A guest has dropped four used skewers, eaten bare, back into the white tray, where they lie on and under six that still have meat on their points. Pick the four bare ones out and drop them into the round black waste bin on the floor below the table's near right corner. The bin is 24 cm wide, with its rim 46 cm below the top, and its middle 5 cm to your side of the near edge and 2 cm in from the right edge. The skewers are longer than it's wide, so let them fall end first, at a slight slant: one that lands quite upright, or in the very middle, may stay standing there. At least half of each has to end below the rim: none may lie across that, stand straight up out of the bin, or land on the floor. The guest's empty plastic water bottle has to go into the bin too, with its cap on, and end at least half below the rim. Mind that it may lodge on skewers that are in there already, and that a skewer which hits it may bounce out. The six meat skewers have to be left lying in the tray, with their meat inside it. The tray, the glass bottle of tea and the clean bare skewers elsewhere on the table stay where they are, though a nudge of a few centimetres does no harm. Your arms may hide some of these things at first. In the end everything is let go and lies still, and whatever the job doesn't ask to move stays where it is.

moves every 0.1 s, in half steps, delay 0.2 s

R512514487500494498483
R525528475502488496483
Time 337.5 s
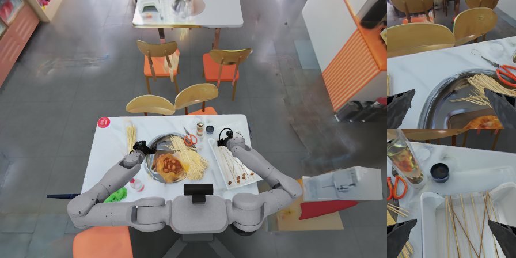C562 R544796386489584554598502518082e608748295 L423796382519560578597499476082e379720270

R548552453503482492473
R561566440503476490481
R575580428499472488473
R581584423499472488482
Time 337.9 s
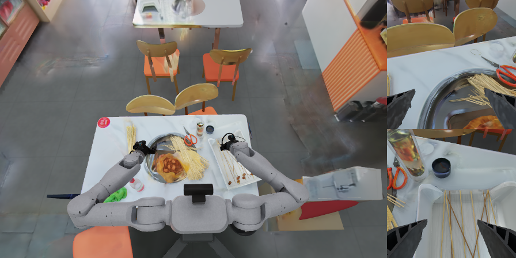C562 R550803379483581556595498532049e613740287 L423796382519560578597499476082e379720270

R585586421502472486473
R586588419502470486481
R573578426499474488487
R565568437499480490495
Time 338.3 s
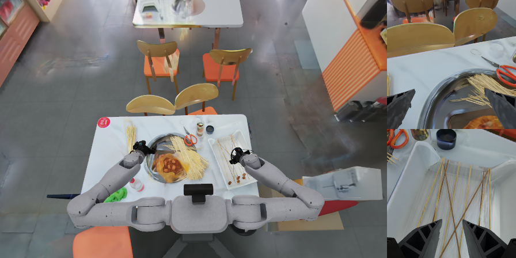C562 R561817367477580555586491550018e619728278 L423796382519560578597499476082e379720270

R545546457499486494500
R534534468499490494500
R516516484
R507508491
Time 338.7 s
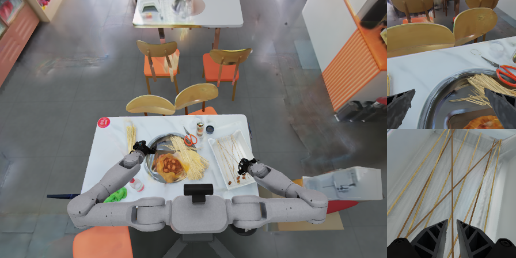C562 R572828357474581552578486562009e619722276 L423796382519560578597499476082e379720270

hold
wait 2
R497518510498500504500
R492534519497500508500
R489538525499502508500
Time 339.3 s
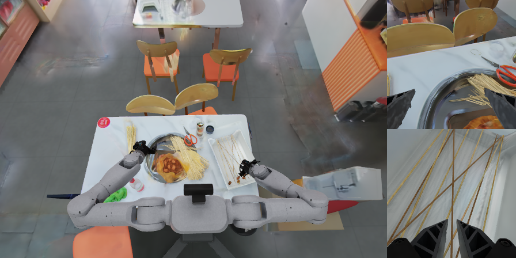C562 R573831356473582551576486563009e619724276 L423796382519560578597499476082e379720270

R490536521501502506500
R490528515
R493522509
R495514506
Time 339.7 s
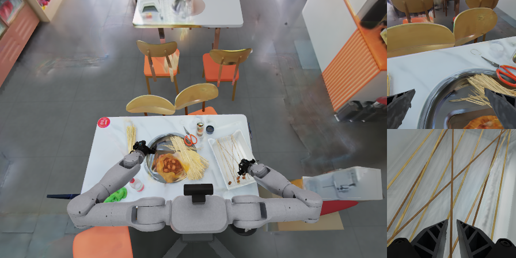C562 R572837359470581551577489562009e618731277 L423796382519560578597499476082e379720270

R498508504
R498502502500500502490
R498500502500500502490
hold
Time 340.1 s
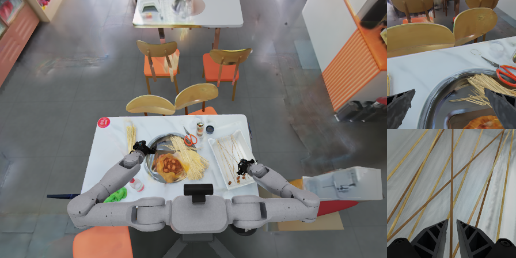C562 R572840360470581551577490562001e618734277 L423796382519560578597499476082e379720270

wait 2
R502492496
R505484491500504500499
R512458485
R514438481500504498499
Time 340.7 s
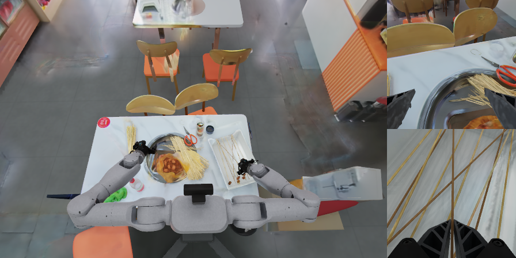C562 R572838360470580551578490561001e618731277 L423796382519560578597499476082e379720270

R517434488
R513442489
R508466497
R506486501
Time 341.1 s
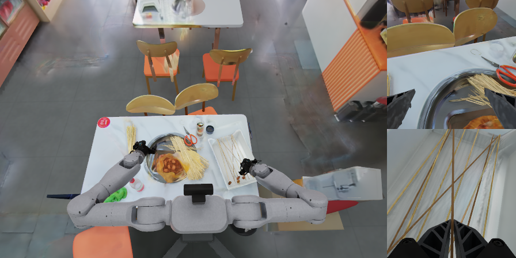C562 R573828357471581552580490560001e619722275 L423796382519560578597499476082e379720270

hold
hold
hold
hold
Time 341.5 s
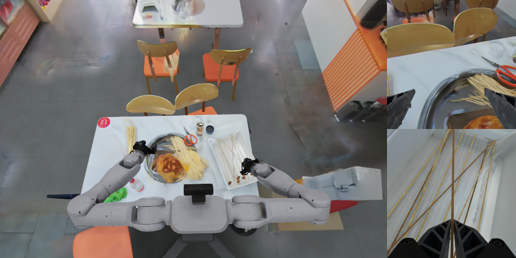C562 R574825356472581552579490560001e619716275 L423796382519560578597499476082e379720270

R517490490496510504499
R536480480491518507499
R571476460487528509499
R591472444485538512499
R611478428482544514499
R620484421480546516499
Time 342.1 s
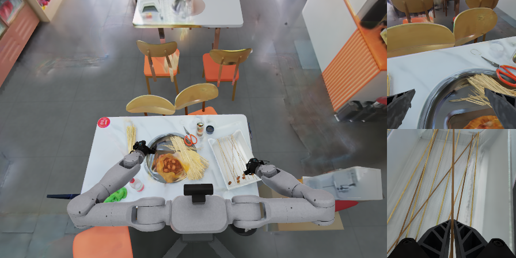C562 R585820350474582551591503542001e618706273 L423796382519560578597499476082e379720270

R619498413478548514499
R611506410480548514499
R587524403480548518499
R571536401478548518499
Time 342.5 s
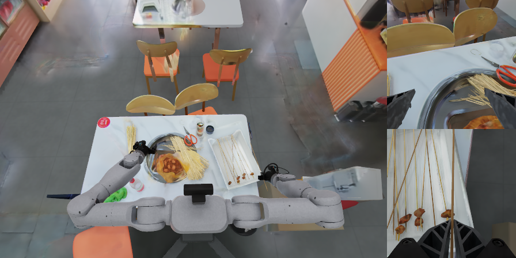C562 R604818336479585548598518512001e616694271 L423796382519560578597499476082e379720270

R542554396476546519499
R522568392475544521499
R498584389475544523499
R484594388473544525499
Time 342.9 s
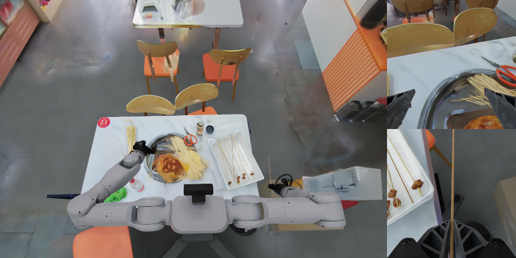C562 R617828314482589541590532470001e616696270 L423796382519560578597499476082e379720270

R466602390473540527499
R461608395473540525499
R453612400475540525499
R446614403475538525499
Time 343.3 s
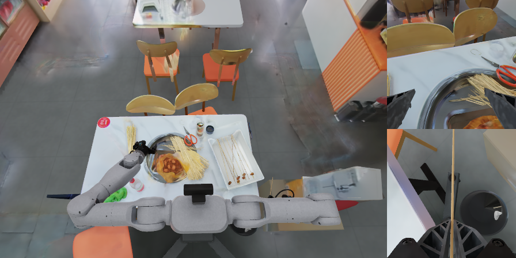C562 R613847293478592531568538437001e619711271 L423796382519560578597499476082e379720270

R437618414473538523499
R430620426473538523499
R415622446471536521499
R408624459468536519499
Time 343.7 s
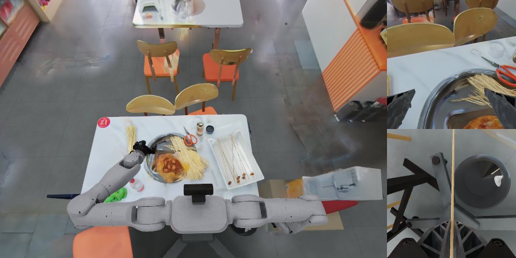C562 R605867279472593524543534417001e618730272 L423796382519560578597499476082e379720270

R409604490472530515499
R417586509477522511499
R437558519485516508499
R453540521491510505499e476540485
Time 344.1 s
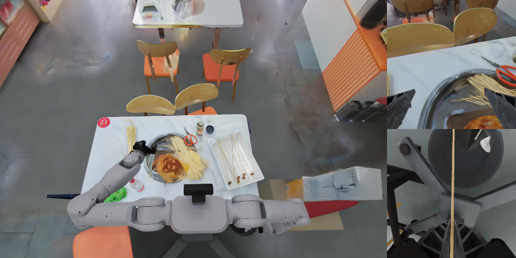C562 R590889272466594511518517403001e612750272 L423796382519560578597499476082e379720270

R475520509496504504499e488520483
R490506499
R499500490
hold
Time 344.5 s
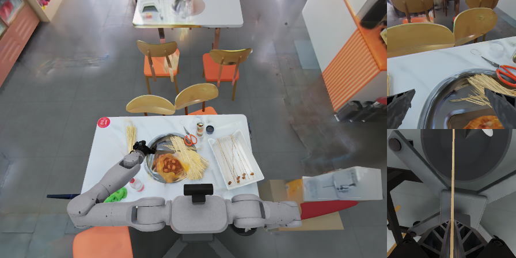C562 R583896275464593508511512401001e607758271 L423796382519560578597499476082e379720270

hold
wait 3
R500500500500500500519
R500500500500500500519
R500500500500500500513
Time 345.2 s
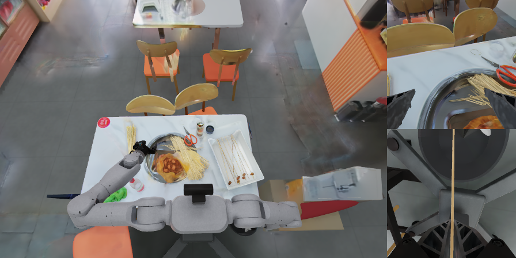C562 R582896275464593507511512401004e607758270 L423796382519560578597499476082e379720270

hold
hold
hold
hold
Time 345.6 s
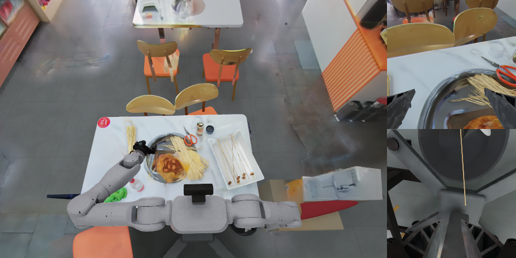C562 R582896275464593507511512401019e607758270 L423796382519560578597499476082e379720270

R499476490506494497500
R500452478513490493500
R506416468517484490500
R508390467522476486500
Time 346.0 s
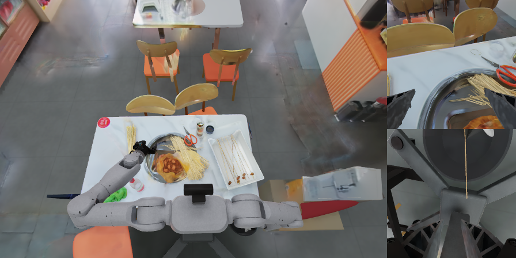C562 R582893274465593510514516402019e609754270 L423796382519560578597499476082e379720270

R506366487524472485500
R506358503522472482500
R507358531520472482500
R507362547518472484500
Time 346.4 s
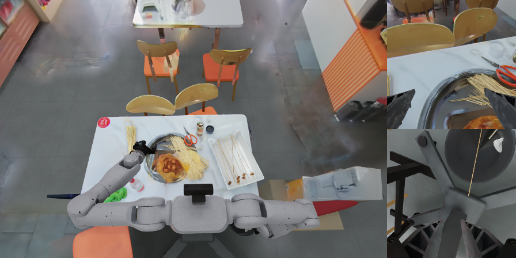C562 R581867272472593522536532412019e617732270 L423796382519560578597499476082e379720270

R508370569520470482500
R510378586520470480500
R509390602520470482500
R508398612520470480500e473394525
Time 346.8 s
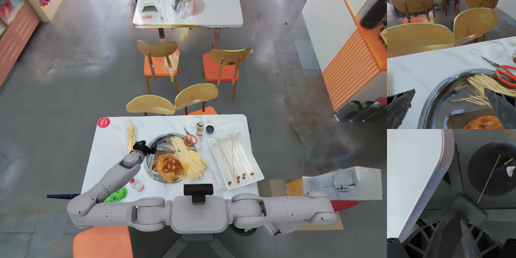C562 R581844282477593528556537426019e619711273 L423796382519560578597499476082e379720270

R502414623521468478495e472416519
R496428624519466478495
R487450637521468476495
R477466646521468474500
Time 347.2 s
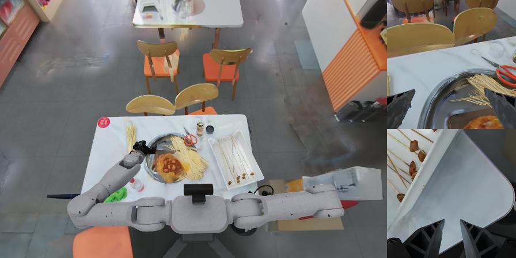C562 R581825304482592536576536446016e615693277 L423796382519560578597499476082e379720270

R460490644521468474500
R452506643523470472500
R440524638523474474500
R435536634523474474500
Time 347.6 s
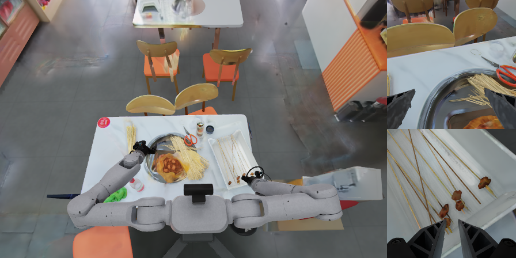C562 R578820333492589545593522471013e616699277 L423796382519560578597499476082e379720270

R437536614518480480500
R440532600516486486500
R455520575513490491500
R466514553509494495500
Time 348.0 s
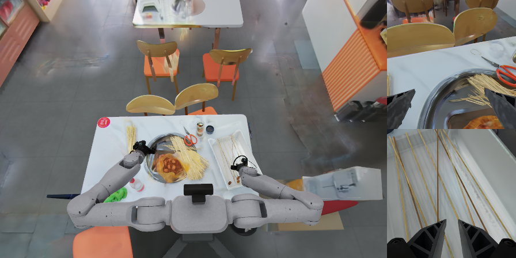C562 R568827357501583556600504492013e618732275 L423796382519560578597499476082e379720270

R485506526
R491502509
hold
hold
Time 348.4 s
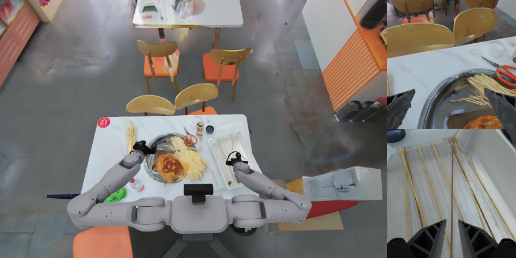C562 R563829366502580561600500497013e613747276 L423796382519560578597499476082e379720270

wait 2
R501520506
R503538512
R499544510
R497542510
R497532506
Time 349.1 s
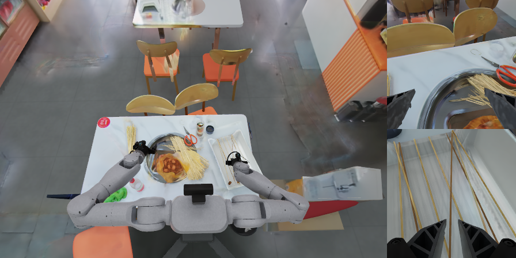C562 R564835368503579561600499497013e611750277 L423796382519560578597499476082e379720270

R498522504
R498512504
R498506504
R500502502500500502487
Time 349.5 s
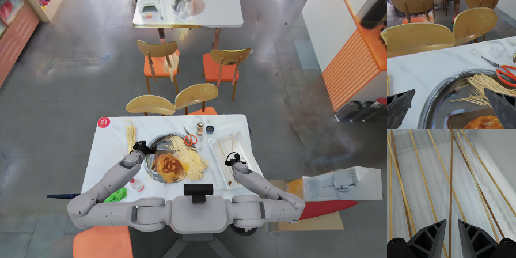C562 R563840369503580560600499497013e610754278 L423796382519560578597499476082e379720270

R500500502500500502487
hold
hold
hold
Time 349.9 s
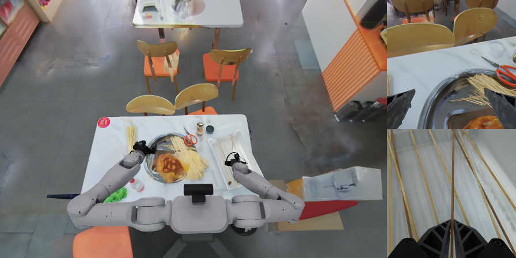C562 R563840369502580560600500497001e609754278 L423796382519560578597499476082e379720270

hold
R501492494500498500499
R499484490500496500499
R500458484500494500499
R500436480
R504434484
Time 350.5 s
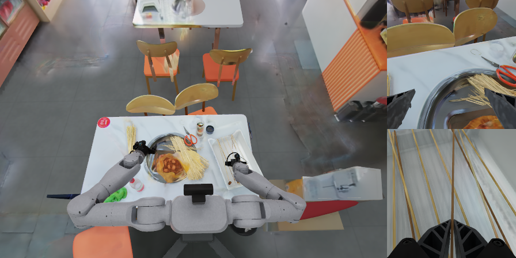C562 R563838368500580560600501499001e611751277 L423796382519560578597499476082e379720270

R502442486
R501468492
R502490498
hold
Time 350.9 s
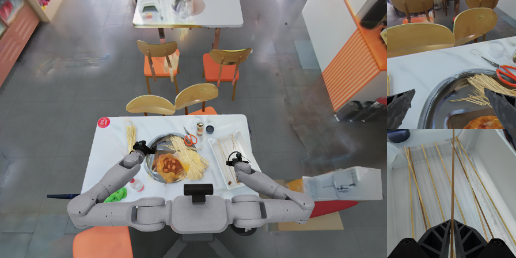C562 R563826365500580560600501500001e615742276 L423796382519560578597499476082e379720270

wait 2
R518490486496504504499
R535478472493512507499
R567464457491518509499
R587462441487522511499
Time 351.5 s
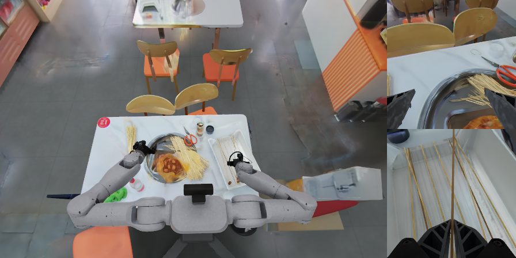C562 R566824362500581558600504495001e617733276 L423796382519560578597499476082e379720270

R611466428487524509499
R618472419487524509499
R623484407485526508499
R621488407487528509499
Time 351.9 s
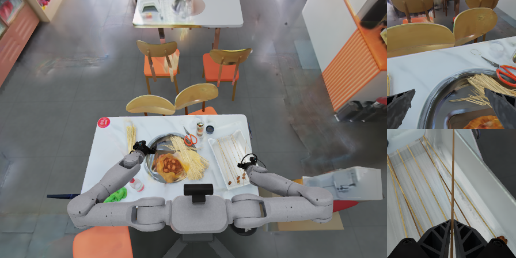C562 R580818351498585552596516479001e618708276 L423796382519560578597499476082e379720270

R610502400487528513499
R598512394486530515499
R579532386484532516499
R562546382482530518499
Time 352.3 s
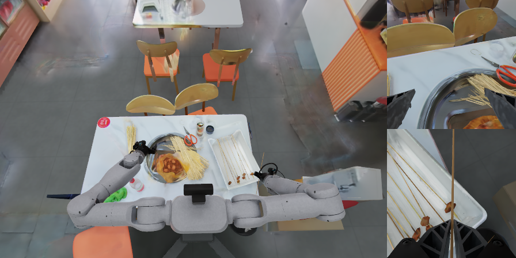C562 R601817331497590544588523458001e613688276 L423796382519560578597499476082e379720270

R538564379482530520499
R523576382481530522499
R503590386481530524499
R494596393483528522499
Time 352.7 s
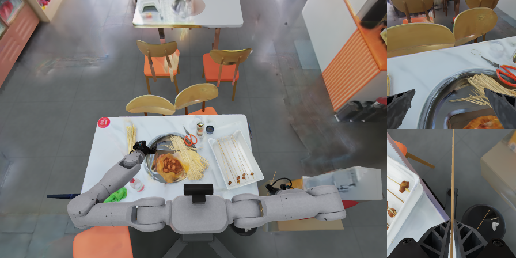C562 R613829305492594534570529435001e615692275 L423796382519560578597499476082e379720270

R481606401483526524499
R476610407483526524499
R465616420485526524499
R458622425483526522499
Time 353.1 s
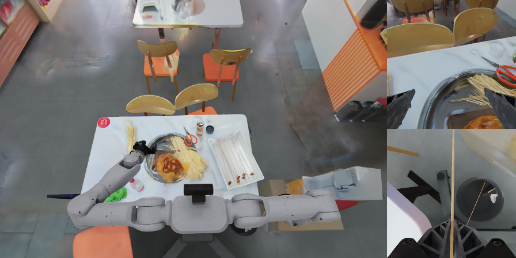C562 R612849286483595526550531419001e619710273 L423796382519560578597499476082e379720270

R448626444483526522499
R443628455483526522499
R434628475482526520499
R427628490482524518499
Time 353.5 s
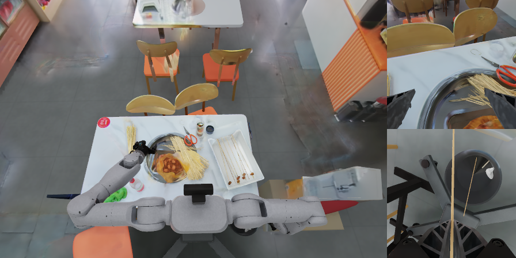C562 R605873274473594519529527408001e617734270 L423796382519560578597499476082e379720270

R428608514486520517499
R433592521487516513499
R449564522491510509499
R459544522495508508499
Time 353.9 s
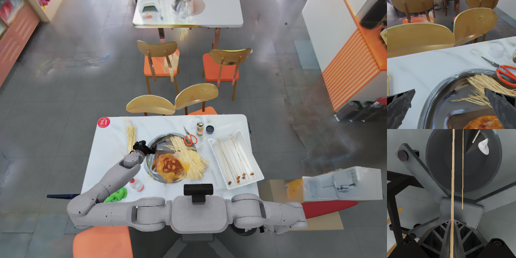C562 R594893273466593512513517402001e610754268 L423796382519560578597499476082e379720270

R478522514e481524488
R489508507e494508485
R496500498
R497500494
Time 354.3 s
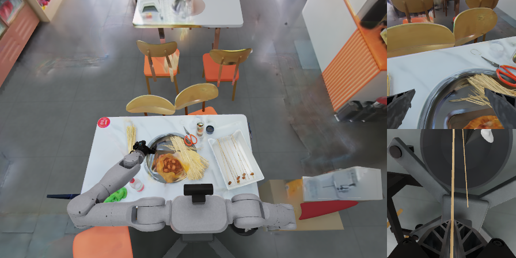C562 R588900277463593510508514401001e603763268 L423796382519560578597499476082e379720270

R496500500
hold
hold
R498500500500500500519
R498500500500500500519
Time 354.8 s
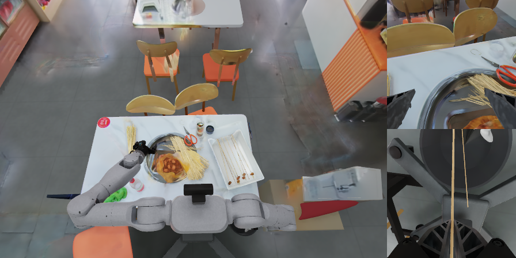C562 R588901276463592510508514401001e603763267 L423796382519560578597499476082e379720270

R498500500500500500513
hold
hold
hold
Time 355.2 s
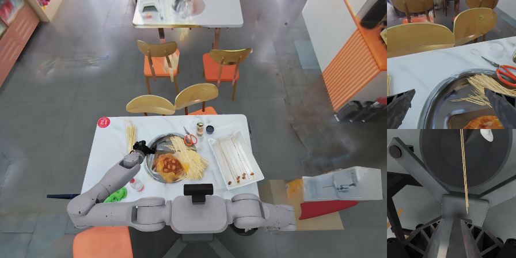C562 R588900276463592510508514401019e603763267 L423796382519560578597499476082e379720270

hold
R513478493504492496500
R528456485511486493500
R548422481517478490500
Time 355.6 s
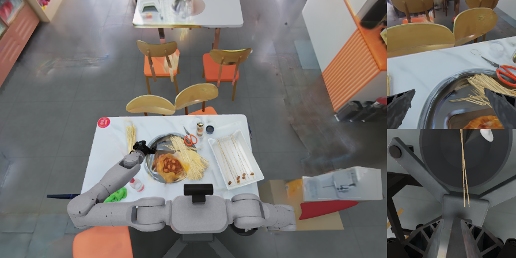C562 R588899276464592511510516402019e605760267 L423796382519560578597499476082e379720270

R561400479520472486500
R565378493520466482500
R564368507520462480500
R555364532520460480500
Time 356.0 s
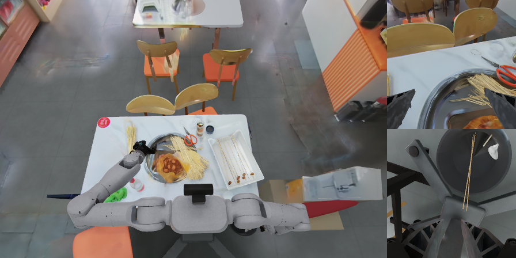C562 R596884274468593518528527408019e613746267 L423796382519560578597499476082e379720270

R547366544519460478500
R533368564519462476500
R524372575519462476500
R508378591519460478500
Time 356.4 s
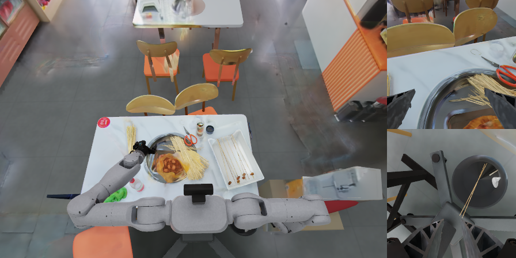C562 R605858281476594523557533425019e619720272 L423796382519560578597499476082e379720270

R501384597519460476500
R486396609521460476495e468400531
R477404612521460476495e465414526
R463424615519456476495
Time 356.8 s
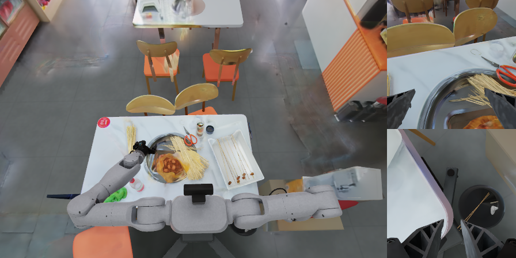C562 R605832302485594532584529453017e616696278 L423796382519560578597499476082e379720270

R456438620519456476500
R445464627521456476500
R444488624521456476500
R434516621520456480500
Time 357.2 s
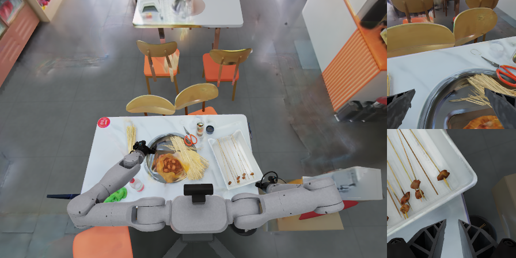C562 R597820326492591540598515486013e613689281 L423796382519560578597499476082e379720270

R432536617520456480500
R438546600518462484500e538646470
R446548583515470488500e525660453
R459538562511482493500
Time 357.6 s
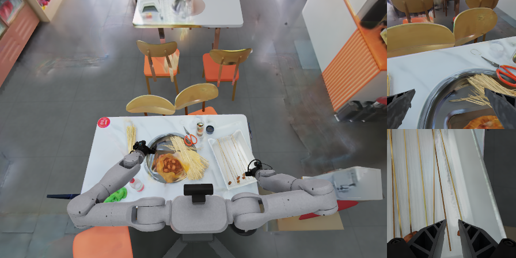C562 R585825350492586550598497521013e617705280 L423796382519560578597499476082e379720270

R466522551510490499500
R483510528506496501500
R493504509
hold
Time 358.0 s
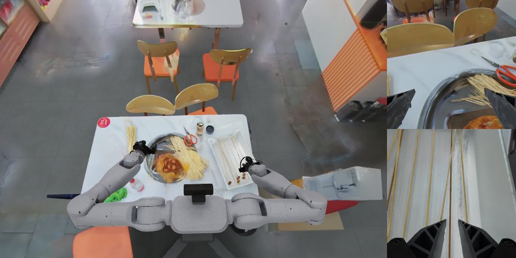C562 R580831358491584554595491531013e619724275 L423796382519560578597499476082e379720270

hold
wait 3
R499518506
R499536512
R497544512
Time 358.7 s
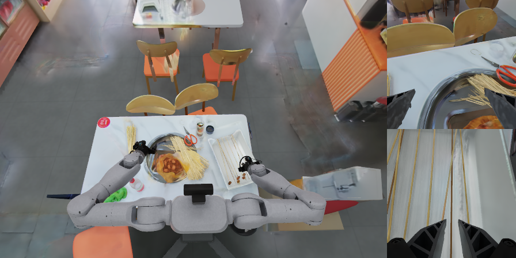C562 R580832359491583554595491531013e619728274 L423796382519560578597499476082e379720270

R495542509
R495534506
R496524504
R498514502
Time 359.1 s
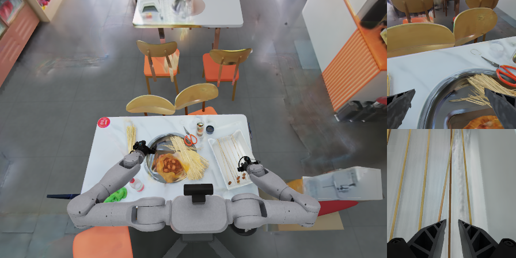C562 R580839362491583554595491531013e617737273 L423796382519560578597499476082e379720270

R500508500
R500504500500498500486
R498504498500498500486
hold
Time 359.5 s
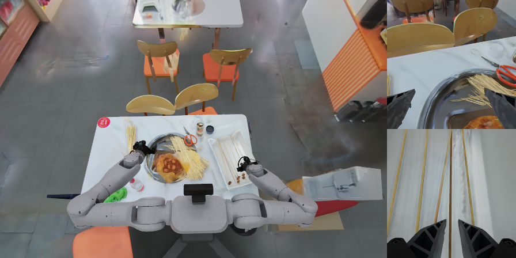C562 R579842362490583554595491531002e616740273 L423796382519560578597499476082e379720270

hold
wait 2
R501490494494500499499
R503480490488500497499
R507462489481500492499
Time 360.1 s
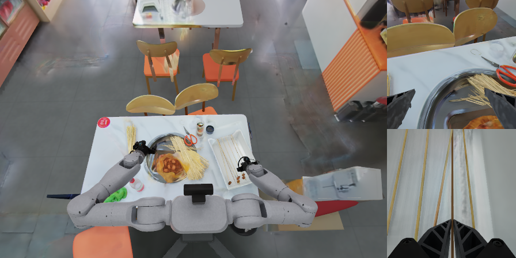C562 R579842361490584553595492531001e616739273 L423796382519560578597499476082e379720270

R509450489477500489499
R509446489475502489499
R512450487473504489499
R516462470483504494499
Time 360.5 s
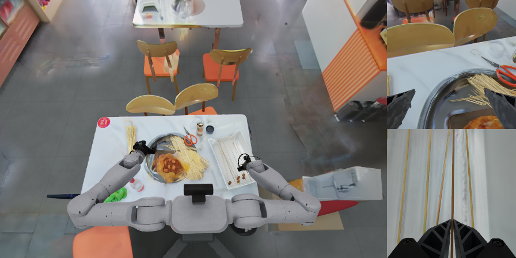C562 R581835356496593536595492531001e618733275 L423796382519560578597499476082e379720270

R520474452494504497499
R532486427494500495499
R535488419494498495499
R531472441504498496499
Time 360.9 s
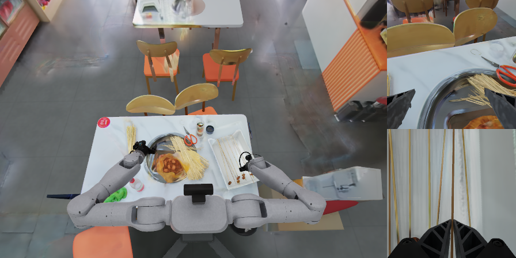C562 R582829349498596529595493529001e619724276 L423796382519560578597499476082e379720270

R522454464516498500499
R514466481510498499499
R511488489
R502496502
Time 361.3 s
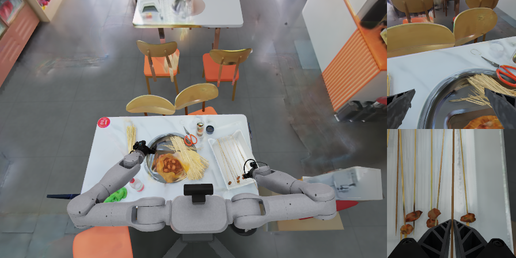C562 R586824340497594534595492529001e618703278 L423796382519560578597499476082e379720270

hold
hold
R510484483502508504499
R520470464503516510499
R549462441500528514499
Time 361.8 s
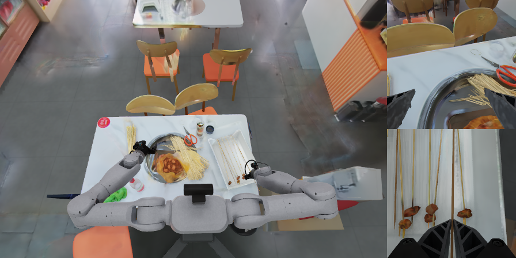C562 R587823338497594535596493528001e616698279 L423796382519560578597499476082e379720270

R568460431498538516499
R583474425494542515499
R585488423490546517499
R579510420486548517499
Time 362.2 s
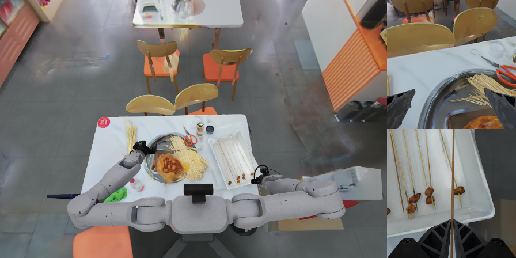C562 R597816324492593535600508502001e611684277 L423796382519560578597499476082e379720270

R569526423484546518499
R546550417481544522499
R532566413481544522499
R507586406479544526499
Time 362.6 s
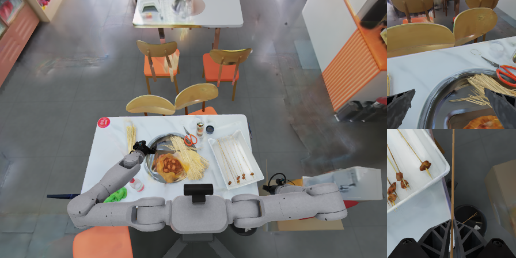C562 R609819310489595529593519470001e610683275 L423796382519560578597499476082e379720270

R495598405479542526499
R478608409479540528499
R470614412479540528499
R461620419479538526499
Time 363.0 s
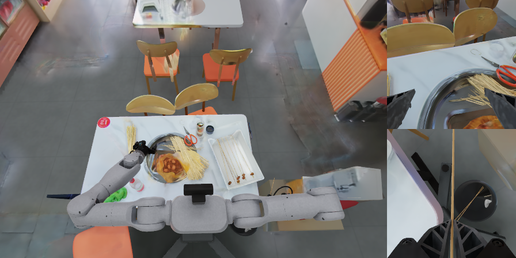C562 R611839290478596519571529436001e617700274 L423796382519560578597499476082e379720270

R454622422479536526499
R443624437481536526499
R440626445479536526499
R429626466477536524499
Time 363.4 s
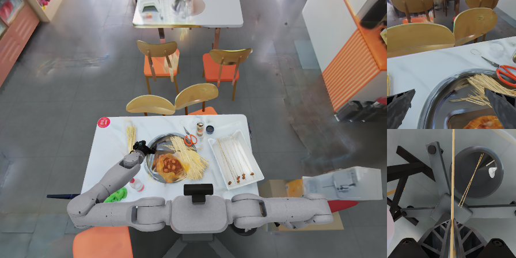C562 R605859277467593514548529417001e619722272 L423796382519560578597499476082e379720270

R424628481478534520499
R423610503480526518499
R430592516482520514499
R449564526489514509499
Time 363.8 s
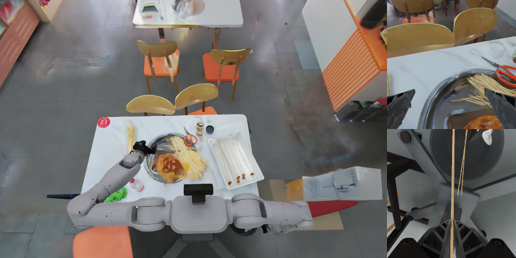C562 R592884270456589508522519404001e613748269 L423796382519560578597499476082e379720270

R461544522493510505499
R483522512498506502499
R491508505
hold
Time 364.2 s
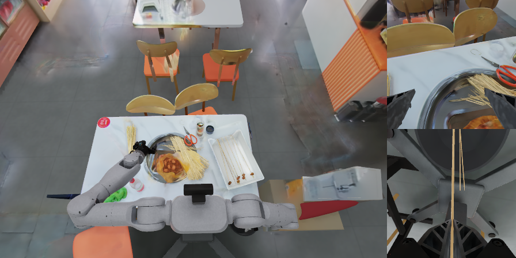C562 R583896274451587505511512401001e605761269 L423796382519560578597499476082e379720270

hold
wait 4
R500500500500500500519
R500500500500500500519
R500500500500500500513
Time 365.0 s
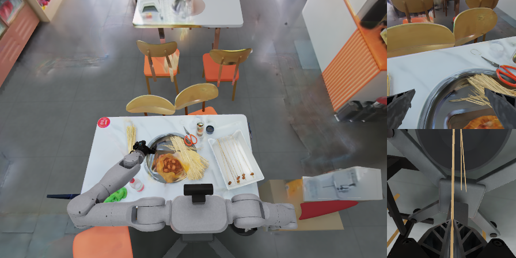C562 R583896274451587505511512401006e604762269 L423796382519560578597499476082e379720270

hold
hold
hold
hold
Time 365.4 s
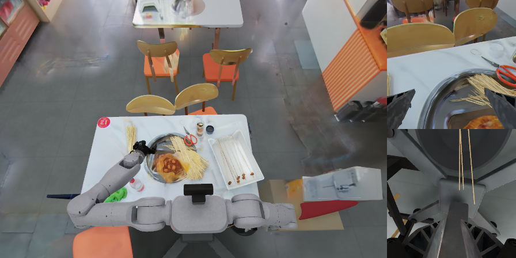C562 R583896274451587505511512401019e604762269 L423796382519560578597499476082e379720270

R497480490506494497500
R494460479515486494500
R493428471521478490500
R494406467525474489500
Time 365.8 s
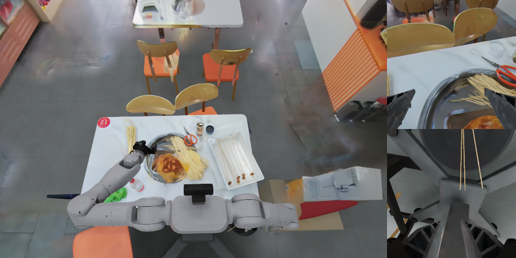C562 R582894274453588508514516402019e606759268 L423796382519560578597499476082e379720270

R490384481528468487500
R491376493530464483500
R488370519530464483500
R487370529526464483500
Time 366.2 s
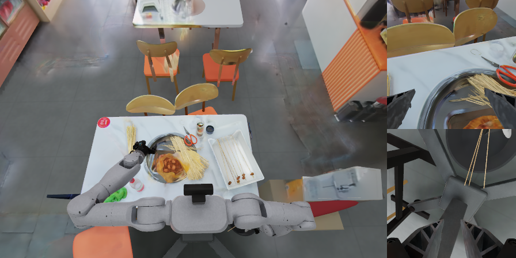C562 R579872272459589519540536416019e616738269 L423796382519560578597499476082e379720270

R488372551526464483500
R491378561526464485500
R491386578526466485500
R490392585524466483500
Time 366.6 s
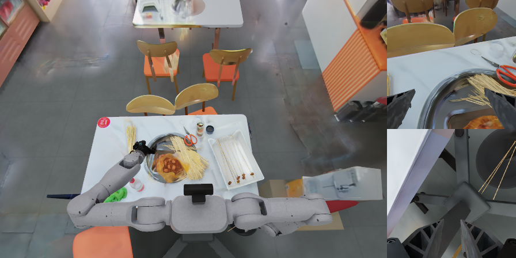C562 R575847280463589526564545438019e619715273 L423796382519560578597499476082e379720270

R487400599526464481495
R486408607526464481495
R481428617529462479495
R476444622529460477500
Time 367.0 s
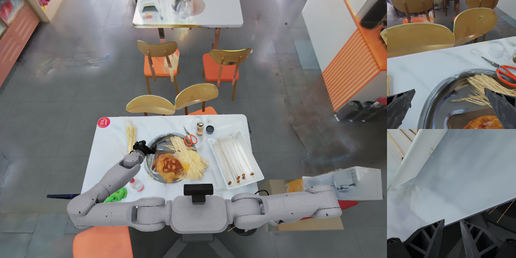C562 R572829296466589532581545461016e617699277 L423796382519560578597499476082e379720270

R468470625529462479500
R464492627531462479500
R458516626531462479500
R454532626529464479500
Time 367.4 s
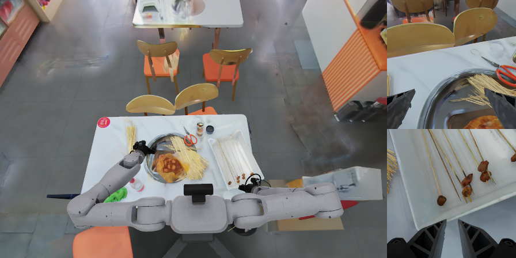C562 R567821323471587541595532499013e616698277 L423796382519560578597499476082e379720270

R456540608524472483500
R457540592522478486500
R467530565515484492500
R475518547510490497500
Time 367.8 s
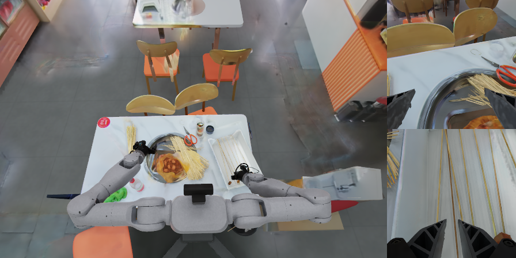C562 R561827343474584548596515525013e619717276 L423796382519560578597499476082e379720270

R487508525504496498500
R495502509
R500498504
hold
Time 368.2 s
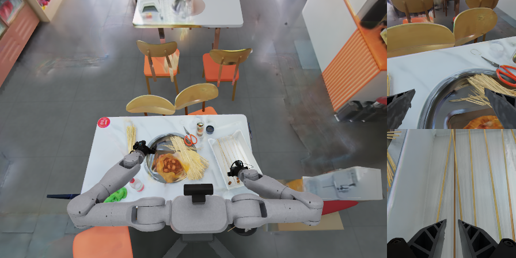C562 R557831350474582551594511532013e618730274 L423796382519560578597499476082e379720270

hold
R498518500
R496538498
R494546495
R492546495
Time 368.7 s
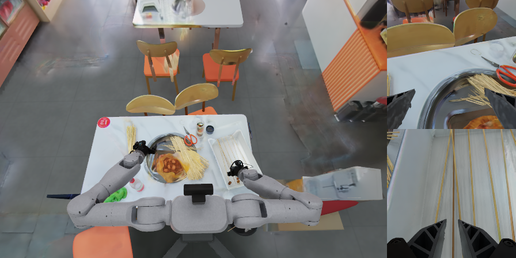C562 R557833351474581552594510532013e618732274 L423796382519560578597499476082e379720270

R492534497
R492524497
R496514500
R498510500
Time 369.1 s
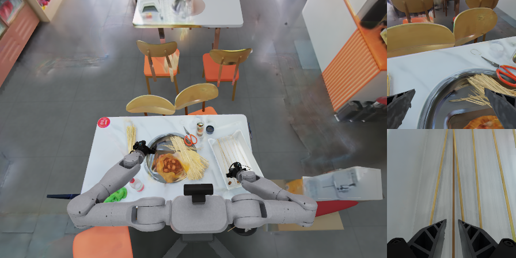C562 R556840351474582552594510531013e616739273 L423796382519560578597499476082e379720270

R498504500500498500487
R498502498500498500487
hold
hold
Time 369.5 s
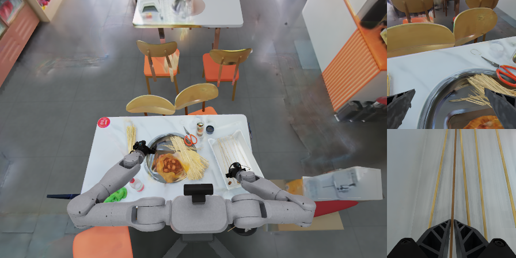C562 R556842351474581552594511532002e616741273 L423796382519560578597499476082e379720270

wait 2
R500490496496500498499 L518504482502492502500
R503478492490500497499 L536510464504486504500
R506458483483500494499 L558526428506482505500
R513446477477498491499 L563536406509476505500
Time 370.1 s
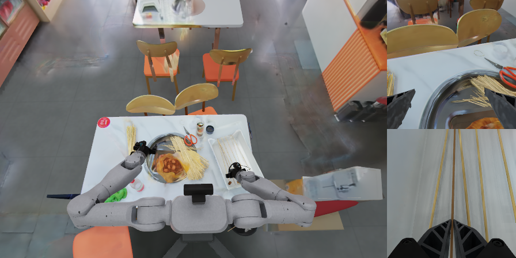C562 R556841350474583549594511531001e616740274 L424796381514559580598502481082e379721270

R511446477473496489499 L562550378508478501500
R512448483473496487499 L551554365510480497500
R514460461485498492499 L532558355510480497500
R523472440494498497499 L525560352508482497500
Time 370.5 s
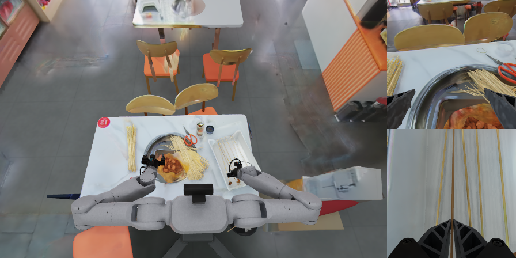C562 R558832342480594528595511530001e618729275 L434803359495548588600508501082e380728269

R534488411492498497499 L511554350506482497500
R538490410494498495499 L501548349506482497500
R527476435504498498499 L487540350506482497500
R518460462516498502499 L475536350504482496500
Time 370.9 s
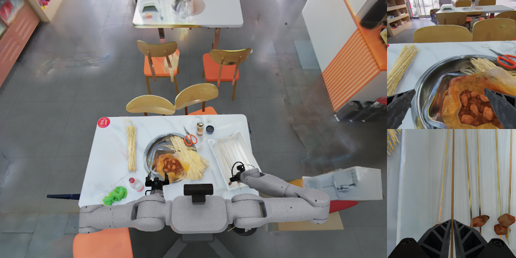C562 R562827329480595526595511530001e619714276 L436810331484538591599506515082e382738262

R512472479510500501499 L442534371504484498500
R510492487 L412532387504484498500
L396524426504488500500
L398520456502492500500
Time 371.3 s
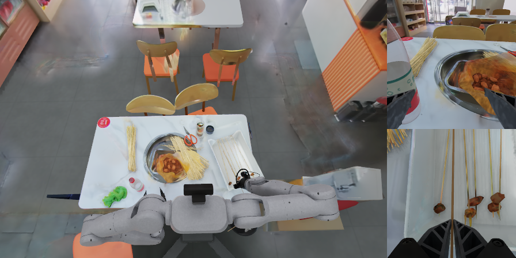C562 R564822324479592532594510531001e617700277 L428815309475533591597501526082e385740252

L423510489
L446508498502498502500
L474502501e499490494
L490500499e501494490
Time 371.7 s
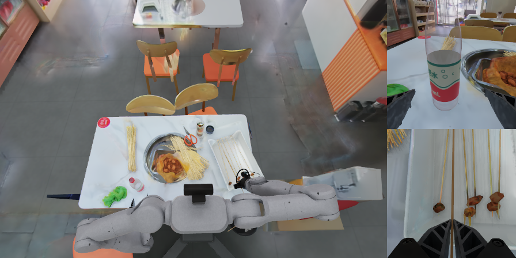C562 R565822324479592532595510531001e617700277 L410818301471531590595499531082e384734248

L498502496
L500502498
hold
hold
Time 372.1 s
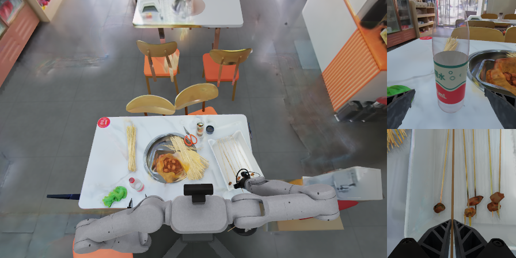C562 R564822324479592532595510531001e617699277 L408818301470530591595500531082e384733247

hold
R523490491500508504499 L494506513
R544480483501518506499 L491514527
R588472472499530506499 L489516545
R607466464499538510499 L488518555
R636470457497544508499 L485514563e502508496
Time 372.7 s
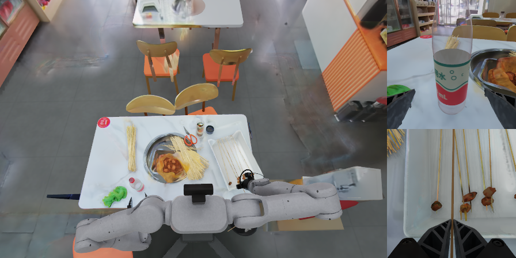C562 R570818321476591535597518519001e614691277 L406821306470531590595500532082e384734248

R643476450495548508499 L483512562e503506494
R631498440491550509499 L482508548
R614514432487550513499 L487504541
R581544423482548516499 L492500531
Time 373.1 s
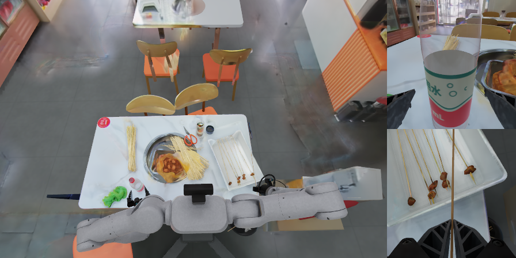C562 R593814313480590539596526489001e609680275 L403824316470531590595500532082e384735249

R556568416478546518499 L496498522
R520594410475542523499 L499500510500502500468
R500610409473538525499 L500500504500502500468e504498484
R478620411473536525499 L500500502500500502481e506500481
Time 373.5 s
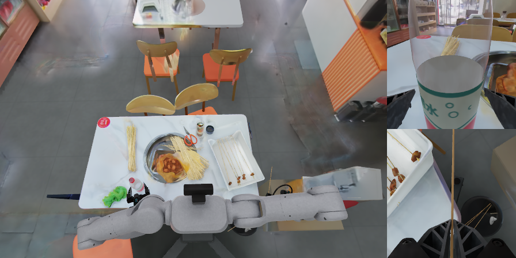C562 R609823298482592534582533453001e612687274 L402825321470531590595499532076e384736250

R467622418475534523499 L496500496498498502491
R456624423475534523499 L500500498500500500491
R452626428475532523499 L502500500500500500491
R442628439475532523499 L502488502
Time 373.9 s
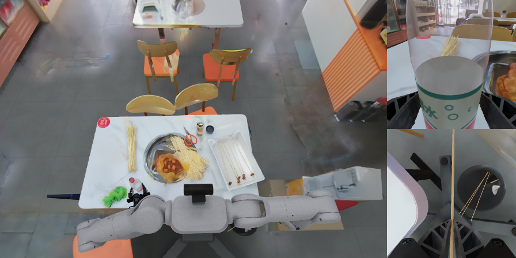C562 R606846282475594523560534427001e619709273 L402825321470531590595500532060e384736248

R437630451475532521499 L502478500e496480496
R429630470473530521499 L506452503e486456517
R421628485474530519499 L508432503
R425610508478524516499 L515434508
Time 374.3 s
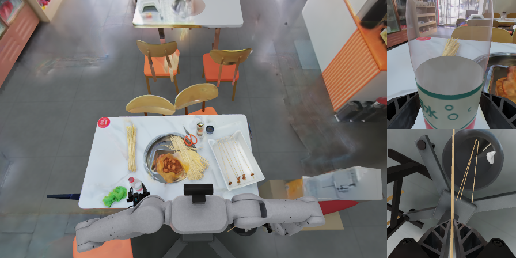C562 R597872270465593513535526410001e617734271 L402821321469531590595500532060e383733250

R429594520481520512499 L519444508
R449566526487514509499 L517460506
R459542524491508507499 L517472506
R481520512 L512486503
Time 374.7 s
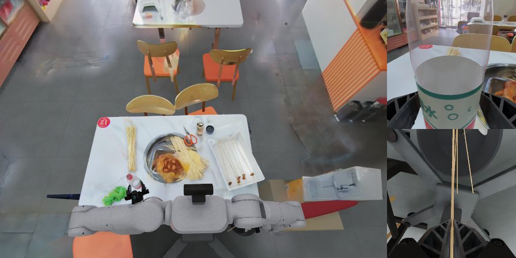C562 R584892271458591504517512402001e609755270 L403809323468530590594501533060e380724262

R491508507 L508494503
hold
hold
hold
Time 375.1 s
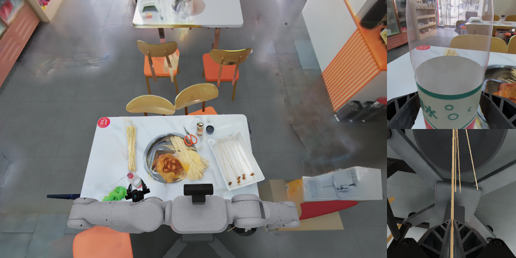C562 R581896273456590503514510401001e606760271 L405806323470531590595500532060e379721268

hold
hold
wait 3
R500500500500500500519
R500500500500500500519
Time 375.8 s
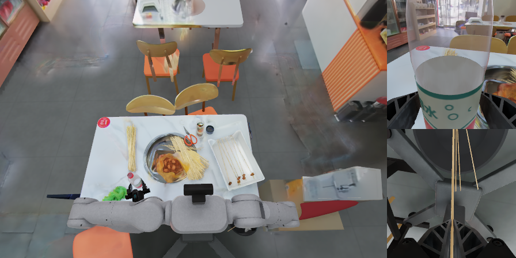C562 R581896273456590503514510401001e606760271 L405806323470531590595500532060e379721269

R500500500500500500513
hold
hold
hold
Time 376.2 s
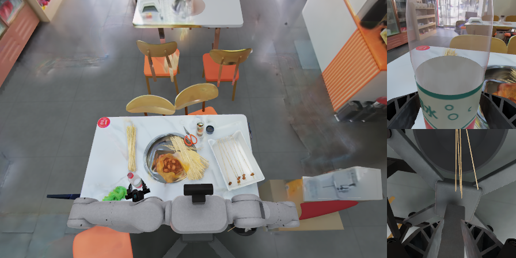C562 R581896273456590503514510401019e606760271 L405806323470531590595500532060e379721269

hold
R499476492508496497500 L519500512500510504490
R498452484517492496500 L540498525501520510490
R501416474525484495507 L562492539502528516490
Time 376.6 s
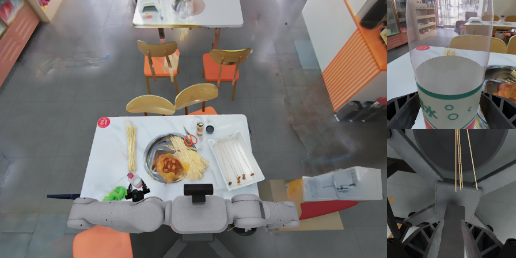C562 R580895274457590505515513402019e608757270 L407806324473531591596501528060e379722267

R503392474533480494507 L579492547502534520490
R499372490535478492507 L594486555502540522490
R500364504535474490500 L600482560503544525490e502516484
R495364528535474490506 L608476560503546527490
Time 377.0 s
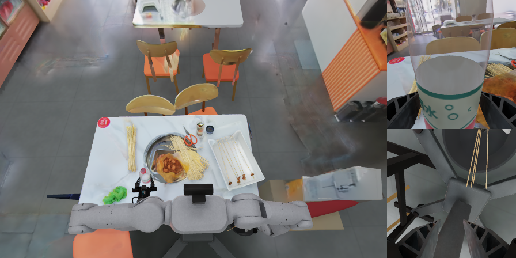C562 R579875272459589521530535411027e615742269 L423805333493529596599516502060e380724263

R496368538533474490500 L608474560503544527490
R494372554531474489506 L612468561503544525490
R493378562531474489500 L610466561505544525490
R490382575533474490505 L614460561505544525490
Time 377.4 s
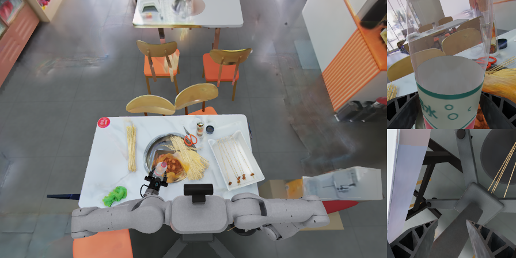C562 R576852279459585534546551428033e619723271 L444802343518530594590533472060e380728260

R487386579531476489500 L614458561505542525490
R486388585531476489506 L620454562505542525490
R484390587533474490500 L622456560505542525490
R482392591535474490505 L628462557505542525490
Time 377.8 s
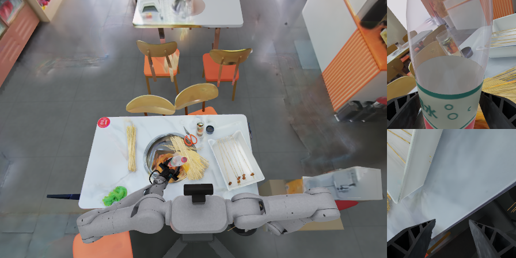C562 R573828293457578545562562451039e618703276 L468797353542536583566550445060e384741259

R480394592535474490500 L631472553505542527490
R477396594535472490506 L638484548505542529490
R475396596536472488500 L640492542505540531490
R475396596536474488506 L643506534502538532490
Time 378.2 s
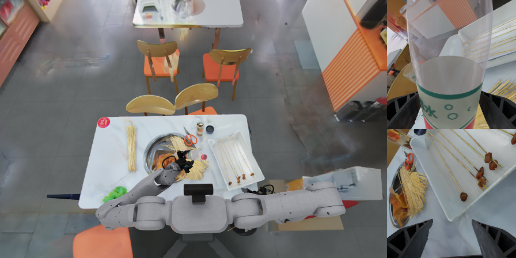C562 R568807311452569554572566480046e612686277 L494794362557547567533562429060e395760274

R473396596535474490500 L642518526502536534490
R475408582531476491505 L625524518503530530490
R478418570527478491500 L607524512501526524490
R484440549521484494506 L576524507500518518490
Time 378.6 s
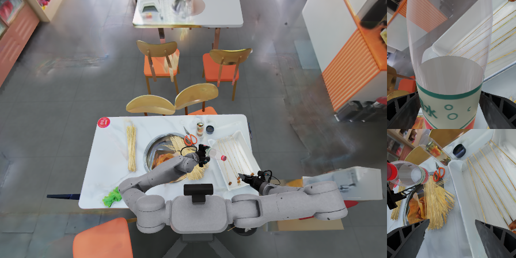C562 R563787330446559560578562509053e605674275 L521797368560561552498566425060e412768302

R490458535515490496500e492490479 L552516504501510512490
R496480516506496497500 L526510501499504506490
R499490508 L510502501
hold
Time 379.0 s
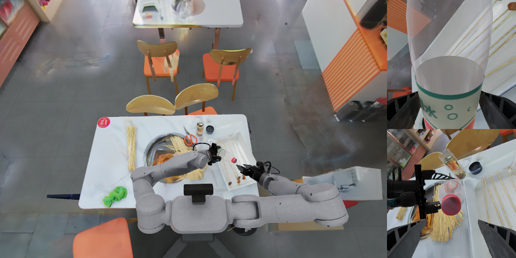C562 R560776339442553562579557525059e602670271 L536802369558568545481565426060e425766315

hold
hold
R493506507
R488514517
R477522524500498502495
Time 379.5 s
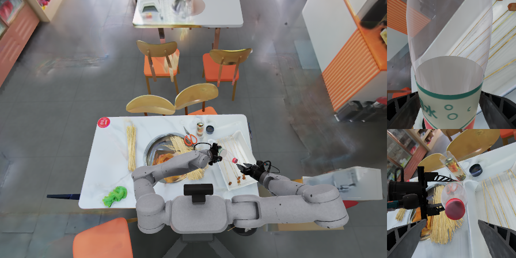C562 R560776340443553562579556525059e603671271 L536802369557568545481565426060e426766315

R473528529500498502495
R473524527500498502494
R477518522
R485512512
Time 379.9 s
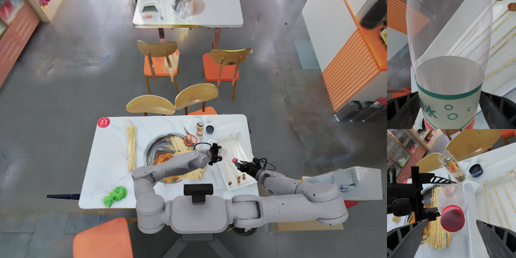C562 R556780345442553562579556525054e606676273 L536802369557568545481565426060e426766315

R489508507
R496506502500500502467
R498504500500500502467
R500502500500500500481
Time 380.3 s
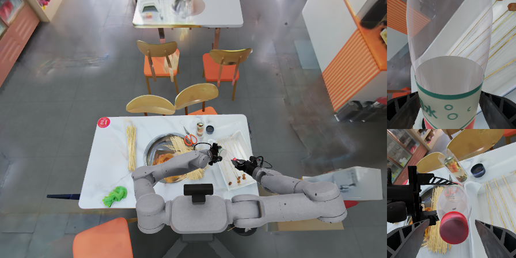C562 R553782348442553562578556526045e609680275 L536802369557568545481565426060e426766315

R498500500500500500491
R498500498500500500491
R500500498500500500491
R500500500
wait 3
L500500500500500500524
L500500500500500500524
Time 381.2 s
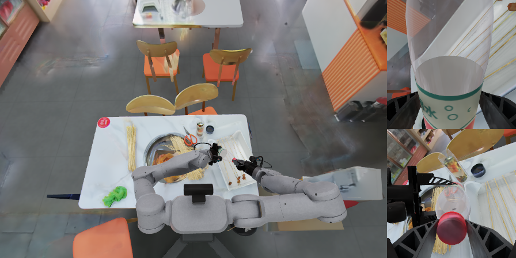C562 R553782348442553562578557526029e609681275 L536802369557568545481565426060e426766315

L500500500500500500516
hold
hold
hold
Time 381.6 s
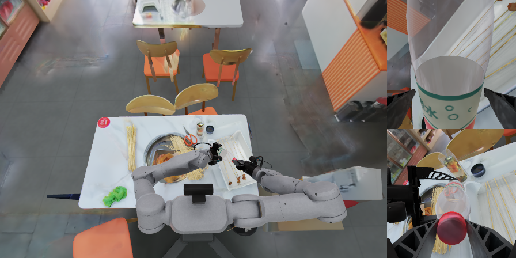C562 R553782348442553562578557525029e609681275 L536802369557568545481565426082e426766315

hold
L479486492
L459474485
R507498473496498502490 L430454478
R514496447494496503490 L409440472
R526496414488496501490 L406438473
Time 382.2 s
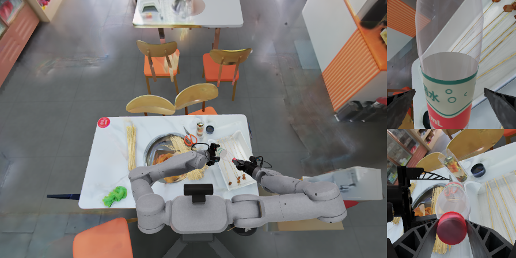C562 R553782347441553561578557526029e608680275 L530798367558568545481564426082e420764314

R532494391484494500490 L414444476
R538496373480494500490 L438462483
R541500364478494498490 L459476489
R540504360476492497490e465464492 L481492492
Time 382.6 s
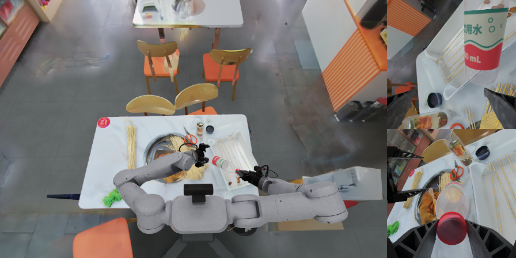C562 R557781328436556553575562525029e602671274 L514786361558568545481565426082e406757308

R538508359476494495490e474476495 L492498497
R540514364476496495490 L498502498
R540520362474496495490
R540538364475498491490
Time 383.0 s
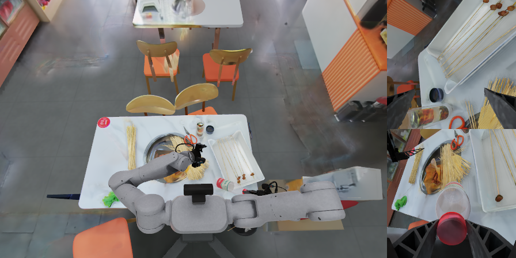C562 R564782299434564539574565520029e596665273 L510784360557568546482565426082e402755305

R537550367475500491490
R533576383475504489490
R533598399477508485490e564578485
R526618428486514484490e569596476
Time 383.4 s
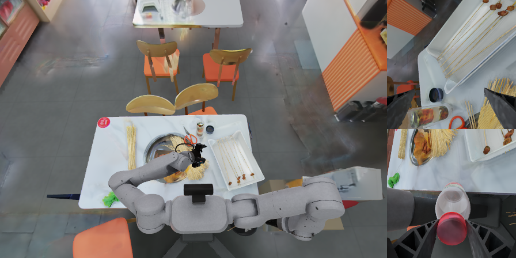C562 R573793269439576524579561508029e602672275 L510784360557568545481565426082e402755305

R523632454490518483490
R515640477494518483490 Le503510494
R511642493496520481490 Le503510492
R507642507498522480490
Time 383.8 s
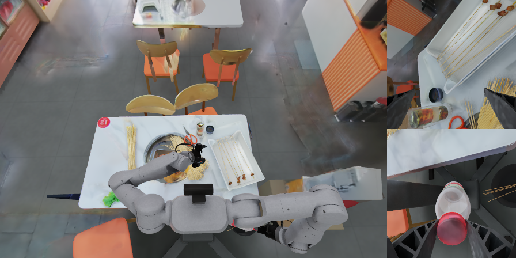C562 R580815258452585523587550495029e613689273 L510784360557569545481565426082e402755305

R507642513500522480490
R506644521502520480490
R504644523502520478490
R503644528502522478490
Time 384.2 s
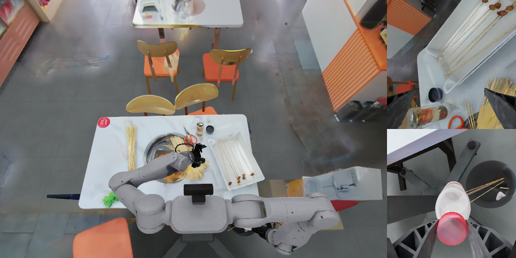C562 R585844260473592528592533480029e619715271 L510784360557568545481564426082e402756305

R500644532502522480490
R502644534504520480490
R502644534504518478490
R502644532502518480490
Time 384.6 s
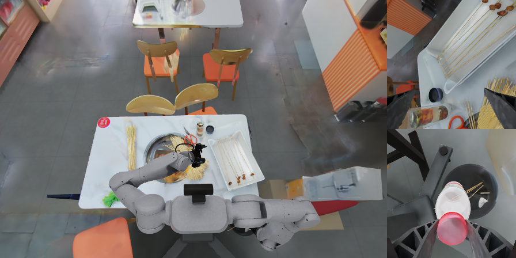C562 R591877266497595532592515463029e613746271 L510784360557568545481565426082e402756305

R502642532502518482490
R501626528502512486490
R498608522501510490490
R498578514501506492490e414566474 Le503510494
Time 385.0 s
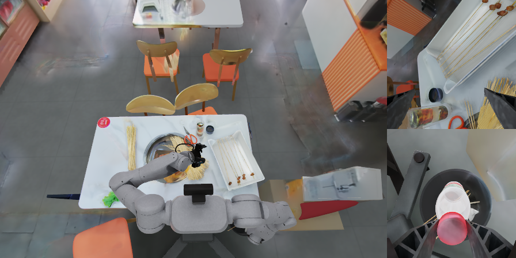C562 R594905273514593533588503452029e598768269 L510784360557568545481565426082e403757305

R497554510500504496490 Le503510492
R496528500
R496508498
R496500498
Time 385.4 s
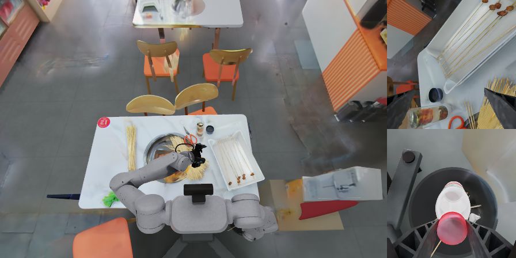C562 R595916275519593532586500449029e585779266 L510784360557568545481565426082e403757304

R500500498
hold
hold
hold
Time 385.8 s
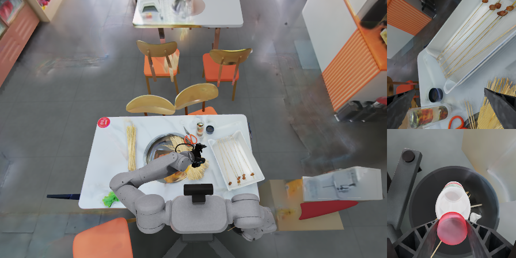C562 R594916275519593532586500449029e584780265 L510784360557568545481565426082e403757304

hold
R500500500500500500526
R500500500500500500526
R500500500500500500518
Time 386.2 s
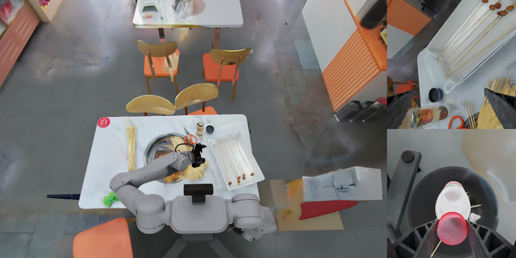C562 R594916275519593532586500449032e584780265 L510784360557568545481565426082e403758304

hold
hold
hold
hold
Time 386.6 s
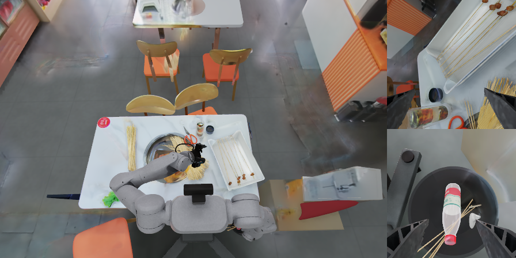C562 R594916275519593532586500449054e584779265 L510784360557568545481565426082e403758304

R498482498
R497464494
R497434492
R499412490
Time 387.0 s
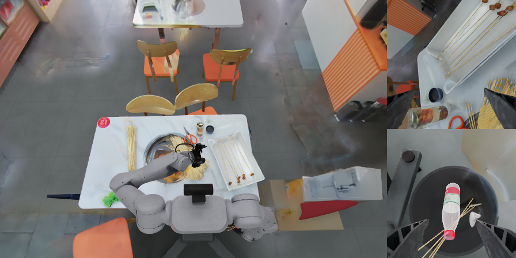C562 R593914274519593532586500449054e587777266 L510784360557568545481565426082e403758304

R501414488
R503424490
R503444494
R502458496
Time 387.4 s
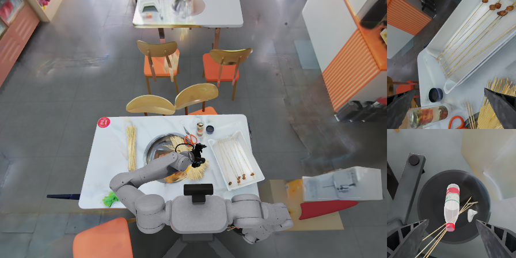C562 R591897271519593532586500449054e601766269 L510784360557568545481565426082e403758304

R504478500e515482492
R504494500e505492489
R504500496
R502500496
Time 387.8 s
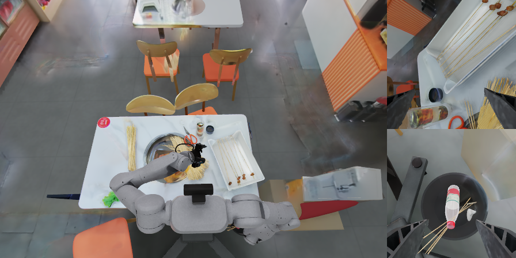C562 R591892271519593533586501449054e605761269 L510784360557568545481565426082e403758304

hold
hold
hold
hold
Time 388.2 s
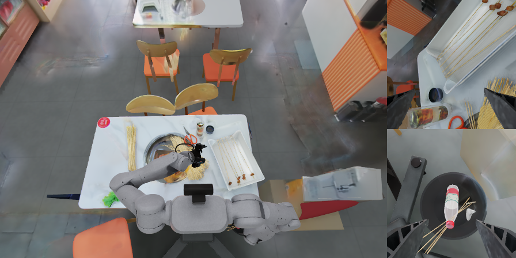C562 R592892271519593532586500449054e605761268 L510784360557568545481565426082e403758304

hold
hold
hold
hold
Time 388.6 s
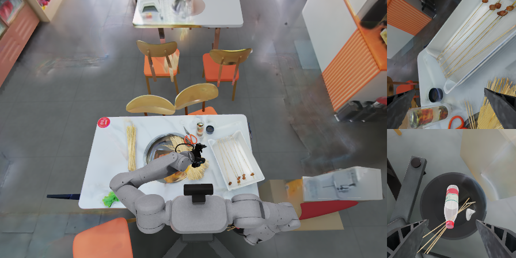C562 R592892271519593532586500449054e605761268 L510784360557568545481565426082e403758304

hold
hold
hold
hold
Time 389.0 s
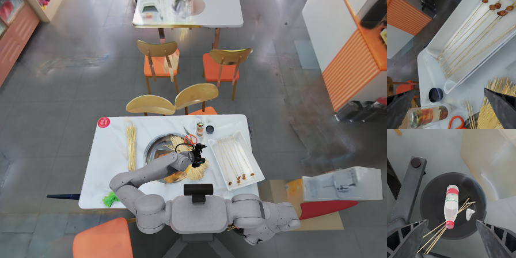C562 R592892271519593532586500449054e605761268 L510784360557568545481565426082e403758304

done
